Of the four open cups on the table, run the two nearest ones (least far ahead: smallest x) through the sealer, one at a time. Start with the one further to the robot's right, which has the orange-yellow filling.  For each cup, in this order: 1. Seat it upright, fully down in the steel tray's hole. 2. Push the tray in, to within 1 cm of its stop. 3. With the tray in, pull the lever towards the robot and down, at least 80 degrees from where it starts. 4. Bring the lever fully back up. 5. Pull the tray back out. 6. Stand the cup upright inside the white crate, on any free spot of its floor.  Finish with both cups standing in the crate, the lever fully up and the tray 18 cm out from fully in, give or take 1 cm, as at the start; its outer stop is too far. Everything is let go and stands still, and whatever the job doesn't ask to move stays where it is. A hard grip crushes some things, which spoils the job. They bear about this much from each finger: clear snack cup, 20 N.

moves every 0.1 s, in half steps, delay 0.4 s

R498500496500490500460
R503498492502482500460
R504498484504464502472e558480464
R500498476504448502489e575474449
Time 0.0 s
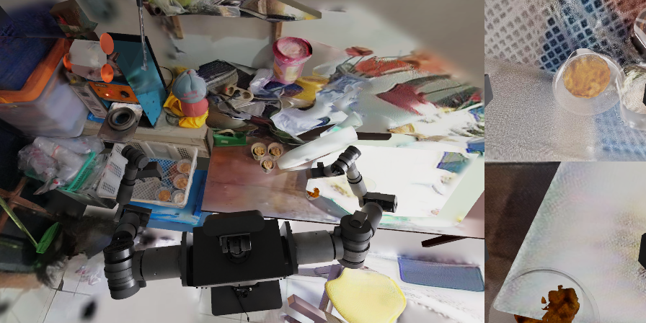C562 R586791384497595531599499511080e639778345 L373802383499600501600501509080e354781331

R511500469504444500494
R507500469504438502500
R507502467504436502500
R505502466504438502500
R505502468502442502500
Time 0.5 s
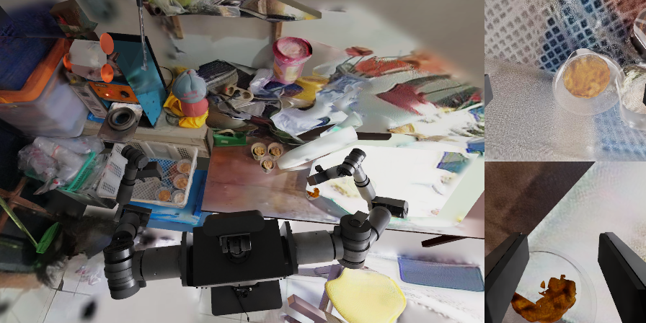C562 R584791379482594529587501550035e648776337 L373802383499600501600501509080e354781331

R505502472502446502500
R504500480502462502500
R505498488502478500500
R504498496502490500500
R504498500
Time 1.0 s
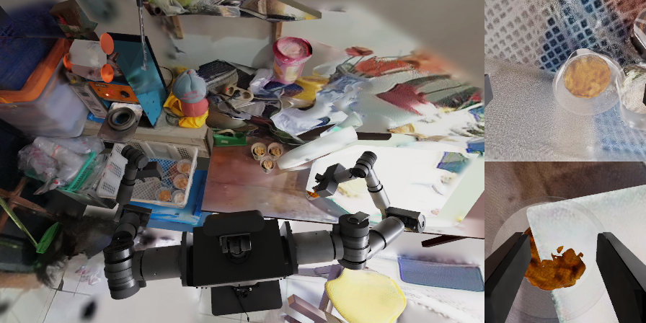C562 R583792370465592516542501591034e658774325 L373802383499600501600501509080e354781331

R504496502
R504496502
R504496502
R504498502
hold
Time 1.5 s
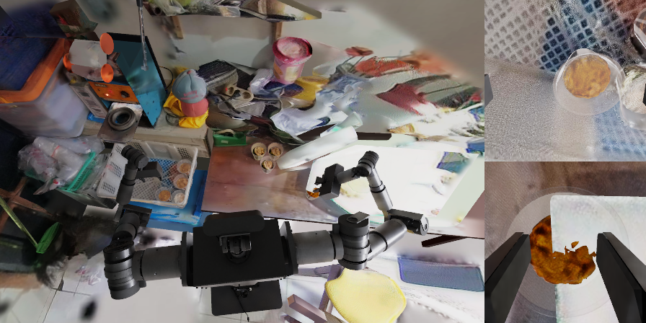C562 R583793368463592512533501594034e659773323 L373802383499600501600501509080e354781331

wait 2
R500508498
R500518498
R502530498
R502536496
R502532496
R500526496
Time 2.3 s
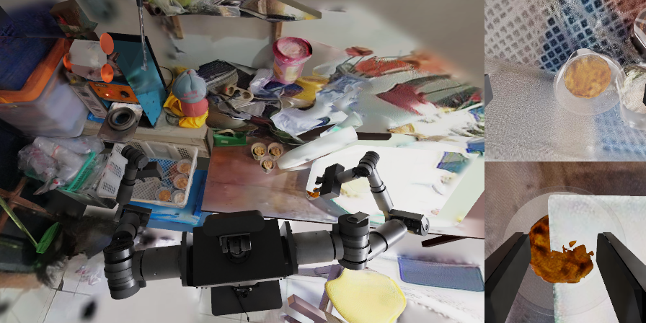C562 R583794368462592513533500594034e660773320 L373802383499600501600501509080e354781331

R500514498
R500504498
hold
hold
R502506498
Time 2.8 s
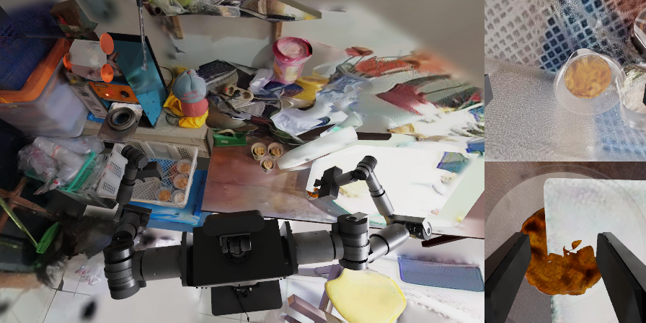C562 R583800368462592513533500594034e661774316 L373802383499600501600501509080e354781331

R502508498
R504504496
R502502496
R502500498
hold
hold
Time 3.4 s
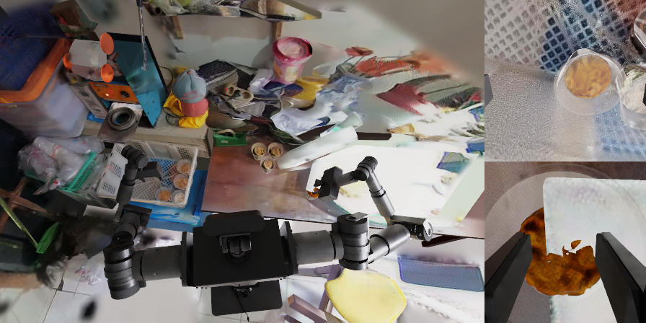C562 R583800368462592514533499595033e661774316 L373802383499600501600501509080e354781331

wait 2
R500498498497500494500
R500494498495500487500
R496490504495500487500
R493488505497498488500
R493492505501498494500
R496496504
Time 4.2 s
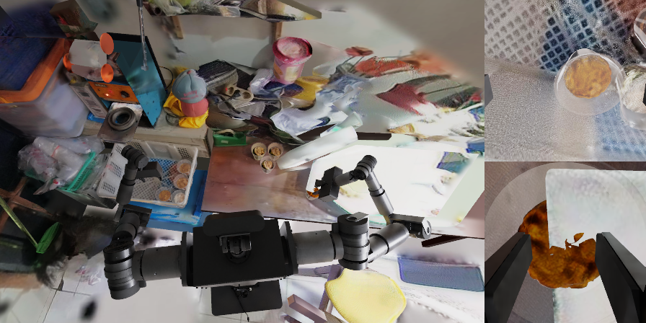C562 R584800367468594510533501594033e659775320 L373802383499600501600501509080e354781331

hold
hold
hold
R498504504
R497508506
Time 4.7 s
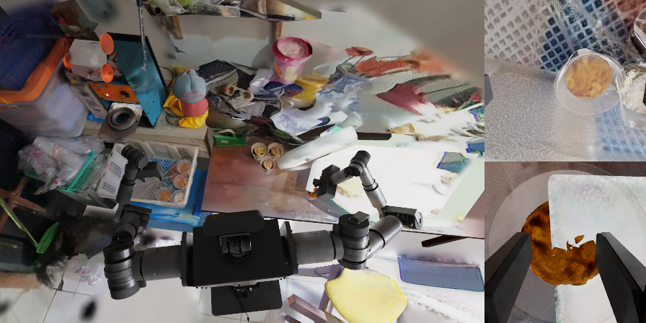C562 R584799367472596509532500595033e656775327 L373802383499600501600501509080e354781331

R500506502
hold
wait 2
R500500500498500500524
R500502500498500500524
R498500502500500500507
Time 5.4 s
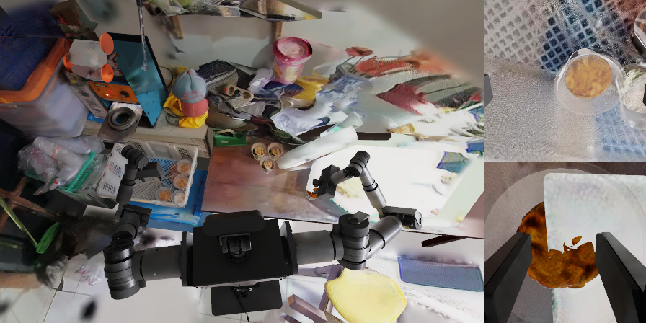C562 R583799368472596510533500595033e656775327 L373802383499600501600501509080e354781331

R500500500500500500505
R500500500500500500505
R500500500500500500505
R500500500500500500505
R500500500500500500505
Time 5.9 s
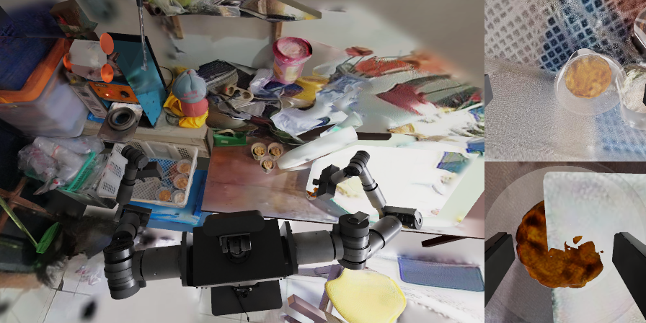C562 R583800368472596509533501595052e656775327 L373802383499600501600501509080e354781331

R500500500500500500493
R500500500500500500493
hold
hold
hold
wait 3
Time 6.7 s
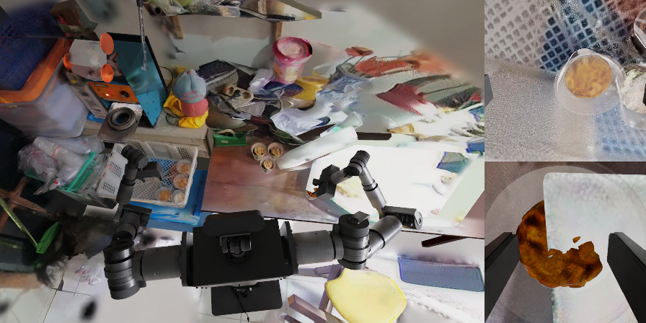C562 R583800368472596509533501595046e656775327 L373802383499600501600501509080e354781331

hold
R500500500500500500509
R500500500500500500509
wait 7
R490492495
R479486490
R447478483
R422472474
R420452476
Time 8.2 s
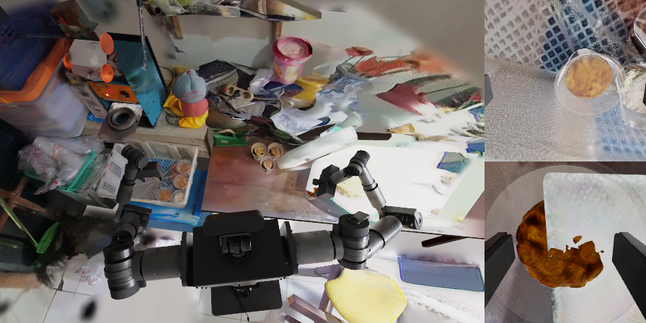C562 R583799368472596509533501594052e653776330 L373802383499600501600501509080e354781331

R430436481
R447418491
R460406494
R474428499e461438572
R482452502e488448543
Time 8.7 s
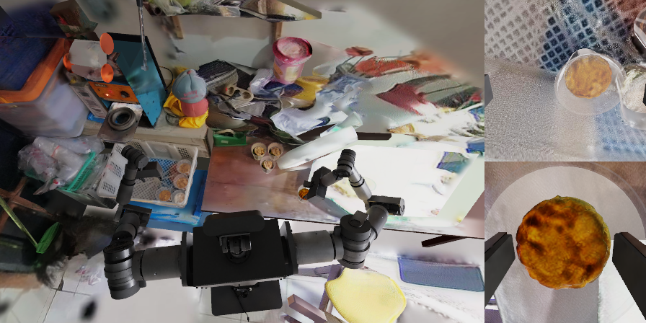C562 R568790361473596508535502594052e640775346 L373802383499600501600501509080e354781331

R498478504
R500492504
R500500500
hold
R494492503
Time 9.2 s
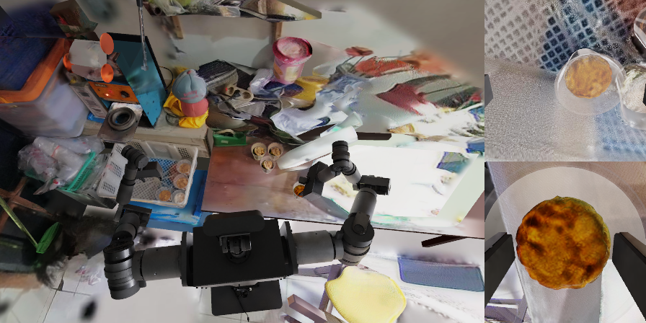C562 R562775360472596510533500594052e628765363 L373802383499600501600501509080e354781331

R487482507
R458486520
R430494533
R407498543
R395498550
R389500549
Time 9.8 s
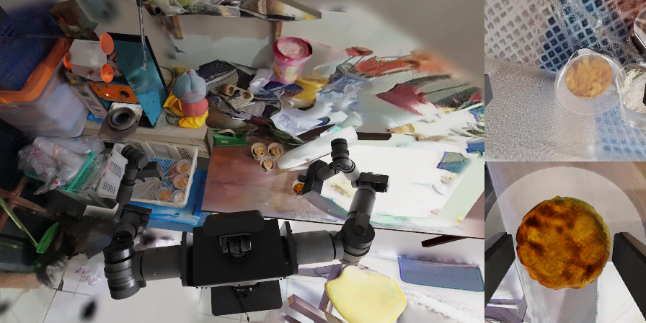C562 R559773362472596509533501594052e622763367 L373802383499600501600501509080e354781331

R385500547
R387500545
R389500545
R385500545
R387500545
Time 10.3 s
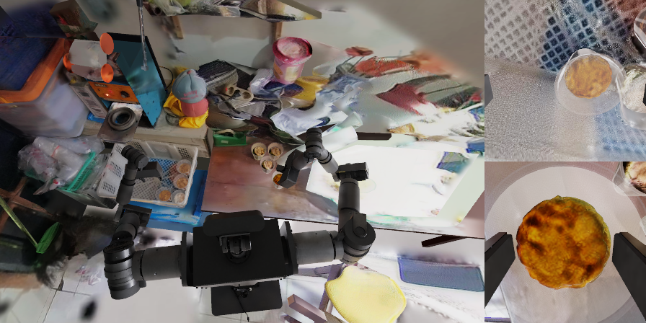C562 R530773378472596510534500594052e597762374 L373802383499600501600501509080e354781331

R387514543
R389528543
R404554539
R414574532
R433582528e457536468
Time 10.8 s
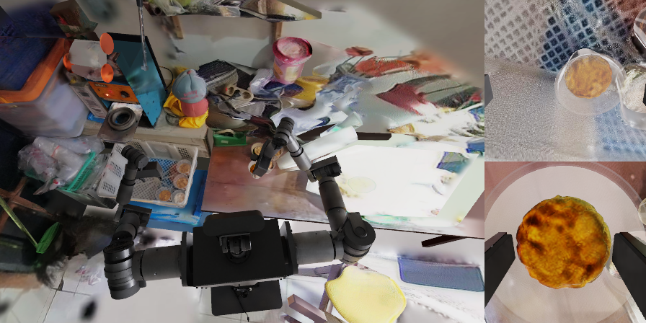C562 R504774390472596510533500594052e574764373 L373802383499600501600501509080e354781331

R448578521e457538464
R463562504
R484548498
R496536500
R500528498
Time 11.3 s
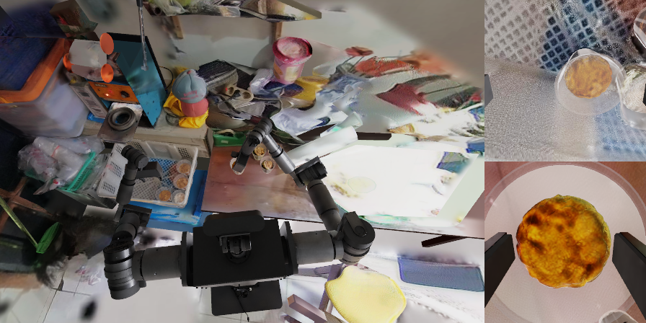C562 R483792400472596510533500594052e561768368 L373802383499600501600501509080e354781331

R500514498500500500481e491516485
R500506500500500500481e489510487
R496502496498500500492
hold
hold
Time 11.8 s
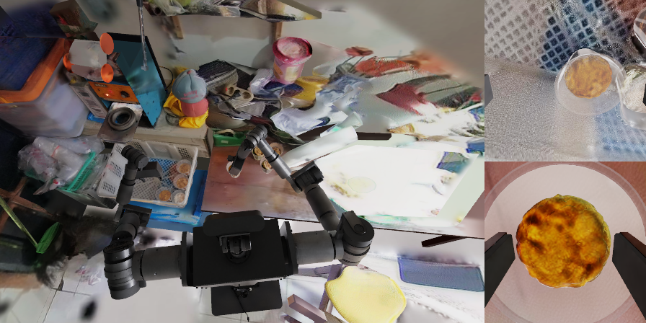C562 R482799401473596510533500594041e559772364 L373802383499600501600501509080e354781331

hold
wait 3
R500486500 L510492503502502500460
R500470500 L520484506504504500460
R504440502500502500500 L545462515508510499472e494470523
R508416503502504500500 L568444521512516497488e494456538
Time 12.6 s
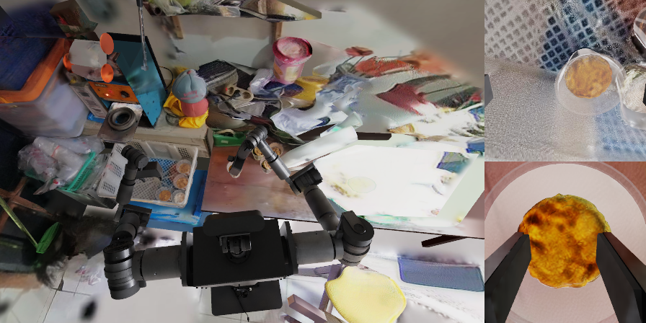C562 R481800400473596509533500594034e558772364 L373802383499600501600501509080e354780332

R533428509504518502500e495482508 L576428526516518500494
R559452514504530504500e514508499 L590422529518520498500
R589490517503544506500 L605428531520524496500e527446555
R612516523507554507500 L612438529520526496500e517440550
R622530522505558507500 L612458525518526498500
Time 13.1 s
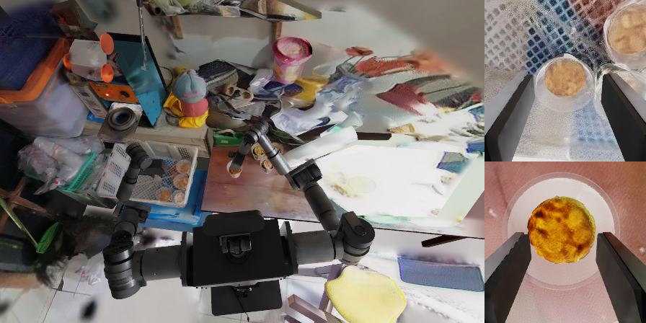C562 R485785401473596512539499592034e558769366 L385792387500600509600500500034e355774339

R625530520505558507500 L620474522519526496500
R609526519506550505500 L627496517517528494500e538488522
R591524515504542504500 L627512515515530491500e533498513
R561516510502528502500 L619522512515528493500
R540510506500516500500 L624526510515528493500
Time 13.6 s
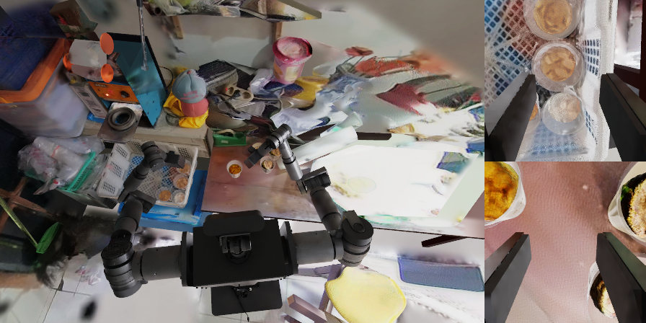C562 R512787406477593529577499563034e569778363 L414779394508597525597498477033e364765349

R518504502500506500500 L622528508513528493500
R506502501 L624528508513528493500
L622526508513526493500e573536489
L622526508513526493500e580540484
L616524504511524493500
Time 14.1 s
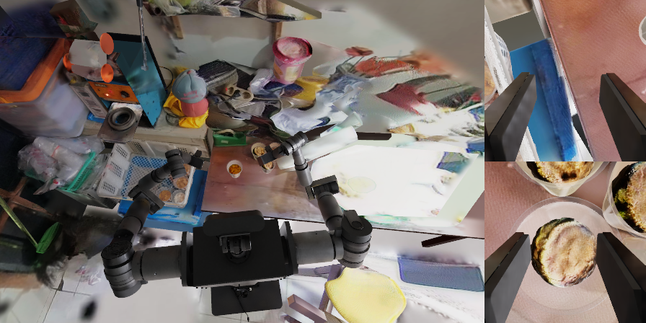C562 R526790408483592535590500544034e578784359 L450784398524590536587497450033e378768352

L600520506511522493500
L566514505507514495500
L538512500504508498500e536520485
L518504500e527518487
L510502497
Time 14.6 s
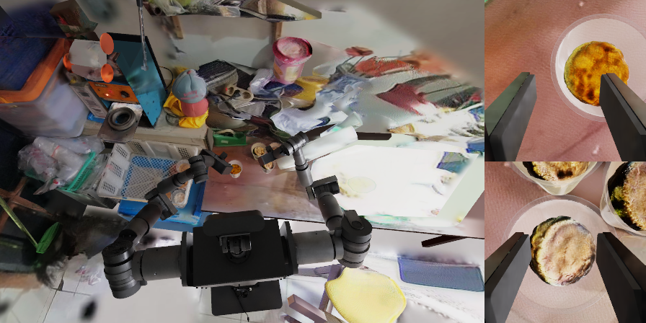C562 R526790408483592535590500544034e578784359 L477789401537584539574499433033e391774350

hold
hold
hold
R498512496 L500512496
R499524492 L501524494
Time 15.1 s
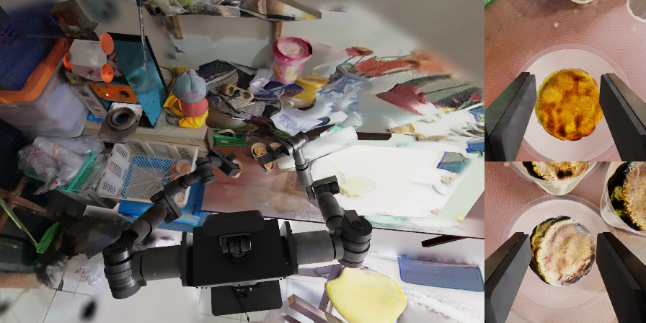C562 R526790408483592535590500544034e579786358 L482791402539583540572500430033e396778347

R501536492 L499538494
R501544494 L498546496e507538471
R500540496 L498540498e513536469
R502532498 L502534496
R502518498 L500518498
R500506498 L498506498
hold
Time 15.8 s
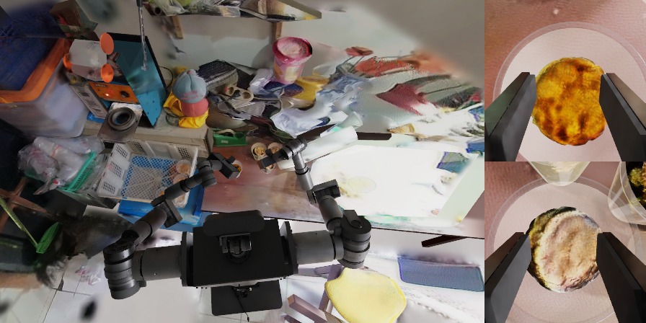C562 R526798407483592535590500544034e580789355 L482799401539583540572500430033e395782344

hold
hold
R500500500500500500519 L500502500500500500520
R500502500500500500519 L500502500500500500520
R500500500500500500506 L500500500500500500505
Le515508491
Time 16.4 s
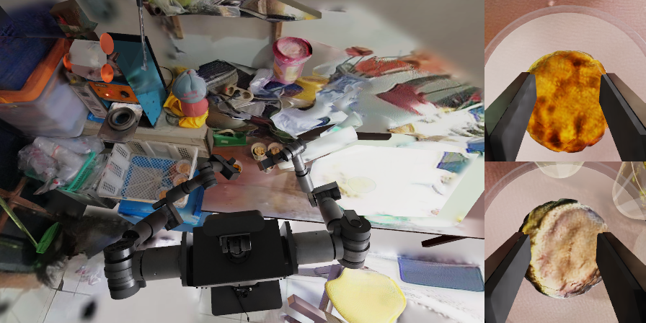C562 R526800407483592535590500544041e581791353 L483801401539583539572499430040e396784342

R500488500 L500486500e520504496
R500476500 L504474498
R500444502 L492440503
R500418502 L483412504
R497404506 L471404511
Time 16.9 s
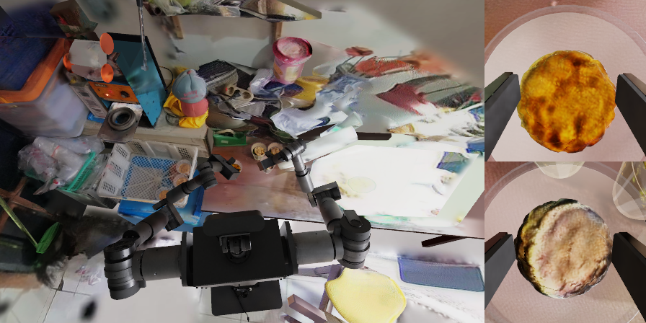C562 R527800407483592535590500544051e580789355 L482800401539583539572500430050e397784343

R495404506 L458408514
R496430504 L465434513
R496456504 L479458508e475464526
R498480502 L490480503e478476516
R500492500 L489492507
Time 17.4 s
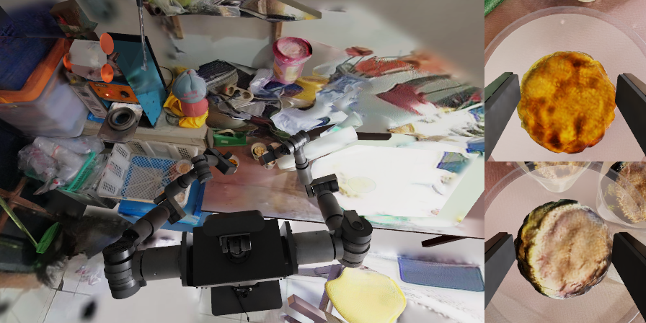C562 R527782407484592535590499544051e576781362 L476782401539584539572499430050e399777348

L498500502
L498500502
hold
L488492503500498500500
L476484504500496500500
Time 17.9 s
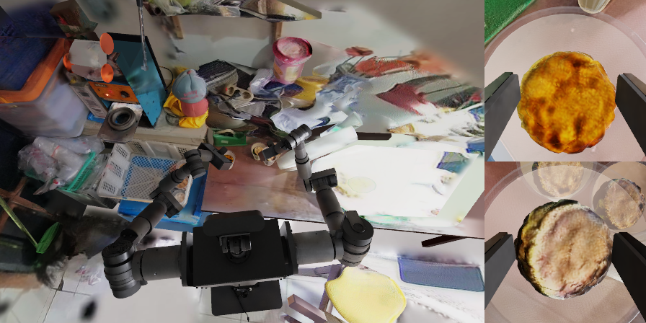C562 R527776407483592535590499544051e574775366 L474776402539583539572499430050e395770352

L449462509502490498500
L428444515504486498500e452468517
L410430519504484498500e440458520
L397424522506482499500
L393420522506482497500
L393420522506482497500
L393418522506480499500
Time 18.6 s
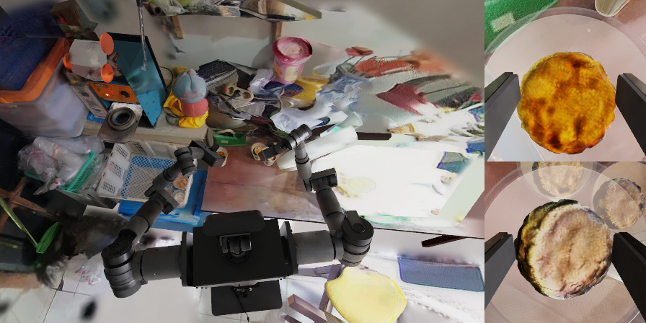C562 R527776407483592535590500544051e574775366 L460766404536582544578499437050e388766354

L396418520506480499500
R494492499500498500500 L396418520506480497500
R488484499500496500500 L394420520506480497500
R462486496500480500500 L391420521506480497500
R440492492500468500500 L391422521506482497500
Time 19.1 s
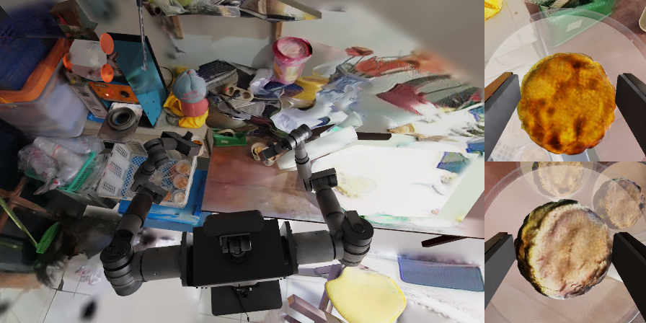C562 R527776407483592535590500544051e573774367 L433745409530580553587500451050e375754358

R417498486500458502500 L387430521506482499500
R397502482500448502500 L383436521504480498500
R395520482500454500500 L381446520504482498500
R395536482500462500500 L375452520506484499500
R407560483500476498500 L373466522506484499500
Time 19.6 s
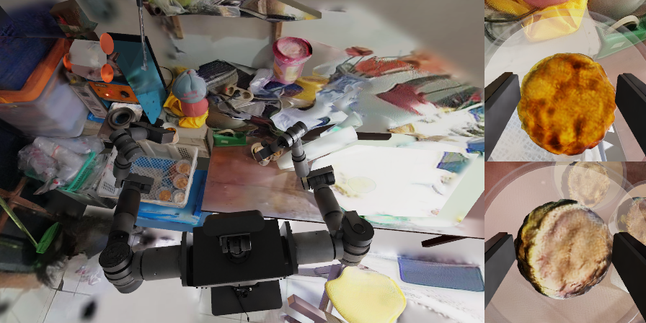C562 R512774405474592529575500566051e568773366 L402725414522576562594500467050e361741357

R415578484498490498500 L369476523504484498500
R433580483 L369490521504486498500e432494459
R443576484 L367496523504488498500
R467558491 L375502520504488498500
R487544493 L386502517504488498500
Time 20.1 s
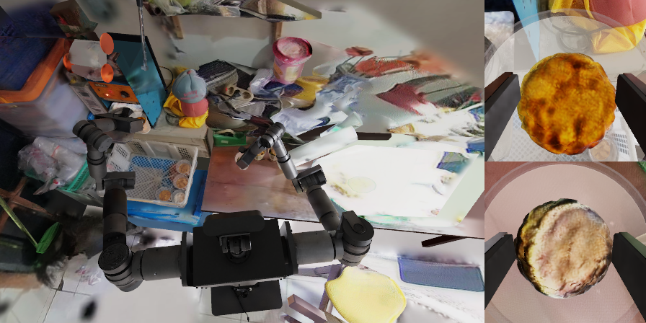C562 R489785402468592523557500582051e560774363 L374716420515573567598500479050e347735352

R498532498 L419502510502492500500
R500528498 L449502505
R500514500500500500482 L478502504
R502506500500500500482 L492500501
R502502500500498500493
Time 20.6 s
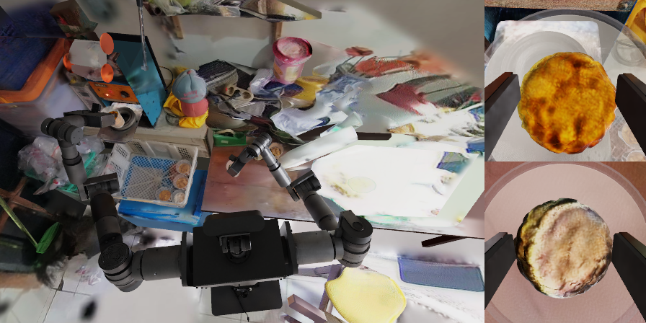C562 R481799400467592522556500583051e557781357 L344715425509570571599500488050e334734343

hold
hold
hold
hold
hold
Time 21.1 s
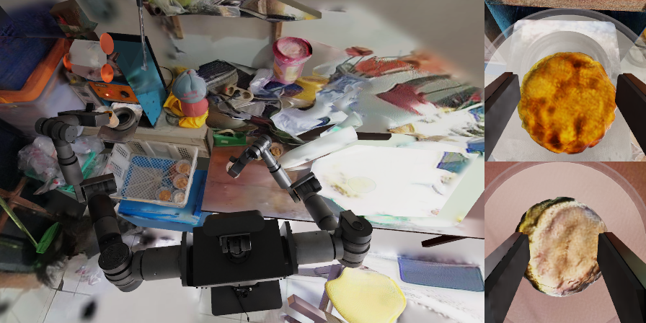C562 R481800400468592522556500583035e558782356 L343715425509570571599500488050e333734342

hold
L503502514
L503504526
L507512551500502500500
L511520573498504500500
L510544559490502499500
L508562539486500501500
L506570523484500502500
L505572515482500502500
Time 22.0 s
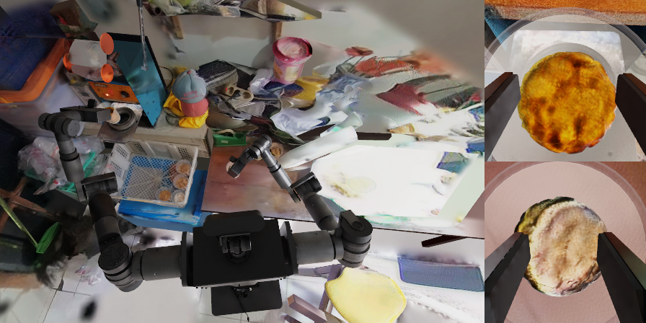C562 R481800400468592522556500583035e558782356 L343717436510570571599500487050e335733344

L503562510484500502500
L503554508484500502500
L503546506488500501500
L504538504492502499500
L502530502
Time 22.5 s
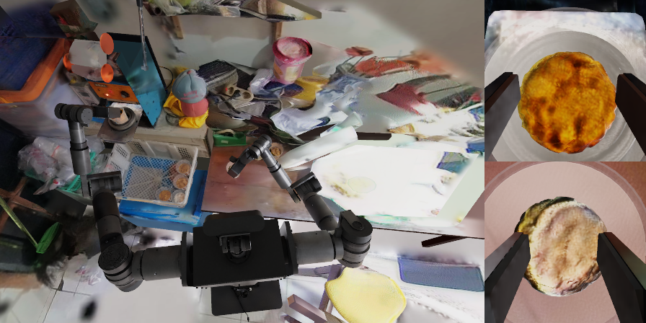C562 R481800400468592522556500583035e558782356 L344733442508579560599499487050e338734346

L500524500
L500514498500500500482
L500506500500500500482
L500502500500500500493
hold
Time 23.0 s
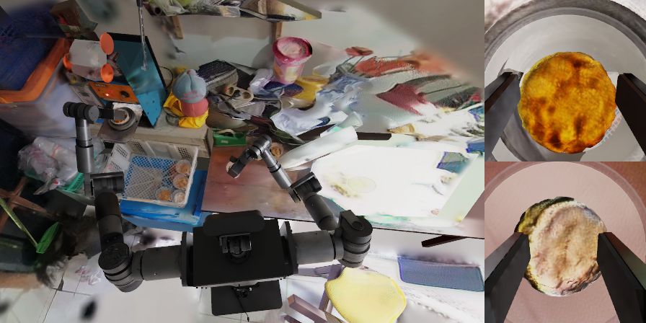C562 R481800400468592522556500583035e558782356 L344743443509583554599499487045e339735347

hold
hold
hold
hold
hold
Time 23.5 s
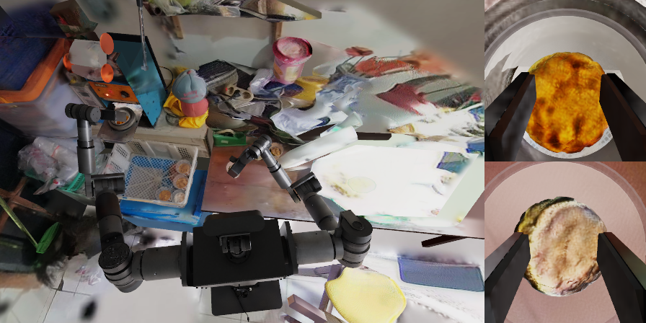C562 R481800400468592522556500583035e558781356 L344744443509583554599499486033e339736347

R500486500 L500486498
R500472500 L498474496
R502438500 L496456481
R506412501 L495446465
R534406499 L490466435506500501500
R563416494 L485492410508500499500
R593446493 L481512392508498499500
R614472489 L479514383508498501500
R624486490 L479522389508500501500
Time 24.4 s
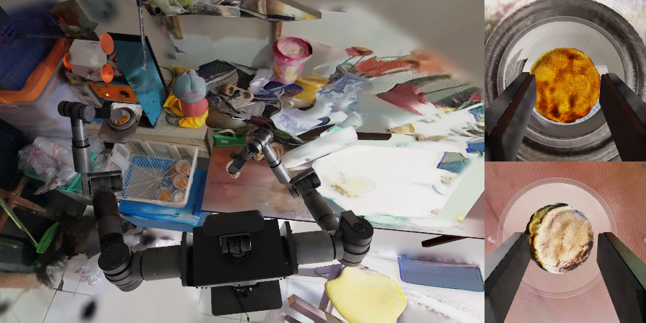C562 R485785399468592521555501583035e558776361 L344734435509582556599499486033e337736345

R626490490 L480528398508500501500
R626490488 L487552432510498499500
R626490488 L491570465512498499500
R624490488 L500564498506500499500
R624490488e614496503 L504546524502500498500e525544494
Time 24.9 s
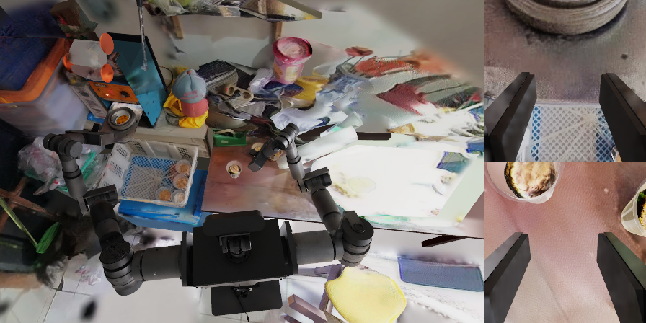C562 R513776396467592521555500583035e571775365 L340738407509578562599499486033e330751333

R613492491e618492502 L508522541e525516515
R611494495 L512508545
R575494495 L512500561
R547496497e565488494 L513500576
R520498498e559484498 L514500582
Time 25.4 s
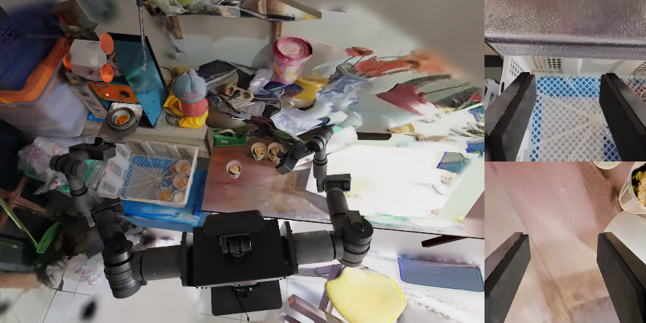C562 R546773391467592521555501583035e595776366 L339749408509574567599500487033e332764327

R514500503 L514500584
R504500502 L514498584
R500500500e530488501 L514498584
Re538484500 L514498580
R508502503 L514498580
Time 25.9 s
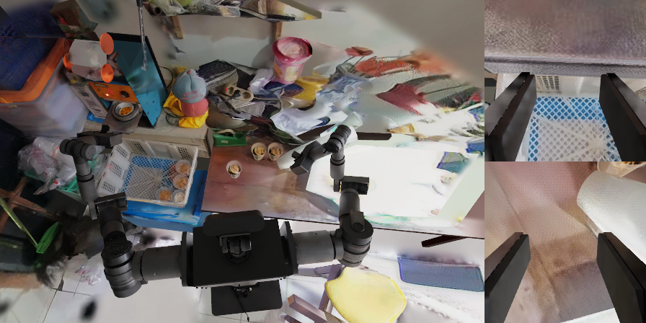C562 R555773391468592521556501583035e609774365 L341750426509574567599499487033e336760334

L512498561
L510498543
Re534484499 L507498531
Re536482500 L506498523
R506500501 L505498513
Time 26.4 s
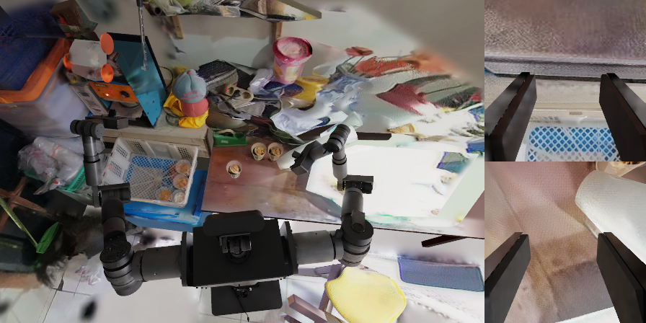C562 R555773391468592522556500583035e614772365 L344750448509574567599499487033e341752343

L504498504
hold
hold
hold
hold
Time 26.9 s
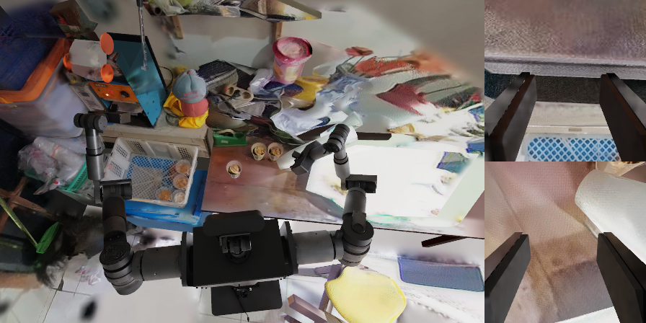C562 R555773391468592521556500583035e616771365 L345749452509574567599499487033e343749345

hold
L501496486
L503494472
L513484449504500500500
L523476432506498503500
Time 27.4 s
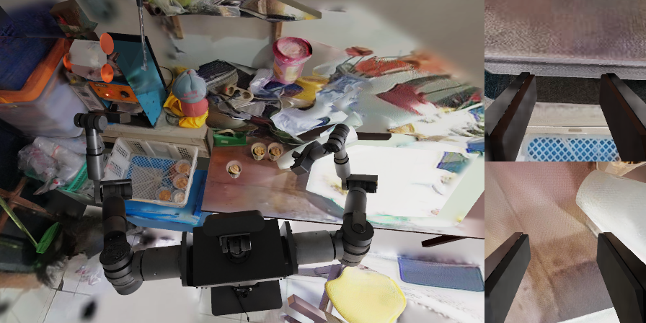C562 R555773391468592521556500583035e617770365 L345749452509574567599499487033e343750345

L548460446518494506500
L571444469527490507500
L593436477533490509500
L602432484537488512500
L606432484537488512500
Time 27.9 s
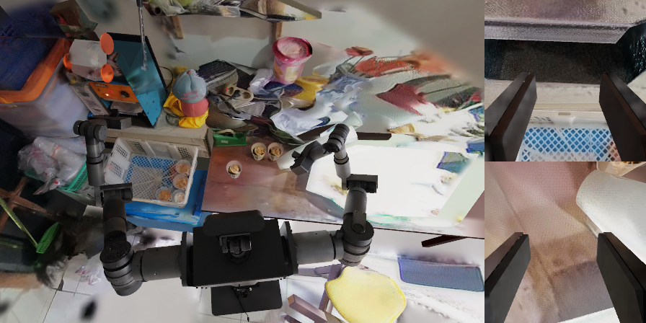C562 R555773391468592521556500583035e617770365 L350743440505569572600502491033e344755343

L610430485537490510500
L607428491537490510500
L605430494535490512500
L597422512537488516500
L592416527538488518500
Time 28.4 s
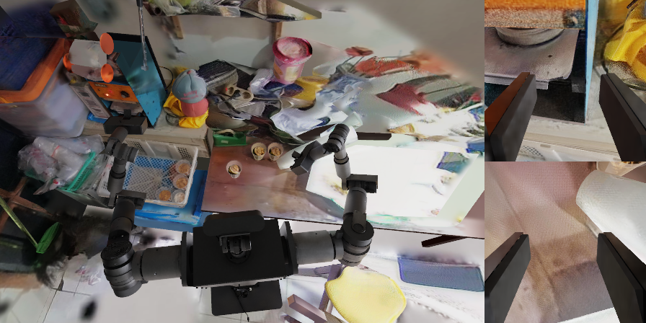C562 R555773391468592521556500583035e617770365 L376722435487538592599513508033e357762347

L571416551536490520500
L553418570534490521500
L526424585530488521500
L511430596526490521500
L498432600524490520500
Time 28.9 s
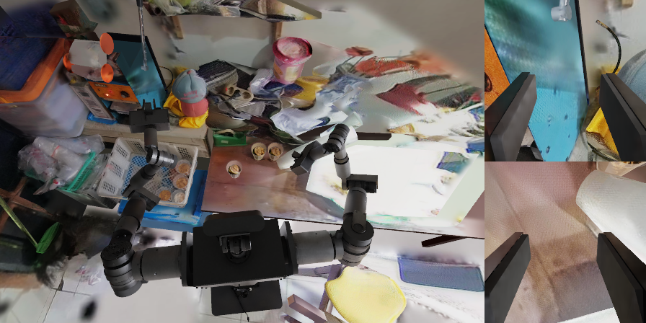C562 R555773391468592521556500583035e617770365 L397700443474502596594522525033e369759354

L494434602522490522500
L486436601518492520500
L476438600515492516500
L461450591509494509500e524448518
L454460580e523454514
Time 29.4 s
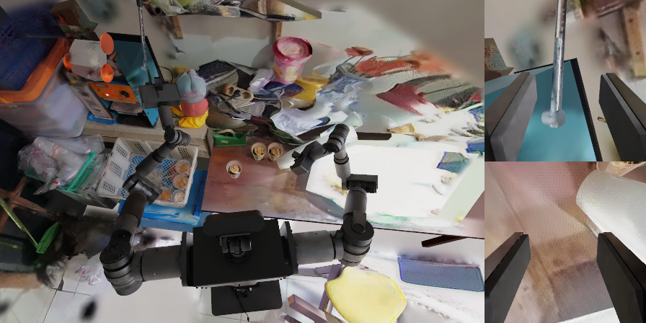C562 R555773391468592521556501583035e617770365 L400682468469473591587531539033e373749359

L464476555
L475482532
L488492515
L496496504
Le508506501
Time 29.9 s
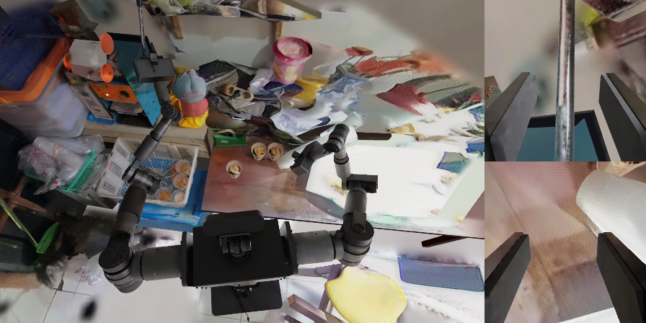C562 R555773391468592521556500583035e617770365 L391672487467467589584533543033e376739363

Le508506501
hold
hold
hold
L496494516
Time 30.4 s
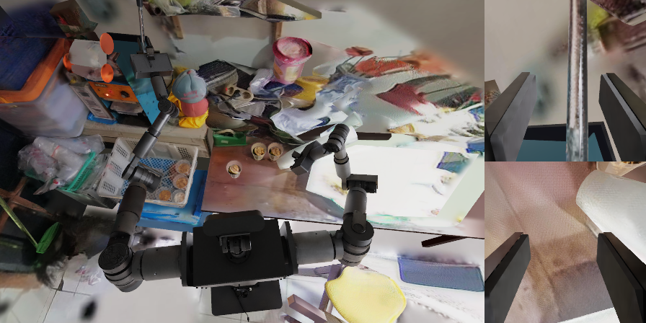C562 R555773391468592521556500583035e617770365 L390671489468466588584533543033e377735364

L495490532
L491480545
L490476557
L492478541e537454508
L494484523e528472505
L499496512500500498479
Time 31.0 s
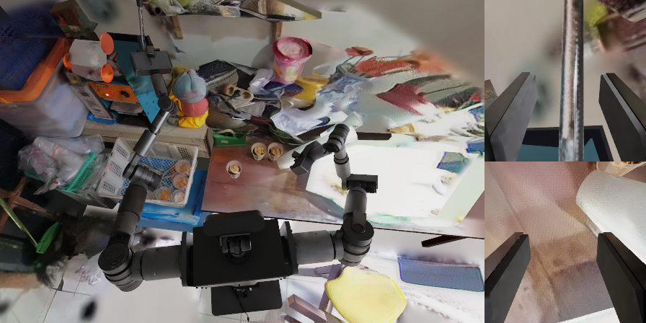C562 R555773391468592521556500583035e617770365 L389670495468467589584533543033e379732364

L500498504500500500479
L502498500500500500492
L500500500
L500500500
hold
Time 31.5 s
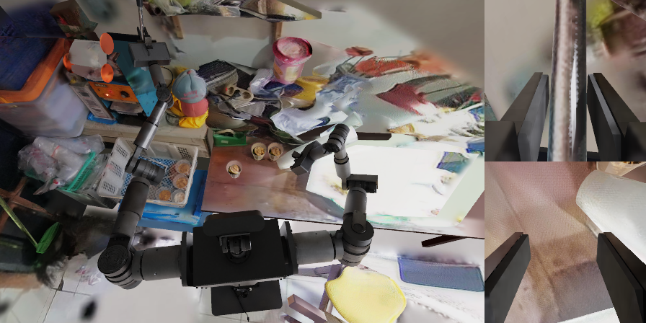C562 R555773391468592521556500583035e617770365 L387667502467467588584533544015e384724366

L502500498500500500507
hold
hold
L499496490501496494505
L496492478503492490500
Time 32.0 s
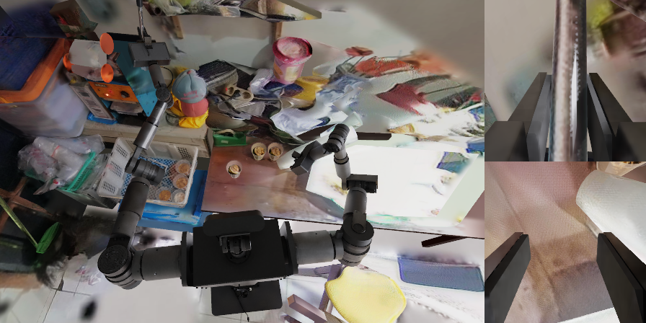C562 R555773391468592521556500583035e617770365 L387667502467467589584533543015e385724366

L497486453508488479500
L493482433511484469500
L492488421516492463500
L494496415520500462500
L489510412524508464500
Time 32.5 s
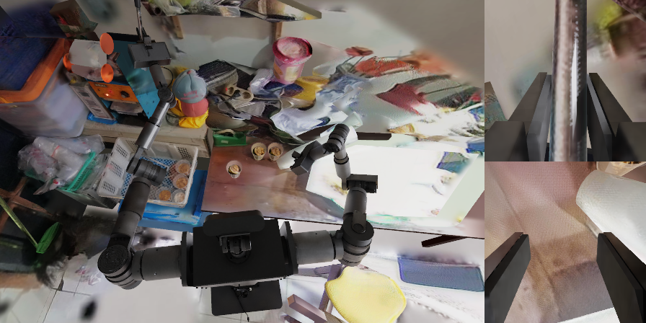C562 R555773391468592521556500583035e617770365 L386665496459467585583525550015e386727365

L490520415525514466500
L486532416527516471500
L486540418529518475500
L487554424528518479500
L487564430528518479500e459600452
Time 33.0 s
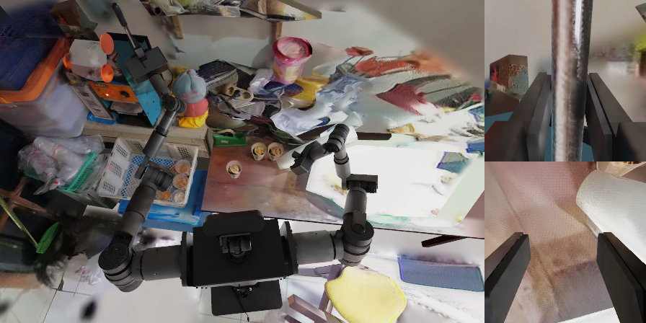C562 R555773391468592521556500583035e617770365 L382665474449468580586488550015e388742363

L488570441526518480500e459592448
L489574449526516482500
L489558465517512488500
L494542481509508493500
L495518491505502494500
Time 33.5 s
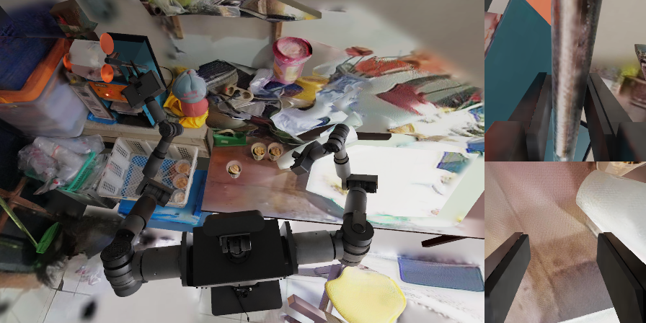C562 R555773391468592521556500583035e617770365 L380677454454457578586458528015e381765354

L496508498
hold
hold
L499490506498498504500
L501482512493496505500
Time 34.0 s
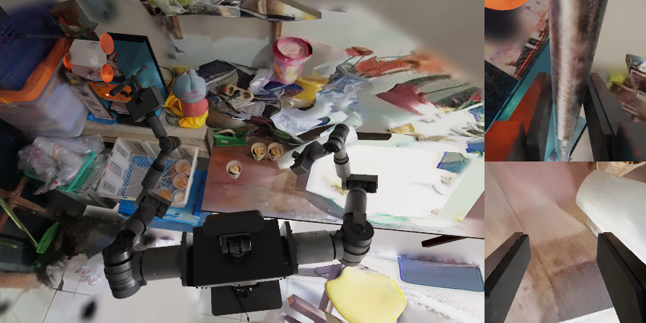C562 R555773391468592521556501583035e617770365 L379684449456452576585451518015e377775347

L503458526485490511500
L506442539479486514500
L509434551476484516500
L512434559476484518500
L512440565474484520500
L511450571474484520500
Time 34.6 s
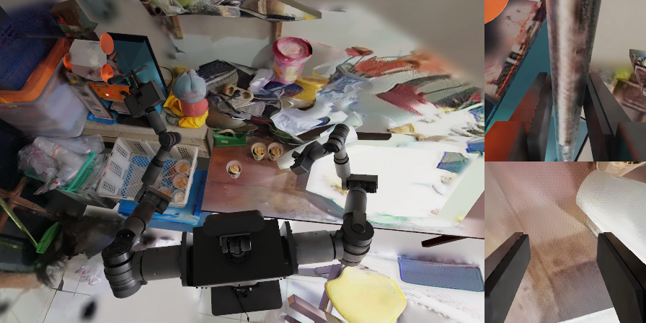C562 R555773391468592521556501583035e617770365 L380677454454457578587461530015e379767352

L513460576476486524500
L514464578477486526500
L514478582479488530500
L514486582479492532500
L510498577483500532500
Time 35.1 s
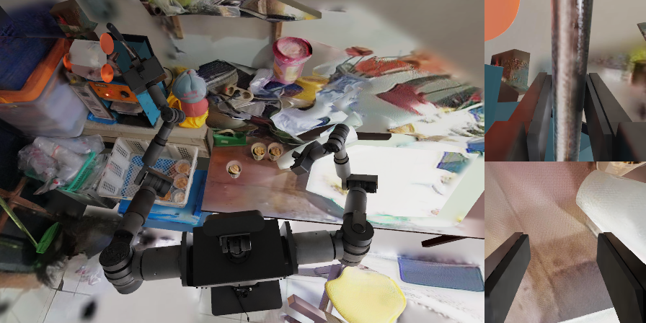C562 R555773391468592521556501583035e617770365 L383666473450467580586488549015e386743362

L511504571487508533500
L507506549492508523528
L499506528495506512528
L499502512497504506513
L496500502
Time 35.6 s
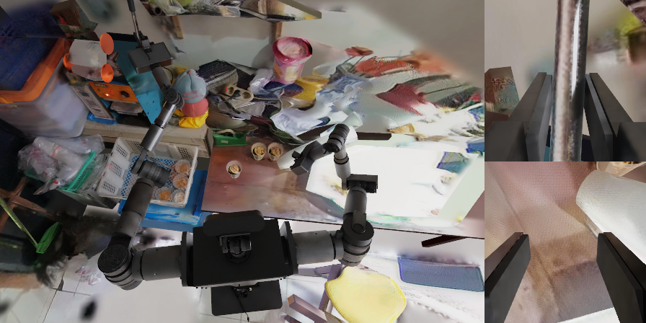C562 R555773391468592521556501583035e617770365 L387666495457469584583523551016e389726366

hold
hold
hold
L507504489
L514508477
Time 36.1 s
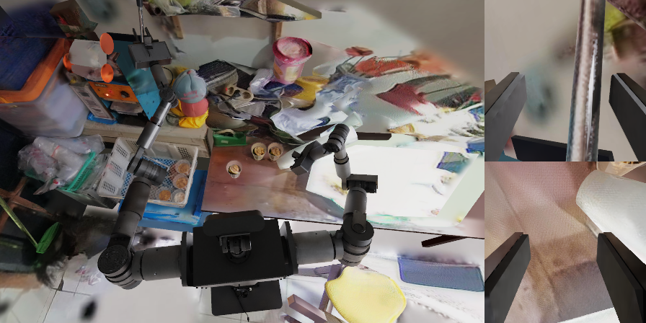C562 R555773391468592521556501583035e617770365 L387665498461468586583528548043e386725366

L531522451
L543532428
L547550410499504494500
L544556400497506490500
L528568398492510479500
L514576399489512471500
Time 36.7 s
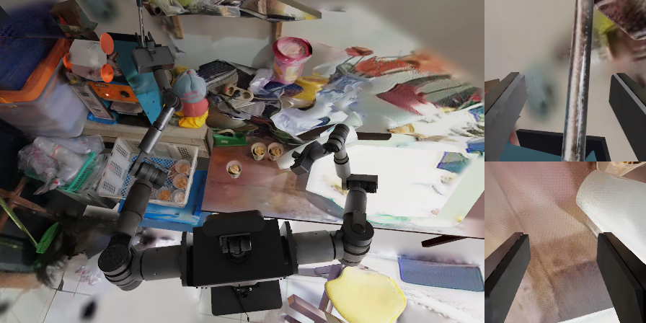C562 R555773391468592521556501583035e617770365 L393668488461467586583528548043e385735364

L504578400487514467500
L502578400485516464500
L494578401486516460507
L489578404486516458507e501558468
L472584417485516450500e495550469
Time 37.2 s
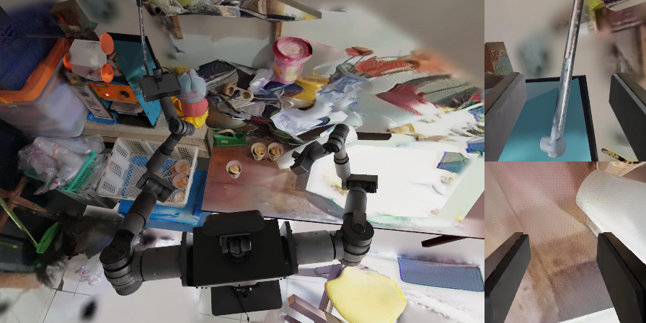C562 R555773391468592521556501583035e617770365 L398686458464484592591512538043e386759357

L457586427485514444500
L433586451484512434500
L418586472483514430500e484530474
L402576490483510430500e468514483
L391568505483506432500
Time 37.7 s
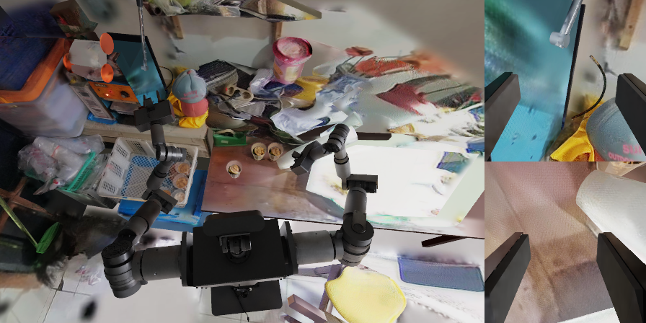C562 R555773391468592521556501583035e617770365 L393706437474508596594479527050e386772351

L388562517485504432500
L385560521485504432500
L385560521485504432500
L385558521485504432500
L401554524486504442500
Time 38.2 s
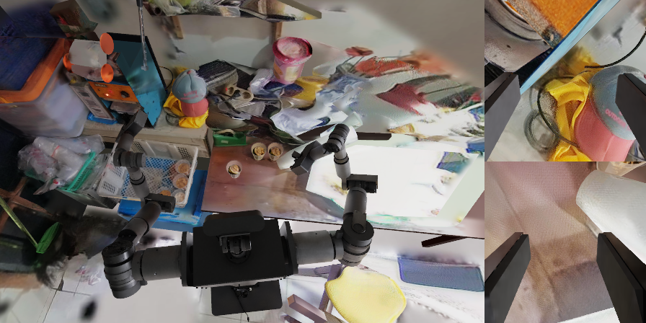C562 R555773391468592521556501583035e617770365 L371726436500533594566429525050e382776346

L414550532487504448500
L453542544491502467500
L483534551496500483500
L509530551499502494500
L517524550
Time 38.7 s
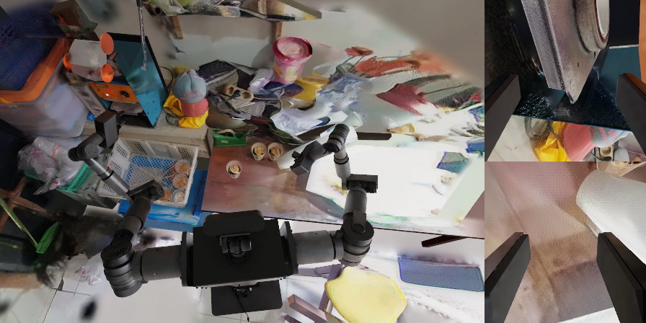C562 R555773391468592521556501583035e617770365 L344743445528539588517408535050e372771347

L518520542
L515516534
L508508517500500500471
L506504505500500500471
L502502502500500500488
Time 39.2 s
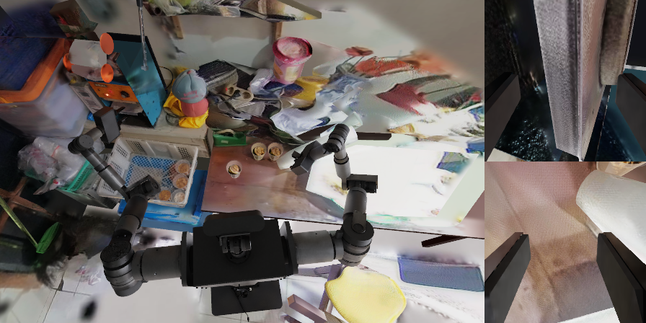C562 R555773391468592521556501583035e617770365 L345749456530538588512407535050e370768348

L500500500498500500495
L500500500500500500495
L498500500500500500495
L500500500500500500505
hold
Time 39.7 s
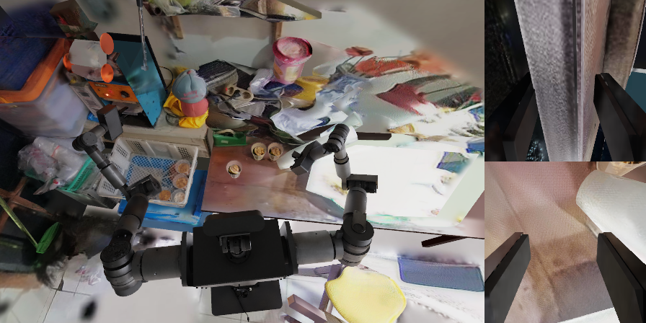C562 R555773391468592521556501583035e617770365 L346750459530537588512407535027e371768348

hold
L497500486
L497500472
L493502445
L489502425
L487504412
L485502410
L485504410
L485502410
L487502412
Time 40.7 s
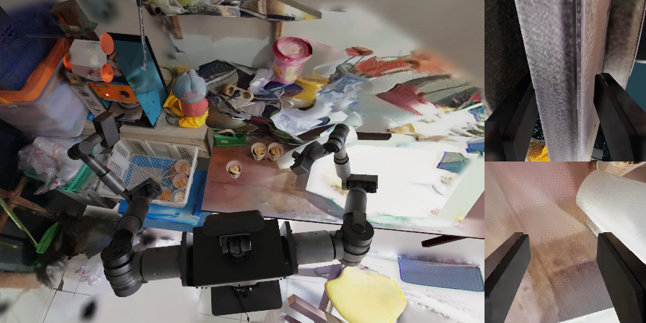C562 R555773391468592521556501583035e617770365 L344750443530537588512407535027e371773344

L486502414
L488502437
L492502459
L496500480500500500519
L499502494500500500519
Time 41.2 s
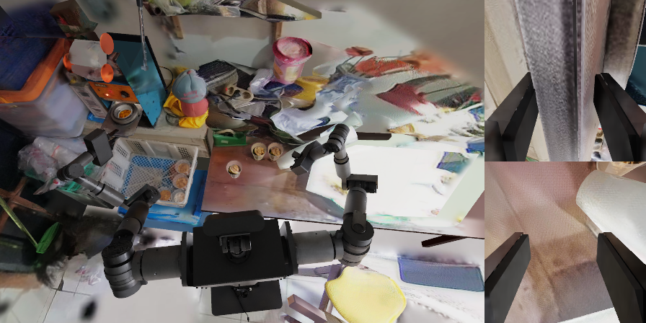C562 R555773391468592521556501583035e617770365 L341750420530537588512407535027e369779339

L500500500500500500507
hold
hold
hold
hold
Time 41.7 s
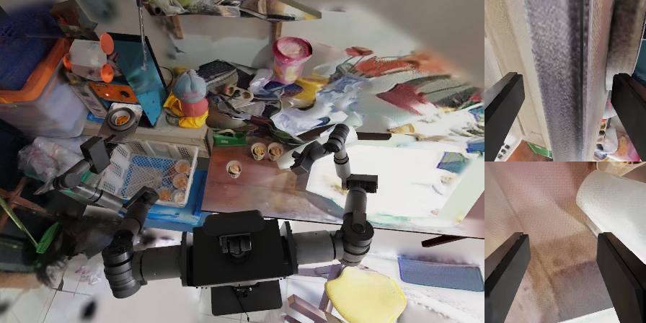C562 R555773391468592521556501583035e617770365 L341750414530537588513407535046e368780337

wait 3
L495494487
L491488473
L482474460499502506500
L481464452499504512500
L487446473495514534500
L498430496491524553500e422422520
L502426516491532567487e414406520
L505426531491538573487
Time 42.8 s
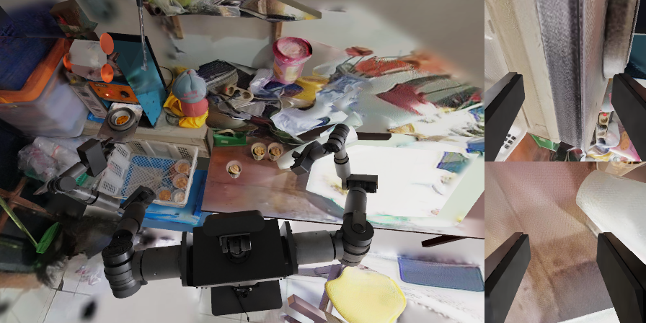C562 R555773391468592521556501583035e617770365 L339746407531540586517408536046e362776338

L507450555491540573495
L508466577495544572500
L511490594495546568500
L510502605495546566500
L509506593496538556500
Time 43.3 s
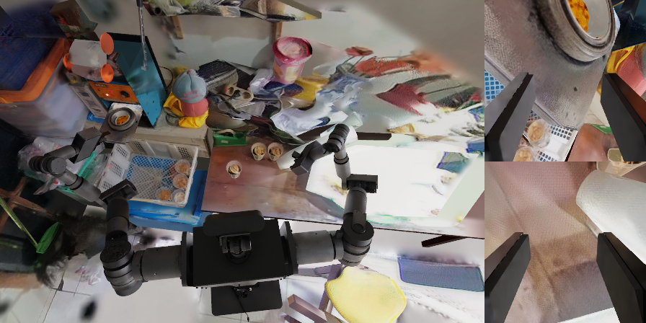C562 R555773391468592521556501583035e617770365 L341730413525563573575440527034e345757341

L508502577497532546500
L507500551499522530500e497458510
L505500529498512516500
L499500512499506508500
hold
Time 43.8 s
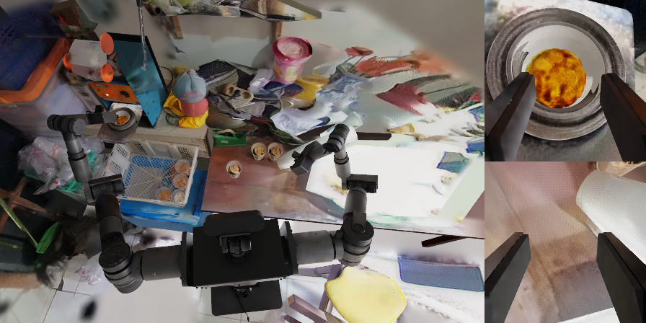C562 R555773391468592521556501583035e617770365 L344731437512576564599492491033e338740344

hold
hold
hold
L500514502494500501500
L502528504488500501500
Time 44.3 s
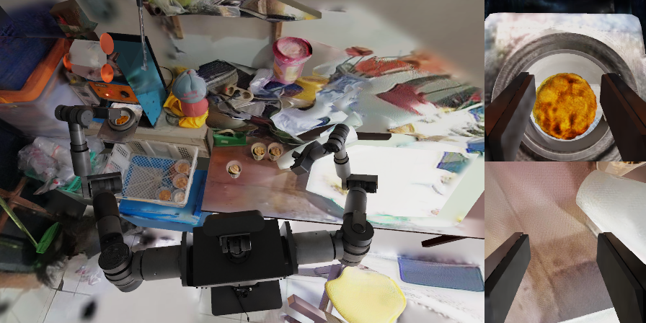C562 R555773391468592521556501583035e617770365 L344730441510577563599499486033e338735346

L504544504486500501500
L502556504486500503500
L502550502492500501500
L502538500
L500522498
L500508500
hold
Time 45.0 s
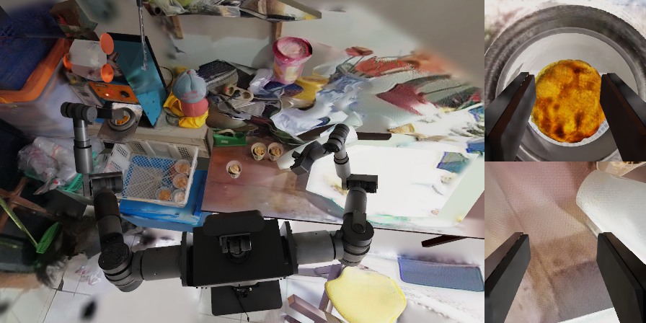C562 R555773391468592521556501583035e617770365 L344741442508583555599499487033e339735347

hold
L500498502
L500496504
hold
hold
hold
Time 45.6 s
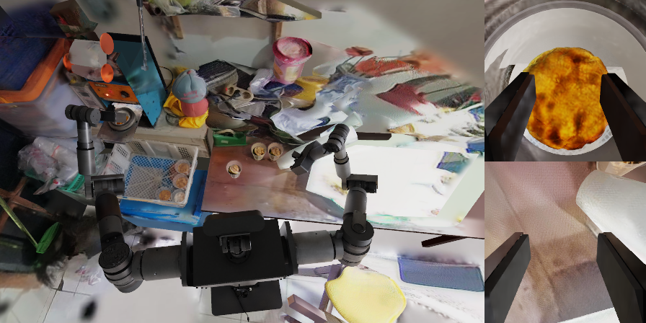C562 R555773391468592521556501583035e617770365 L344744442509583555599499486033e339737346

hold
L500500500500500500520
L500500500500500500520
L500500500500500500506
hold
L500486500
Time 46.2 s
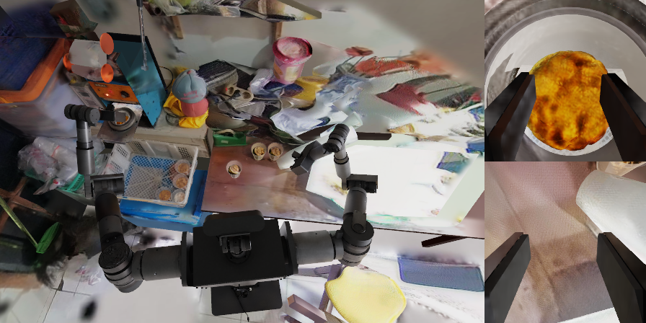C562 R555773391468592521556501583035e617770365 L344743442508583555599499487047e339737346

L500472500
L500444496510500499500
L501420492520500498500
L497408486524500496500
L494406481524500496500
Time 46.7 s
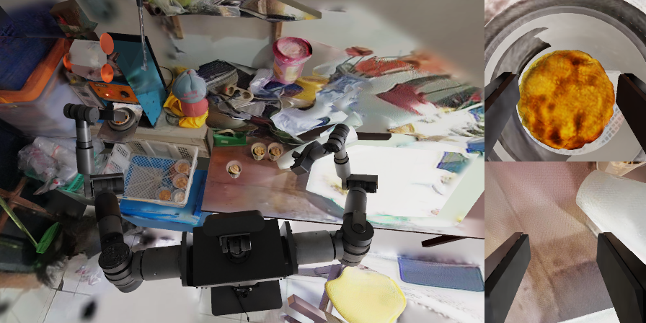C562 R555773391468592521556501583035e617770365 L344741443508583555599499487051e338736346

L493428485518498498500
L495454489510498499500
L498480496
L498494498
hold
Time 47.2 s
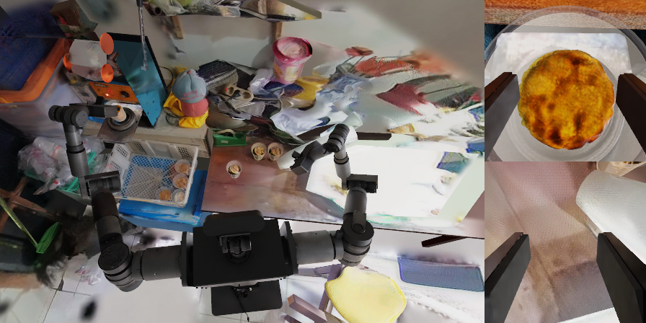C562 R555773391468592521556501583035e617770365 L344720440510571570599499486051e337733345

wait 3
L497500488500502500500
L497500474498506502500
L492500443496512502500
L488498418494514501500
L480498398492516503500
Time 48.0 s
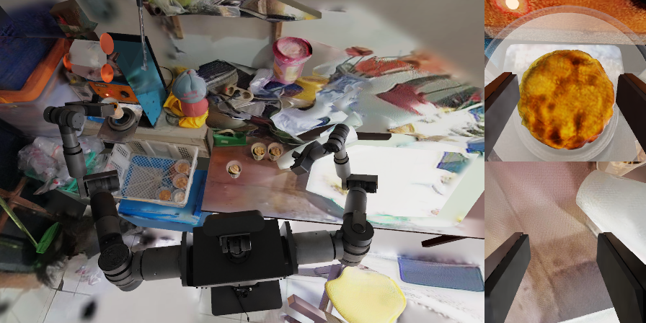C562 R555773391468592521556501583035e617770365 L344717438511570571599499486051e335732344

L479500383489522505500
L478500379491522505500
L478500379492520503500
L480524394492518503500e448512437
L483544408492514503500e445528424
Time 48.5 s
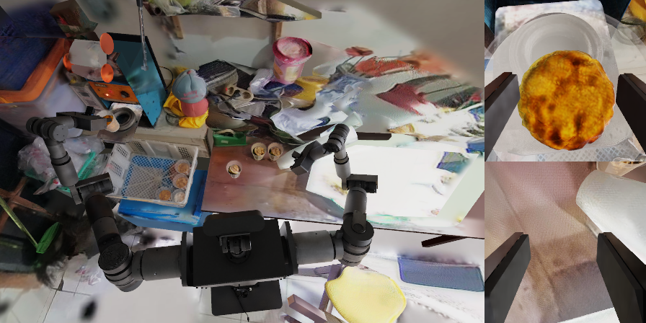C562 R555773391468592521556501583035e617770365 L342718415520575563595500470051e328733337

L486584442494506503500
L492610477
L502626502
L506630517498496500500e516602459
L510630521e524600460
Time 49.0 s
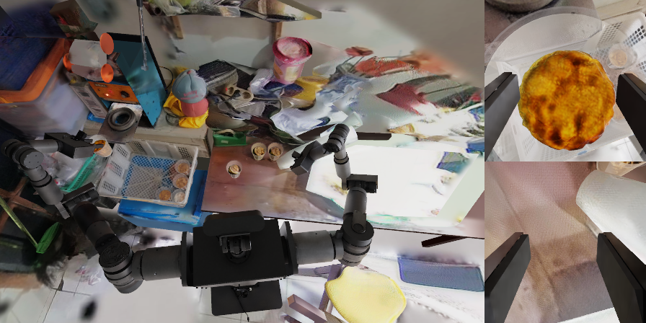C562 R555773391468592521556501583035e617770365 L338729390526580554590500456051e320743323

L508632517498496500500
L508630519498494498500
L510632517
L512630517498496500500
L512630517498494500500
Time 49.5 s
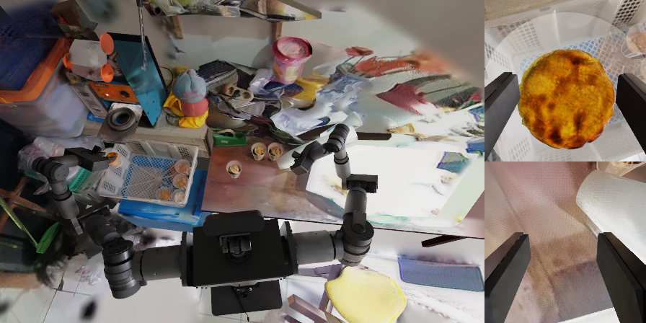C562 R555773391468592521556501583035e617770365 L339757394524580556591501459051e323764314

L512630517498496498500
L512630517500496498500e560570462
L510622517e557562468
L513616515498498496500
L509598515
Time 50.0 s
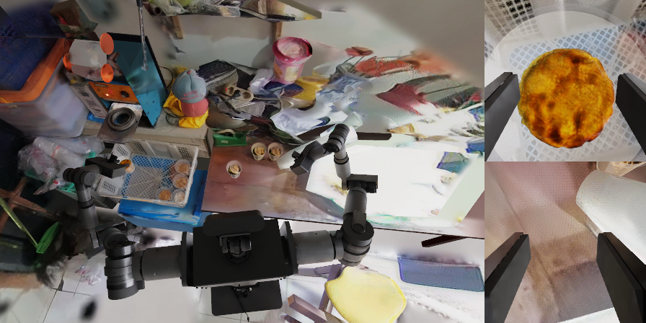C562 R555773391468592521556501583035e617770365 L340789401521579558593502464050e334785303

L507584515
L503564512
L501554508
L502540502
L502528498
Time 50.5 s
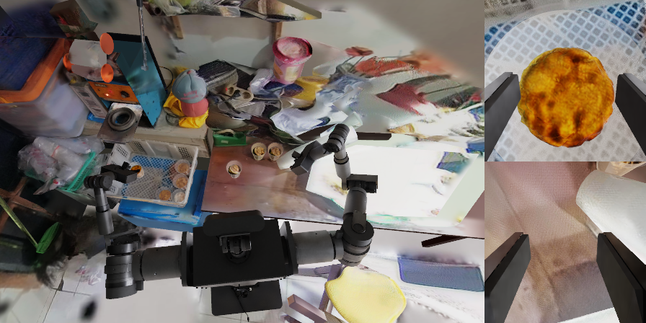C562 R555773391468592521556501583035e617770365 L341815406520578559594501466050e344796296

L502514498500498500482
L502504500500498500482
L502502500500500500493
hold
hold
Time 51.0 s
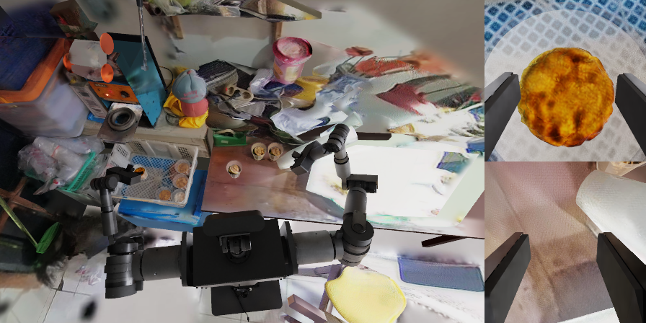C562 R555773391468592521556501583035e617770365 L340824407520579558594501466039e347798295

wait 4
L500486498
L500472496
L507438491
L515414487500504500500
L545408488498512502500
L572410487494516503500
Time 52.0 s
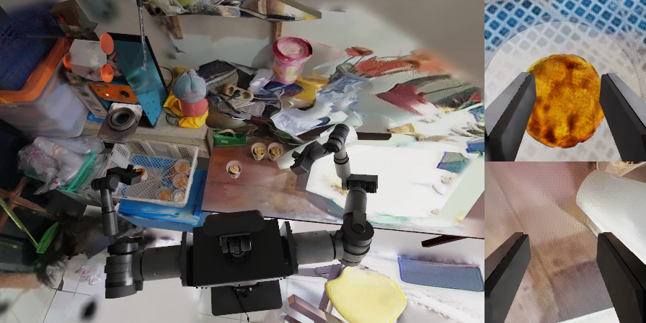C562 R555773391468592521556501583035e617770365 L342822407520579558594501466033e347798296

L592412489494520503500
L596414489495522506500
L605430492498522504500
L613444495498520502500e537484570
L623462498498518500500e552494565
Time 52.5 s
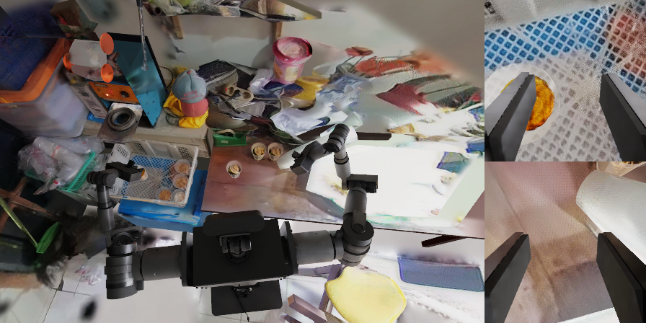C562 R555773391468592521556501583035e617770365 L356801402525582551590499457033e344792305

L630472503502518500500
L631488501502518500500
L631496501500518498500
L635498501500516498500
L631500501502516498500
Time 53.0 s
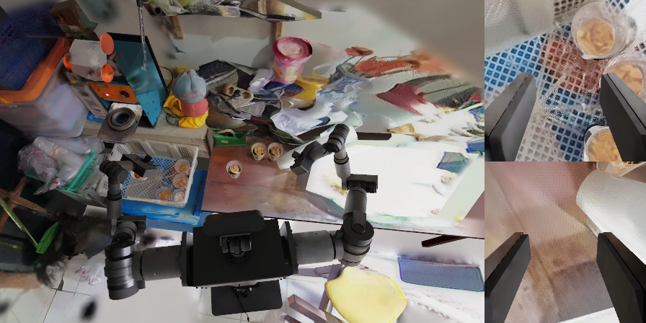C562 R555773391468592521556501583035e617770365 L385789400532584544581500442033e352788321

L637500502502518498500
L633502499500516498500
L629500499500516498500
L631500499500518500500
L631500501500516500500
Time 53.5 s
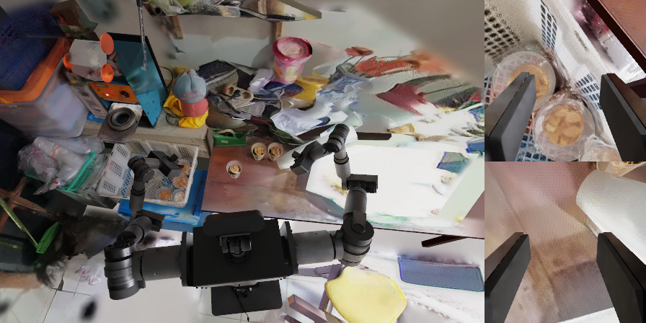C562 R555773391468592521556501583035e617770365 L418789400538584539572500431033e372790331

L631500501500516498500
L629502499500516498500
L627502499500516500500
L617500498500514500500e529466533
L609498499500514500500e517460536
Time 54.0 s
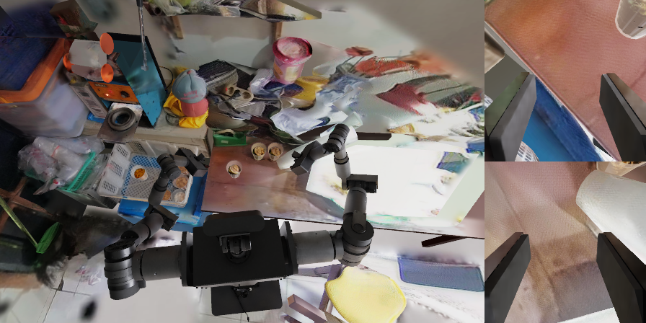C562 R555773391468592521556501583035e617770365 L452790400543584533562499421033e388788338

L564500502502510502500
L542498500
L520500500e493486511
L506500501e485490511
L496500504
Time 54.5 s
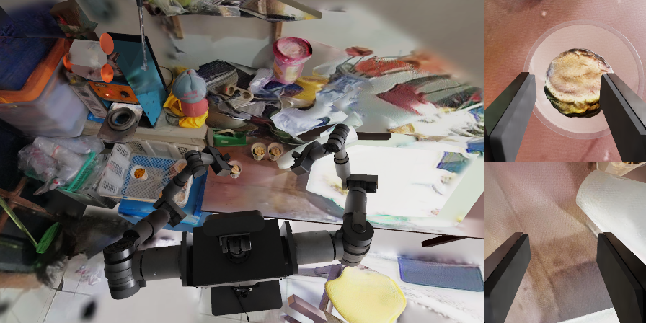C562 R555773391468592521556501583035e617770365 L479791400547584528552499415033e398782344

hold
hold
hold
L498512498
L494526497
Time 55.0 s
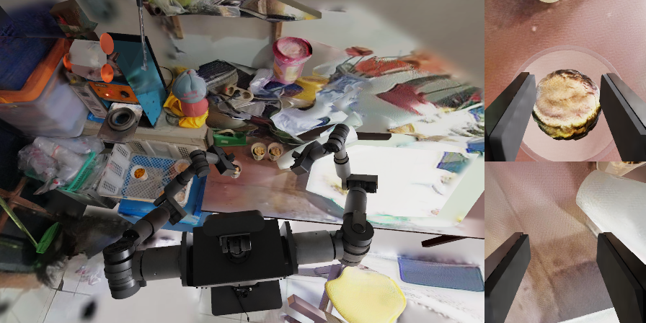C562 R555773391468592521556501583035e617770365 L483790400548583528551499414033e398780345

L494540495
L496548496e471516487
L498542498e471510491
L494534499
L498518500
L498506500
hold
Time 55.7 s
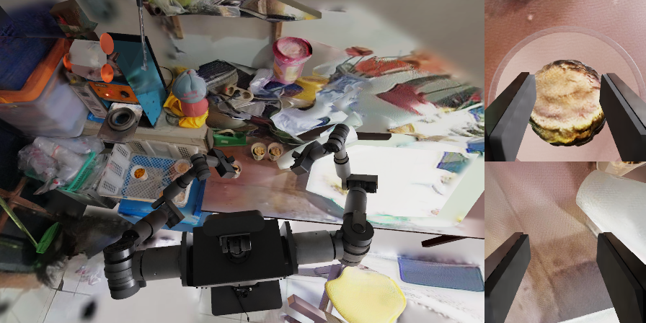C562 R555773391468592521556501583035e617770365 L482798400548583528551500414033e395783343

hold
L500502500500500500520
L500502500500500500520
L500502500500500500506
L500500500
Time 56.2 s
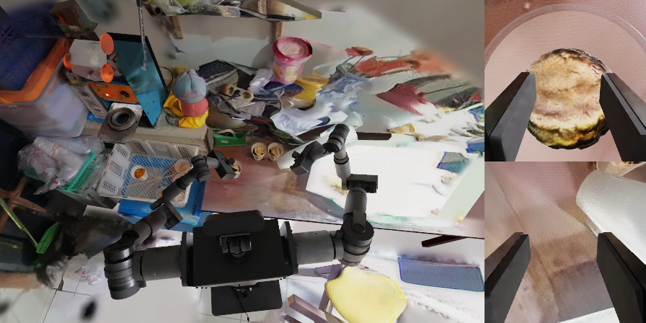C562 R555773391468592521556501583035e617770365 L482801400548583528551499414033e394784342

L500486500
L500474500
L492440503
L483412504
L471404509
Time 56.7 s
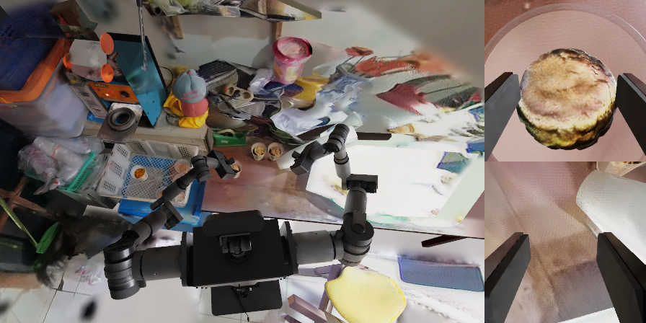C562 R555773391468592521556501583035e617770365 L481800400547584528552500414050e394782344

L461408512e468440541
L469436511e463450532
L473458513
L487482505
L498494502
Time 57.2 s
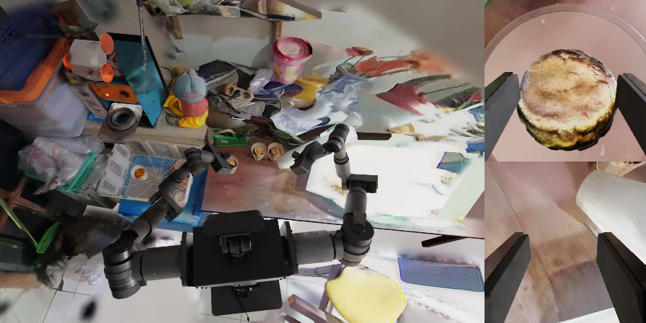C562 R555773391468592521556501583035e617770365 L475780400548583527551499414050e392774350

hold
hold
L490490501500498498500
L478482504500494498500
L449464507502486498500
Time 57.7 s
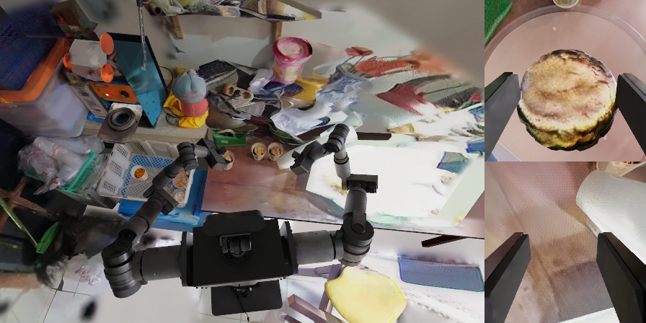C562 R555773391468592521556501583035e617770365 L473776402548583528551500414050e388769353

L429446509504482498500
L412432513504478498500e449468511
L402424516504474496500e447462511
L394422518506472497500
L394420516506472497500
L396420516506474499500
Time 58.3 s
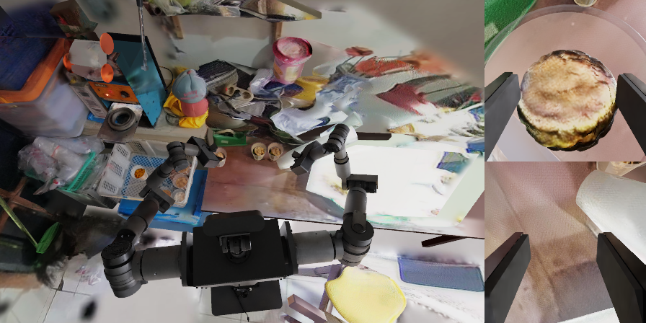C562 R555773391468592521556501583035e617770365 L459766403545582535562499422050e382765354

L396420516506474499500
L398420516506472497500
L398420516506472497500
L394420516506472497500
L392422515506474497500
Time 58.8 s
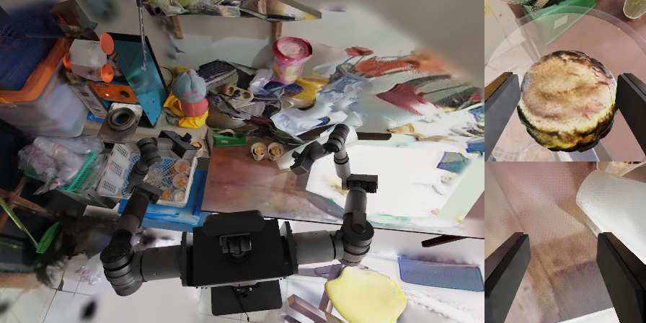C562 R555773391468592521556501583035e617770365 L432746406536580548580500439050e370754356

L388430517504474496500
L384434517504474496500
L382444518506476499500
L379452520506478499500
L373466522504482496500
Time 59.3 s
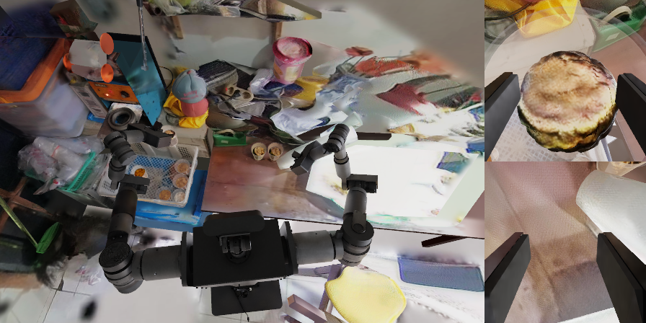C562 R555773391468592521556501583035e617770365 L404727410526576559592500460050e358742356

L371476523504484498500
L369490525504484498500
L369496525504486498500
L377502522504488498500
L390502519504490498500
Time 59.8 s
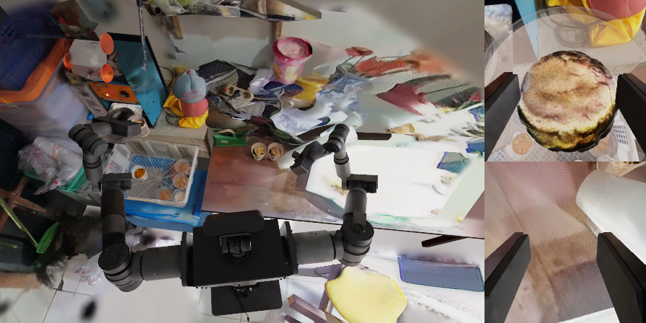C562 R555773391468592521556501583035e617770365 L370716416515573567597500478050e342735349

L420504512502492498500
L451502507
L478500504
L492500499
hold
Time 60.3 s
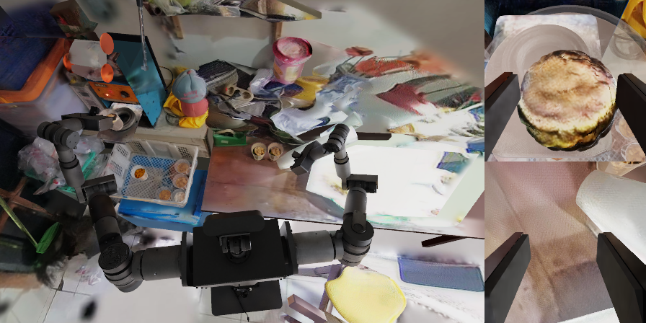C562 R555773391468592521556501583035e617770365 L344715422511570571599499486050e332735341

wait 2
L502502516
L503504528
L508510557
L514512584
L515536572492500501500
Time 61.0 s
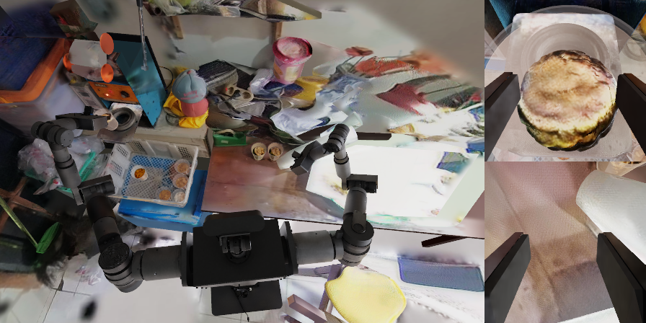C562 R555773391468592521556501583035e617770365 L341715423510570571599499487050e332734341

L511556547486500503500
L507568531484500502500
L506572519482500502500
L505566513482500502500
L503558508484500502500
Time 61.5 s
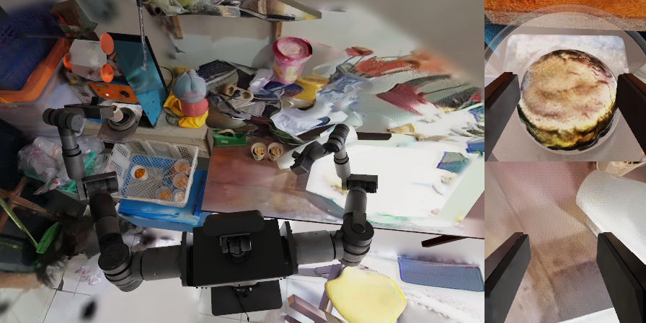C562 R555773391468592521556501583035e617770365 L343722439509573567599499487050e335733344

L502548504488500501500
L502542504492502501500
L502532502
L502526500
L502516500500500500482
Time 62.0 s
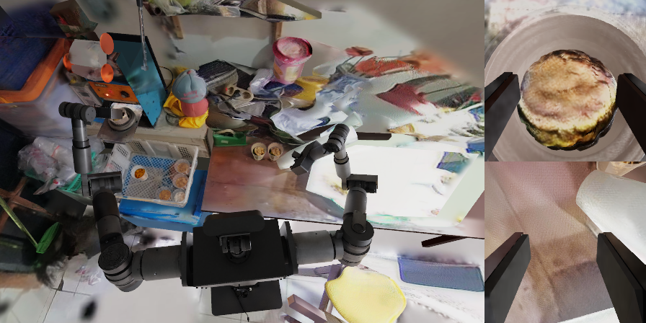C562 R555773391468592521556501583035e617770365 L344738442508582556599499487050e338734346

L500506500500500500482
L500500500500500500493
hold
hold
hold
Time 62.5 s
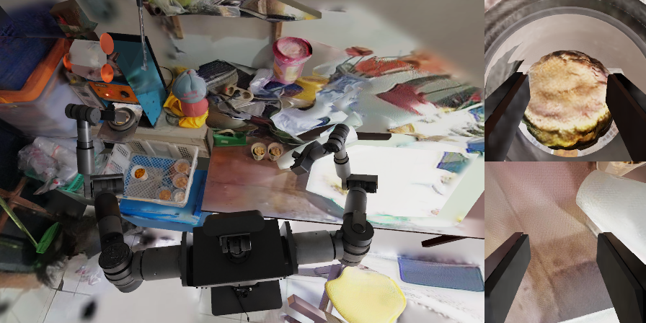C562 R555773391468592521556501583035e617770365 L344744442508583555599499486035e338736346

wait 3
L500486498
L498472496
L498456482
L495446467
L490468437506500501500
L485494408508500499500
L481514390506498499500
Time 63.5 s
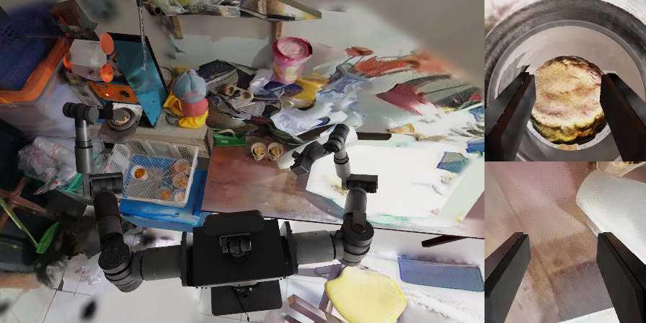C562 R555773391468592521556501583035e617770365 L344739441508583555599499486033e337736345

L479514385508498499500
L479522389508500499500
L480530398508498499500
L487552432510498499500e499584450
L491572465512500499500e515596451
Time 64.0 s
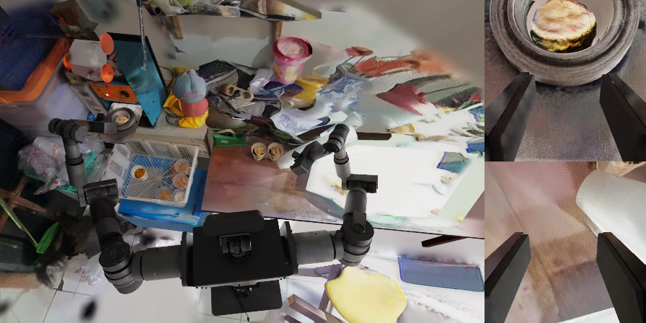C562 R555773391468592521556501583035e617770365 L342735417509580560599499486033e331744337

L502564502506500499500
L506544525502500498500
L508522539
L507508547
L510502563
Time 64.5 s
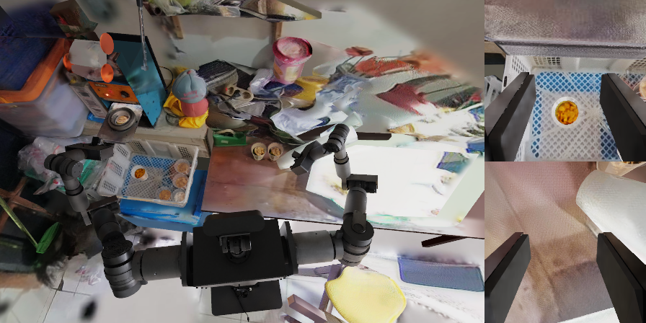C562 R555773391468592521556501583035e617770365 L338747403509574567599500487033e329761326

L512500578
L514500580
L514498584e528476543
L516498584e530474545
L518498586
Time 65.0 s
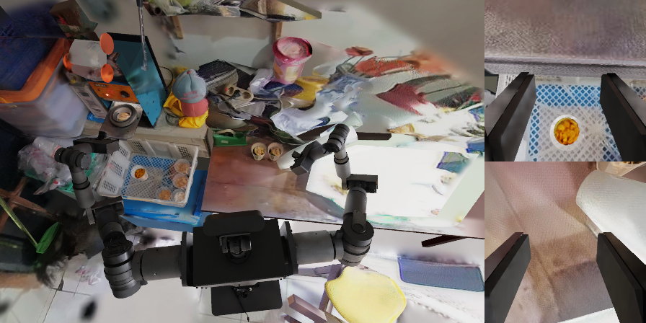C562 R555773391468592521556501583035e617770365 L340749418509574567599499487033e333762329

L516498582
L514498580
L512498561
L510498541
L507498531
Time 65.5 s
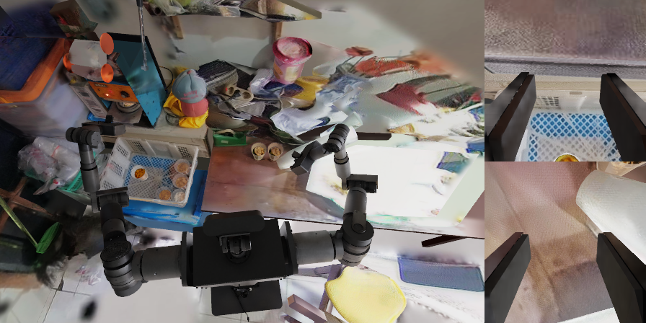C562 R555773391468592521556500583035e617770365 L343749440509574567599499487033e338755339

L506498525
L505498513
L504500502
hold
hold
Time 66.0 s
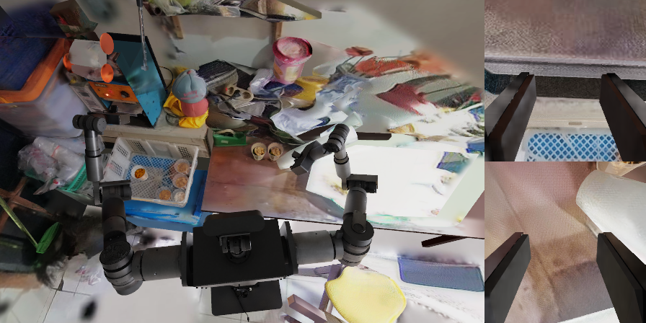C562 R555773391468592521556500583035e617770365 L345749451510574567599499487033e342750344

L501496486
L505494470
L517482447504498502500
L527470428508496503500
L557452447521492506500
L583436470533488509500
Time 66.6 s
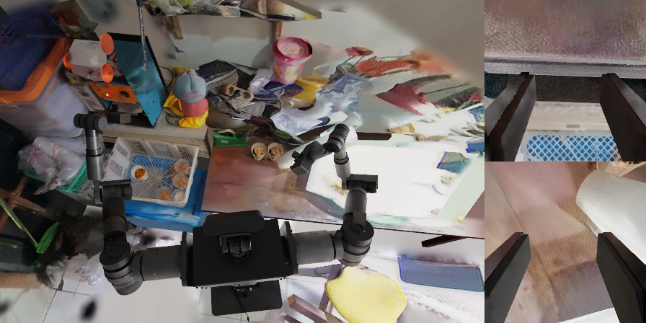C562 R555773391468592521556500583035e617770365 L346748449510574567599499487033e343751344

L606432480537490512500
L610428483539490512500
L614426485539490510500
L614426485537488510500
L613422493539488514500
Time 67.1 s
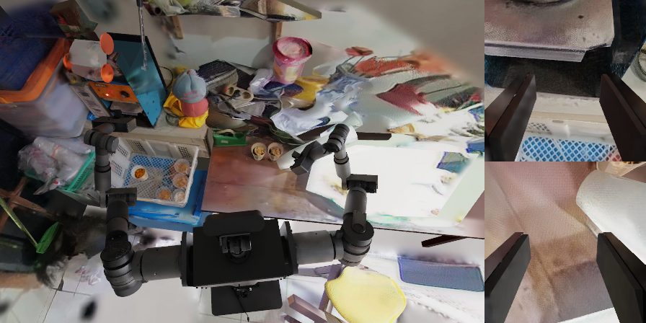C562 R555773391468592521556500583035e617770365 L361734437497557582600507498033e348759343

L612418503541490516500
L600416526540490518500
L586412547540488520500
L559416570536488522500
L539420588530490521500
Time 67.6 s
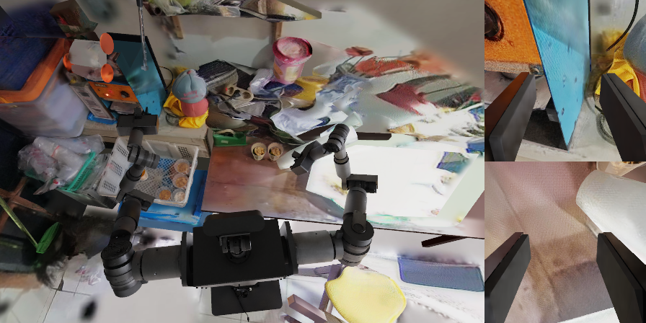C562 R555773391468592521556500583035e617770365 L387712435480522595597517517033e363762350

L516428598526490521500
L508428605526490523500
L497432608522490522500
L493432610520490520500
L473438608515492514500
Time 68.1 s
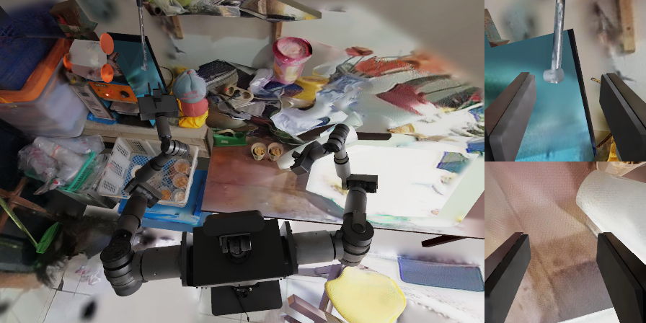C562 R555773391468592521556500583035e617770365 L401688458469483594590527534033e373753358

L453446606507496509500e524436518
L449454591e526442517
L456464580
L467468567
L474470558
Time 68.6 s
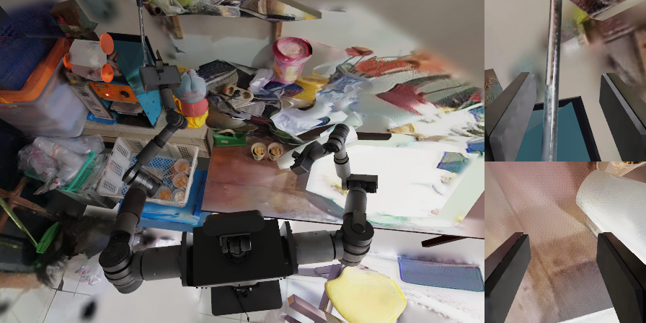C562 R555773391468592521556500583035e617770365 L396674484468467589584534543033e376739363

L484478537
L492484521
L497492510500500500479e520492502
L500494504500500500479e518502502
L502502502500500498492
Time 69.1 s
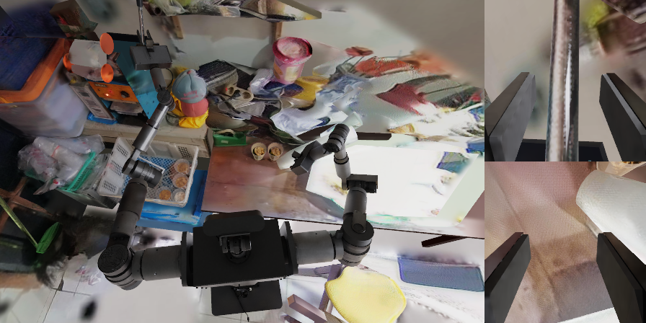C562 R555773391468592521556501583035e617770365 L387668500467467588584533543033e382726365

hold
hold
hold
L497496490501496494505
L496490478503492490500
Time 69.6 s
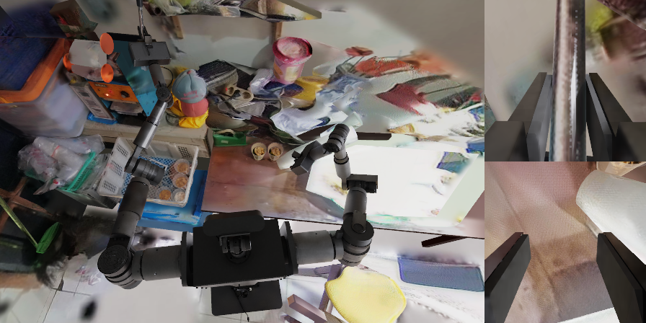C562 R555773391468592521556501583035e617770365 L387666502467466588583534544015e385723366

L493486453508486479500
L489482433511482469500
L494490421516492463500
L493496413520500462500
L488510414522508464500
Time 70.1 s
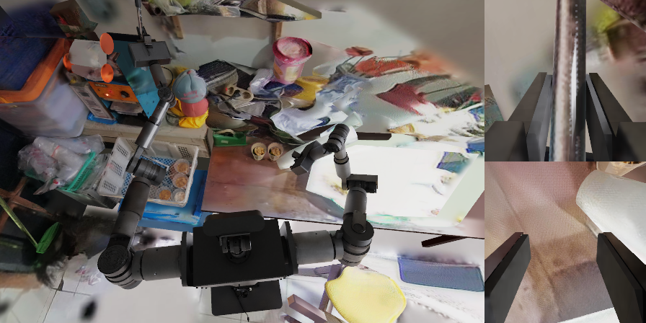C562 R555773391468592521556501583035e617770365 L387664496459467585583525550015e386726366

L488522418523514468500
L486534416527516471500
L486544418529518475500
L485556426528518479500
L485564430528516479500
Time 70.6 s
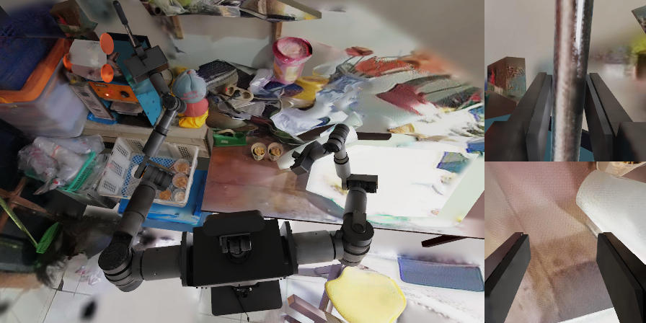C562 R555773391468592521556500583035e617770365 L383664474449468580586488550015e388741363

L488570442526516480500e463590450
L489576449524516482500e461584444
L491560467517512488500
L494542483509506493500
L497522494504504496500
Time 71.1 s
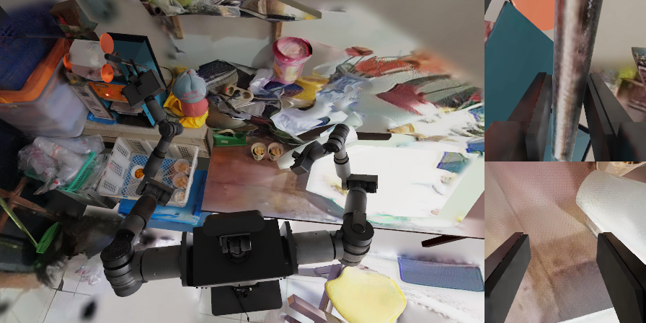C562 R555773391468592521556501583035e617770365 L380677453454455577586456525016e381766353

L498510500
L498504502
hold
hold
L501494506496496502500
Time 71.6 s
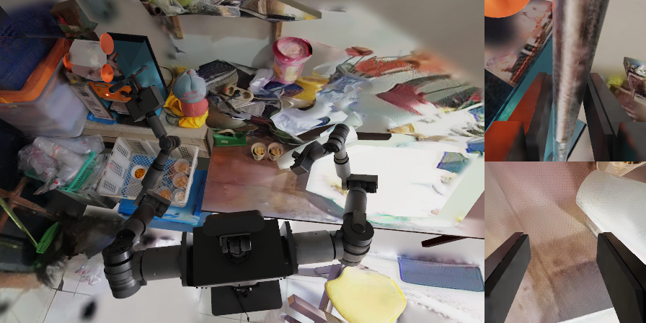C562 R555773391468592521556501583035e617770365 L380683449456451576585450517016e377775347

L501484512492494503500
L503460528485490511500
L506444541479486514500
L509436553474484516500
L512436561474484518500
L511442567474484520500
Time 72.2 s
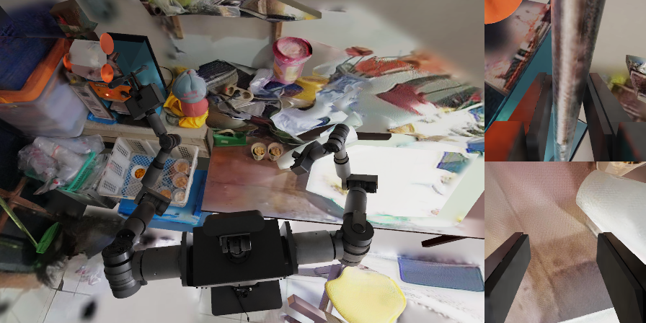C562 R555773391468592521556501583035e617770365 L380679452455454577587456525015e378769350

L511450571474484522500
L513458576476486524500
L512464578477486526500
L512478580479488530500
L514486582479492534500
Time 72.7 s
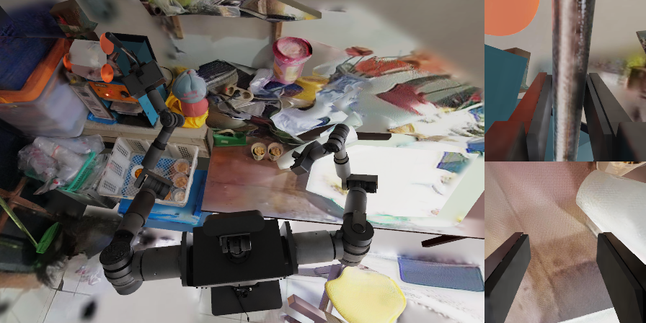C562 R555773391468592521556501583035e617770365 L382667469450466580587482546015e384747361

L513498576483500532500
L511502569487506531500
L505506549492508523528
L501504528497508514528
L497502512497504506513
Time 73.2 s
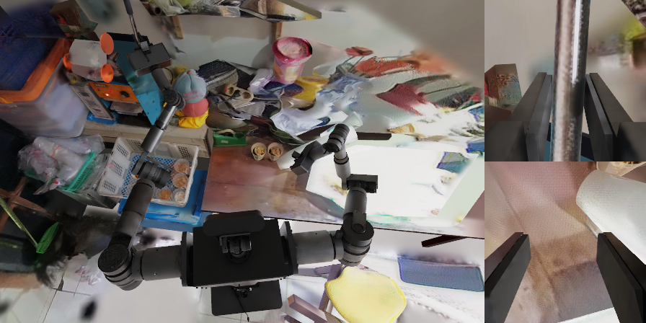C562 R555773391468592521556501583035e617770365 L386665493455469584583519552016e388727366

L496500502
hold
hold
hold
L505504488
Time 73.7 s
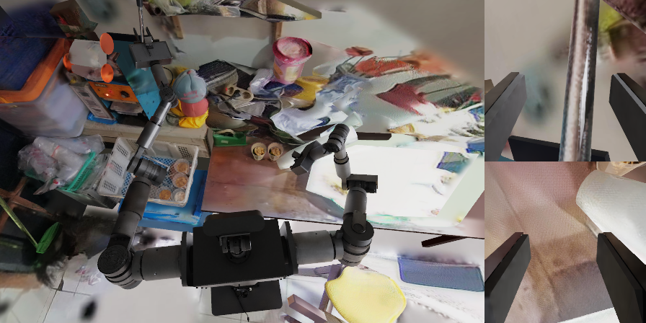C562 R555773391468592521556501583035e617770365 L388666498462468587584527547044e386724366

L512508477
L529524451
L544534426
L547550410498502496500
L546556400497504492500
L530568398492510479500
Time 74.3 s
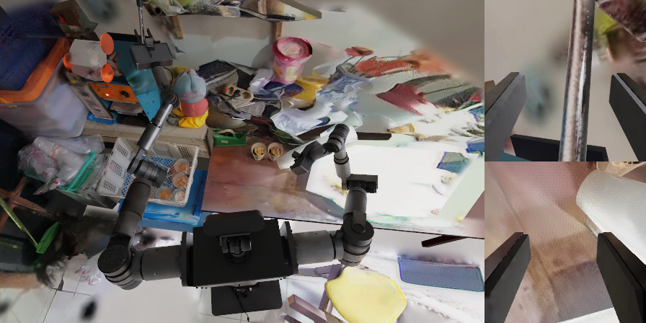C562 R555773391468592521556501583035e617770365 L390666492461467586583528548044e386730365

L512574399489514471500
L502578398487514467500
L500580400487514465500
L496578403488514463507
L491580405486516458507
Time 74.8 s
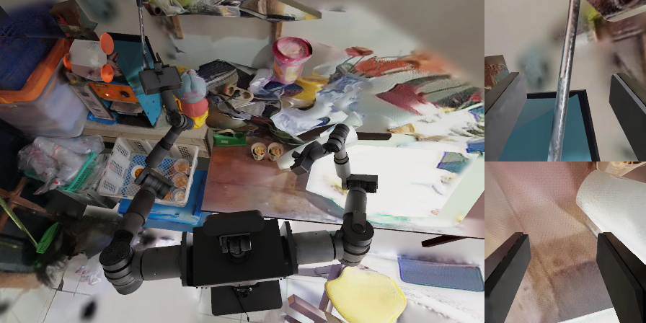C562 R555773391468592521556501583035e617770365 L399682464463479590590517541044e386754359

L474584417485516450500e499550472
L457588425484516442500e489542471
L433584449482514438500
L417584470483512430500
L404574491485508430500
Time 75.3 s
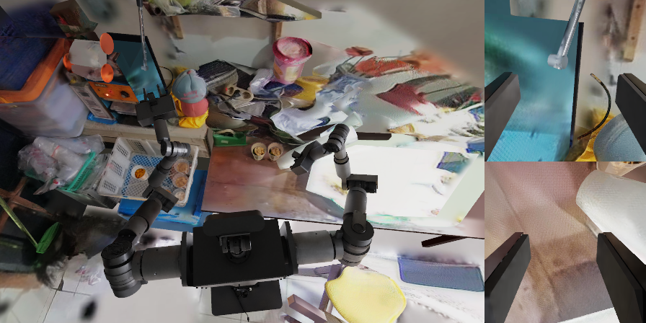C562 R555773391468592521556501583035e617770365 L396701441471502596595488529050e388770352

L395570508483508430500e467504489
L390564517483506430500e456492496
L384558519484504434500
L385560521484504434500
L383560521483504432500
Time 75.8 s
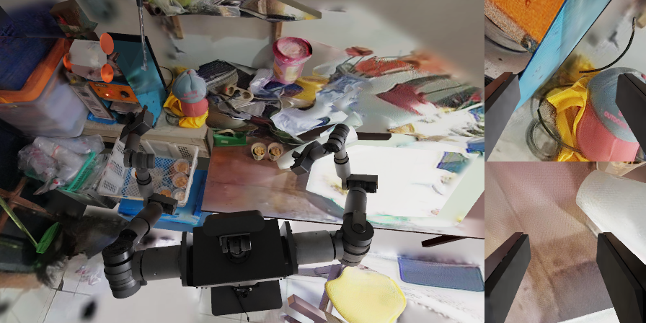C562 R555773391468592521556501583035e617770365 L376723435495530595574437524050e384776346

L401556526486504440500
L412552531487502448500
L452544541491500469500
L483534551496500483500
L509530553499502494500
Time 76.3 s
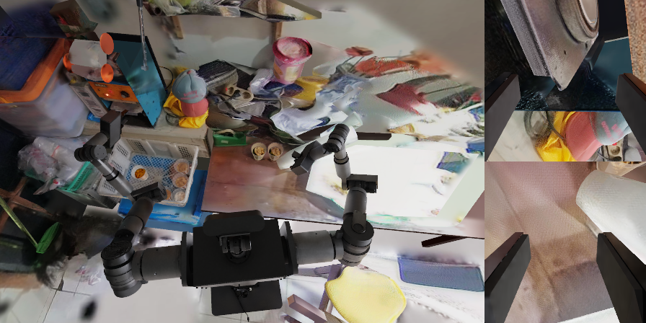C562 R555773391468592521556501583035e617770365 L349739441523539589527409533050e374772346

L517526552
L518520542
L515516532
L508508517500500500471
L506504505500500500471
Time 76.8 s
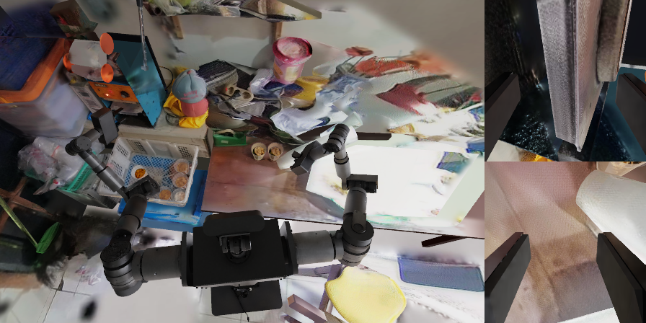C562 R555773391468592521556501583035e617770365 L344748454530538588512408536050e369768348

L502502502500500500488
L502502500500500500495
L500500500500500500495
L502500500498500500495
L499500486500500500505
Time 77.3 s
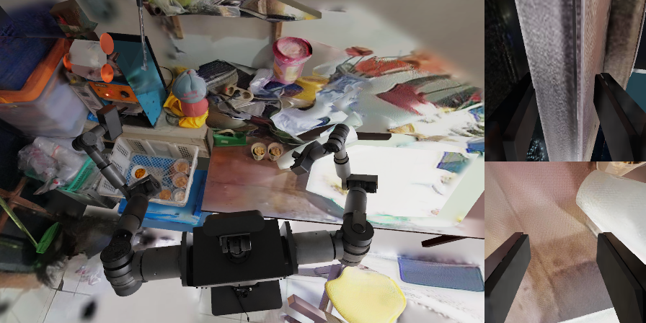C562 R555773391468592521556501583035e617770365 L346750458530538588512407536027e371768348

L497500474
L491502445
L490502423
L487502412
L485502410
L485502412
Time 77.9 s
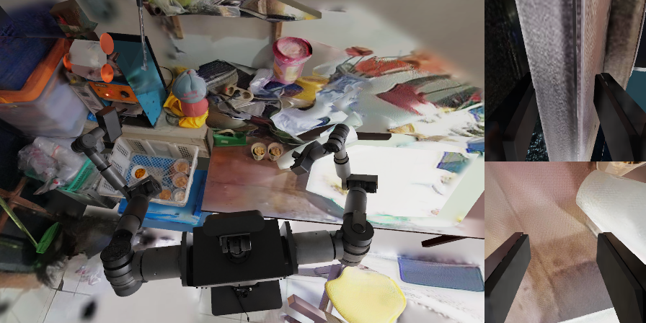C562 R555773391468592521556501583035e617770365 L345750452529538588512407536027e371770347

L485504410
L485504412
L486502414
L490502437
L492502459
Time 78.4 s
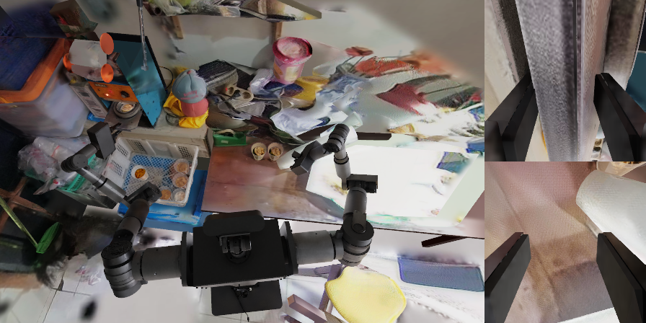C562 R555773391468592521556500583035e617770365 L342750429529538588512407536027e370777341

L496500481500500500519
L499500494498500500519
L498500498498500500507
hold
hold
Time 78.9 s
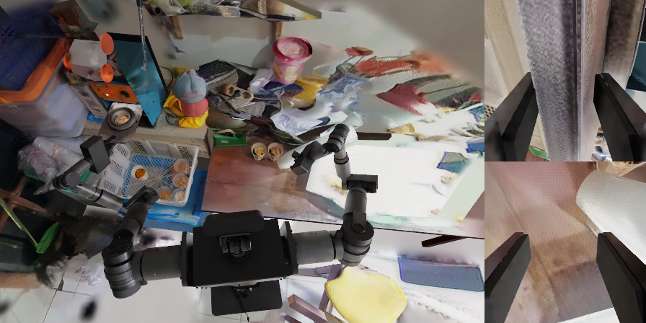C562 R555773391468592521556501583035e617770365 L340750415529537588512407535038e368780338

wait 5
L495494487
L491488473
L484474460499502506500
L481464452499504512500
L488446475497516534500
L498432496493526554500e422424518
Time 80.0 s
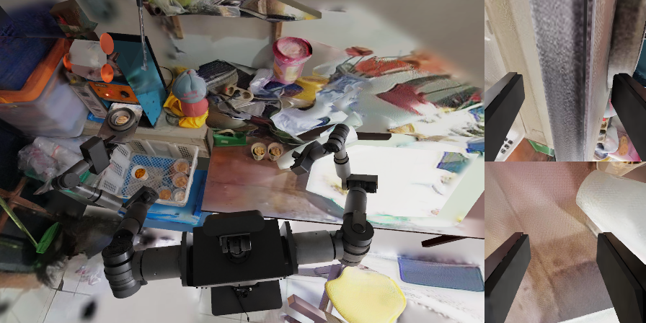C562 R555773391468592521556501583035e617770365 L340749411531539587513408537046e364777338

L504428517489532567487e416408520
L507426531491536573487
L507448555493542574495
L506468577495544572500
L511490594495544568500
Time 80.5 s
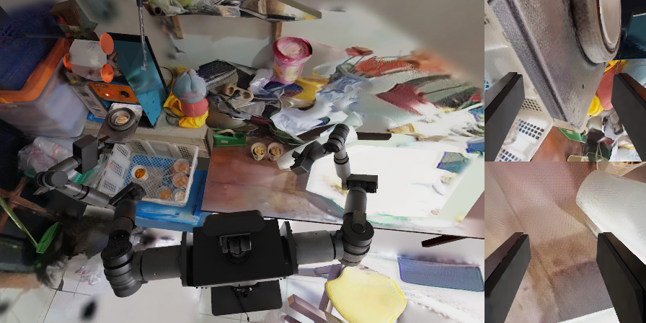C562 R555773391468592521556501583035e617770365 L340735408528557577558426534036e350764340

L512502606495546566500
L511506592497540554500e483432512
L508504577498532544500e493440513
L503502549497520530500
L503500530498512518500
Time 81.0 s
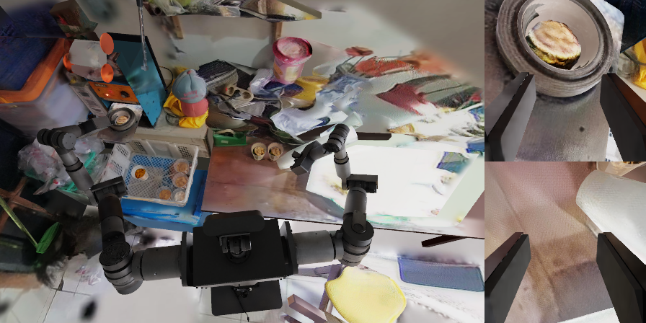C562 R555773391468592521556501583035e617770365 L344730431515574566598479501034e338744343

L503498514499506508500
L502500504
hold
hold
hold
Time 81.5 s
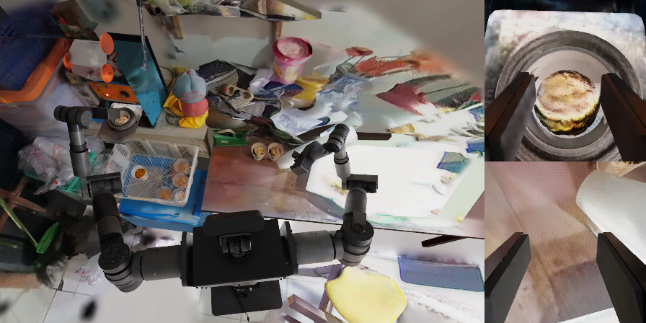C562 R555773391468592521556501583035e617770365 L344730441509577563599499487034e337735345

L502514500496500502500
L502528502490500501500
L502544504486500501500
L501556506486500503500
L502550504492500501500
L502540500
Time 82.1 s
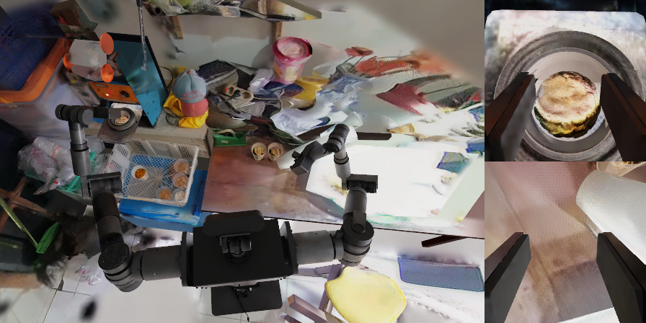C562 R555773391468592521556501583035e617770365 L344733441509579561599499487034e338735346

L500520498
L500508498
hold
hold
hold
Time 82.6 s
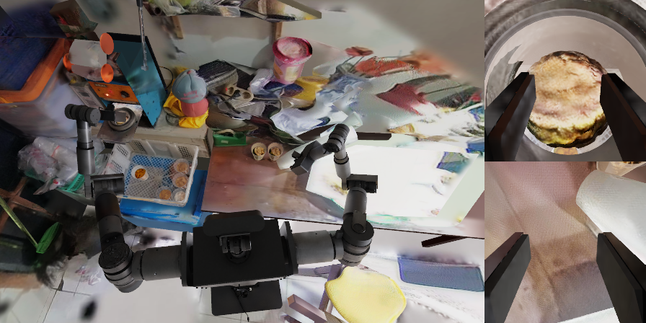C562 R555773391468592521556501583035e617770365 L344744442508583555599499487033e339737346

L498500502500500500520
L500502500500500500520
L500500500500500500505
hold
L500486500
L500472500
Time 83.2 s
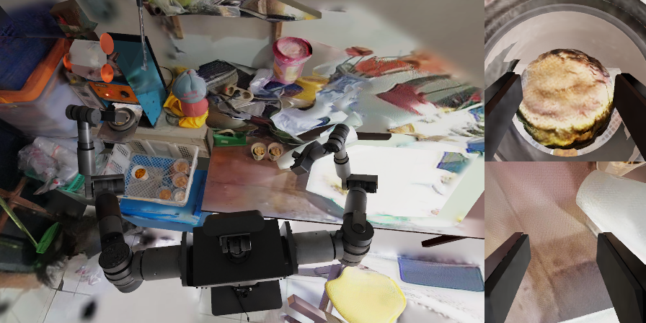C562 R555773391468592521556501583035e617770365 L345744442508583555599499487050e339737346

L498442496510500499500
L499418492520500498500
L497408488524500496500
L496404481524500496500
L495430485516500498500
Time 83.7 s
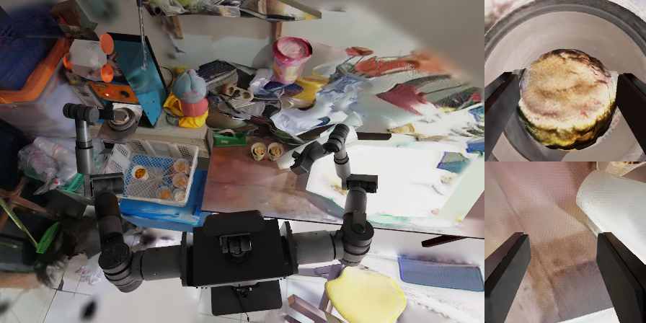C562 R555773391468592521556501583035e617770365 L345738442508581557599499487050e338735346

L497454492510500499500
L498480496
L498494498
hold
hold
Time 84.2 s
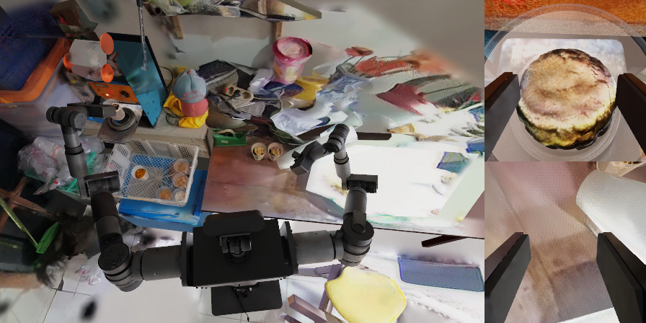C562 R555773391468592521556501583035e617770365 L344718439510570570599499487050e336733345

hold
L499500486500502502500
L497500472498506502500
L492500441494512501500
L487498412492516501500
L480498394492518503500
L478498381491520505500
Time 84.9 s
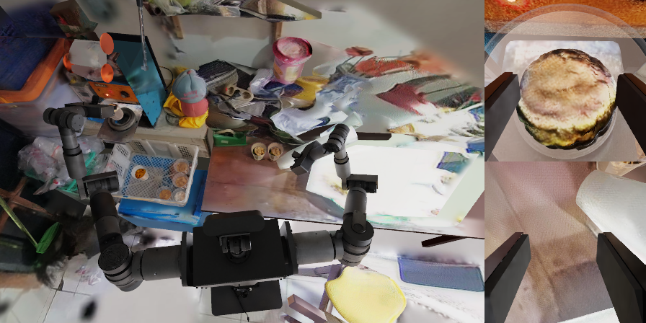C562 R555773391468592521556501583035e617770365 L344718436511571570599500485050e334732343

L478500377492522503500
L480502375490522503500
L492528399492518503500e450516439
L504552418494518503500e451536429
L513592453494512503500
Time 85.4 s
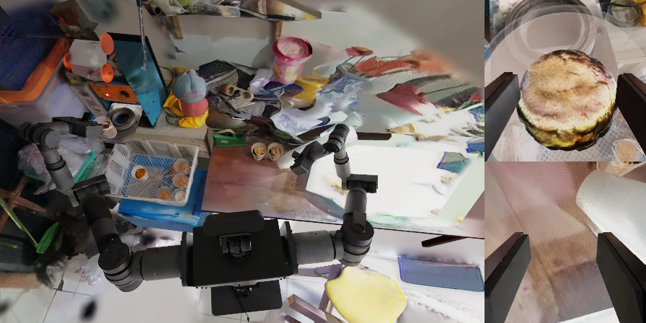C562 R555773391468592521556501583035e617770365 L341718407522577560594500466050e326734335

L529612491498506502500
L543626510498506502500
L544624520e527600475
L548626523500504500500e533602471
L546626521500506500500
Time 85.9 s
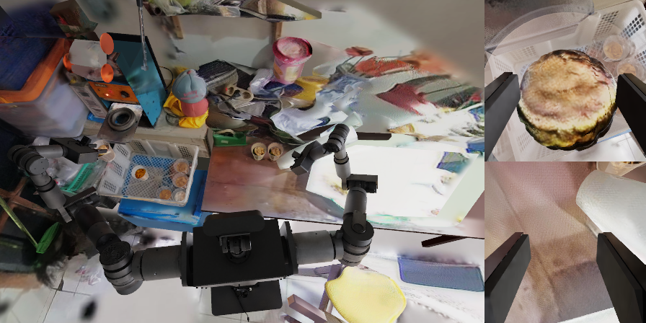C562 R555773391468592521556501583035e617770365 L344734390528580553588501453050e320745323

L548626519
L550626519498504498500
L550626519
L549626517498504500500
L551626517500506500500
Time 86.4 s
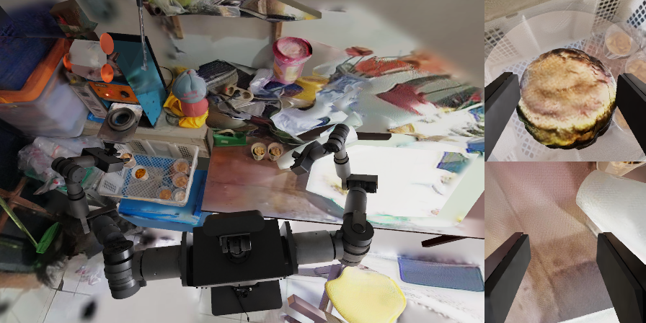C562 R555773391468592521556501583035e617770365 L354764396528580553587502450050e328770316

L551626517e564572464
L547618517498504498500e563562468
L547612517
L531600515
L519586514
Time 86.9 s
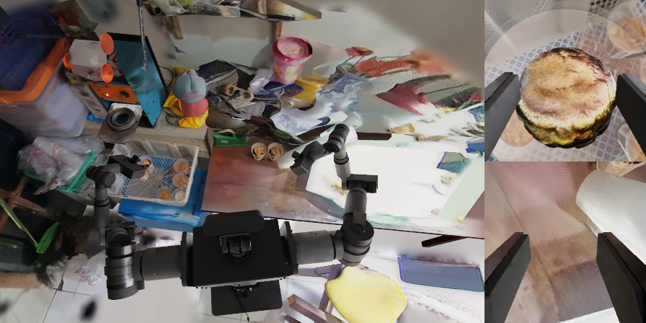C562 R555773391468592521556501583035e617770365 L365795403529579554585504448050e340789307

L507568511
L503558508
L502542504
L502530500
L500516498500502500483
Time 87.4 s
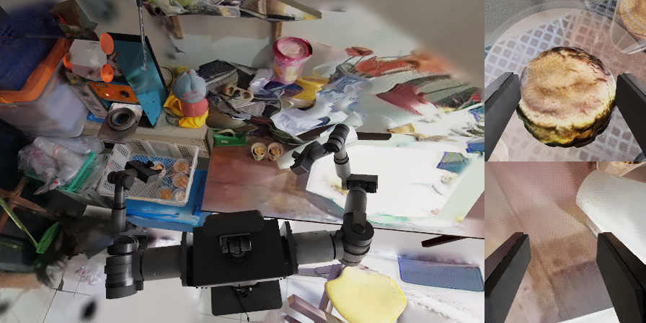C562 R555773391468592521556501583035e617770365 L372819408531579553584503446050e350799300

L500506498500502500483
L500500500500500500493
hold
hold
hold
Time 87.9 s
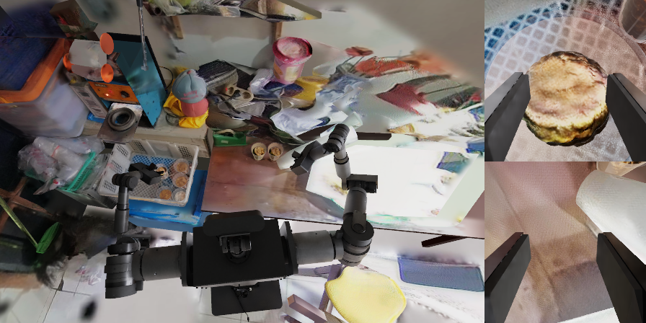C562 R555773391468592521556501583035e617770365 L372824409531579553584503446035e352801298

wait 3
L500486500
L500474500
L498442502500500500540
L494416499500500500540
L484392498504500500527
L475382493504500502507
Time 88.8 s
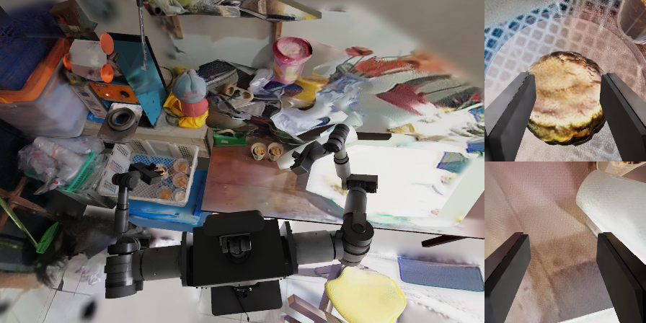C562 R555773391468592521556501583035e617770365 L372822409531579553584503446033e351799300

L473390493
L474400495
L482430498
L488454501e497482526
L494478499e505494515
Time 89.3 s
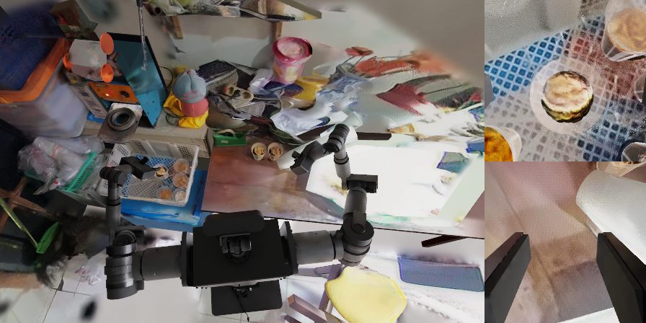C562 R555773391468592521556501583035e617770365 L369798406532579552584502446079e345792308

L500490502
hold
hold
hold
hold
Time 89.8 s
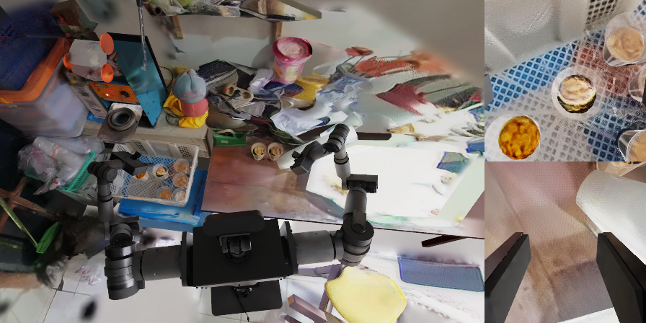C562 R555773391468592521556501583035e617770365 L366787406531579553584504446079e342786314

hold
hold
hold
hold
hold
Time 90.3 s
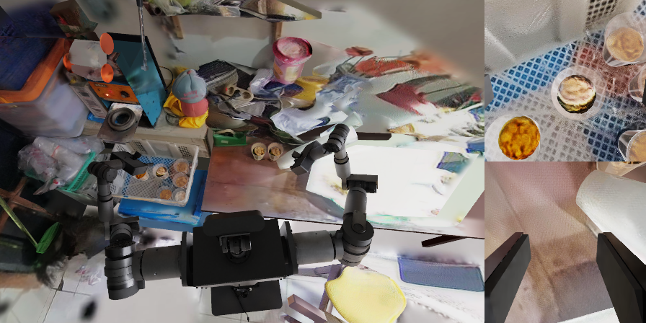C562 R555773391468592521556501583035e617770365 L366787406531579553584504446079e342786314

hold
hold
hold
hold
hold
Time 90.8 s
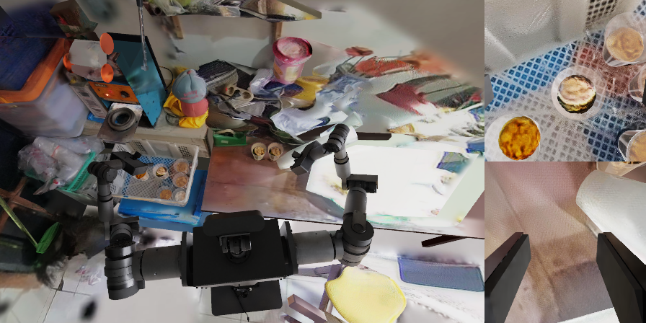C562 R555773391468592521556501583035e617770365 L366787406531579553584504446079e342786314

done
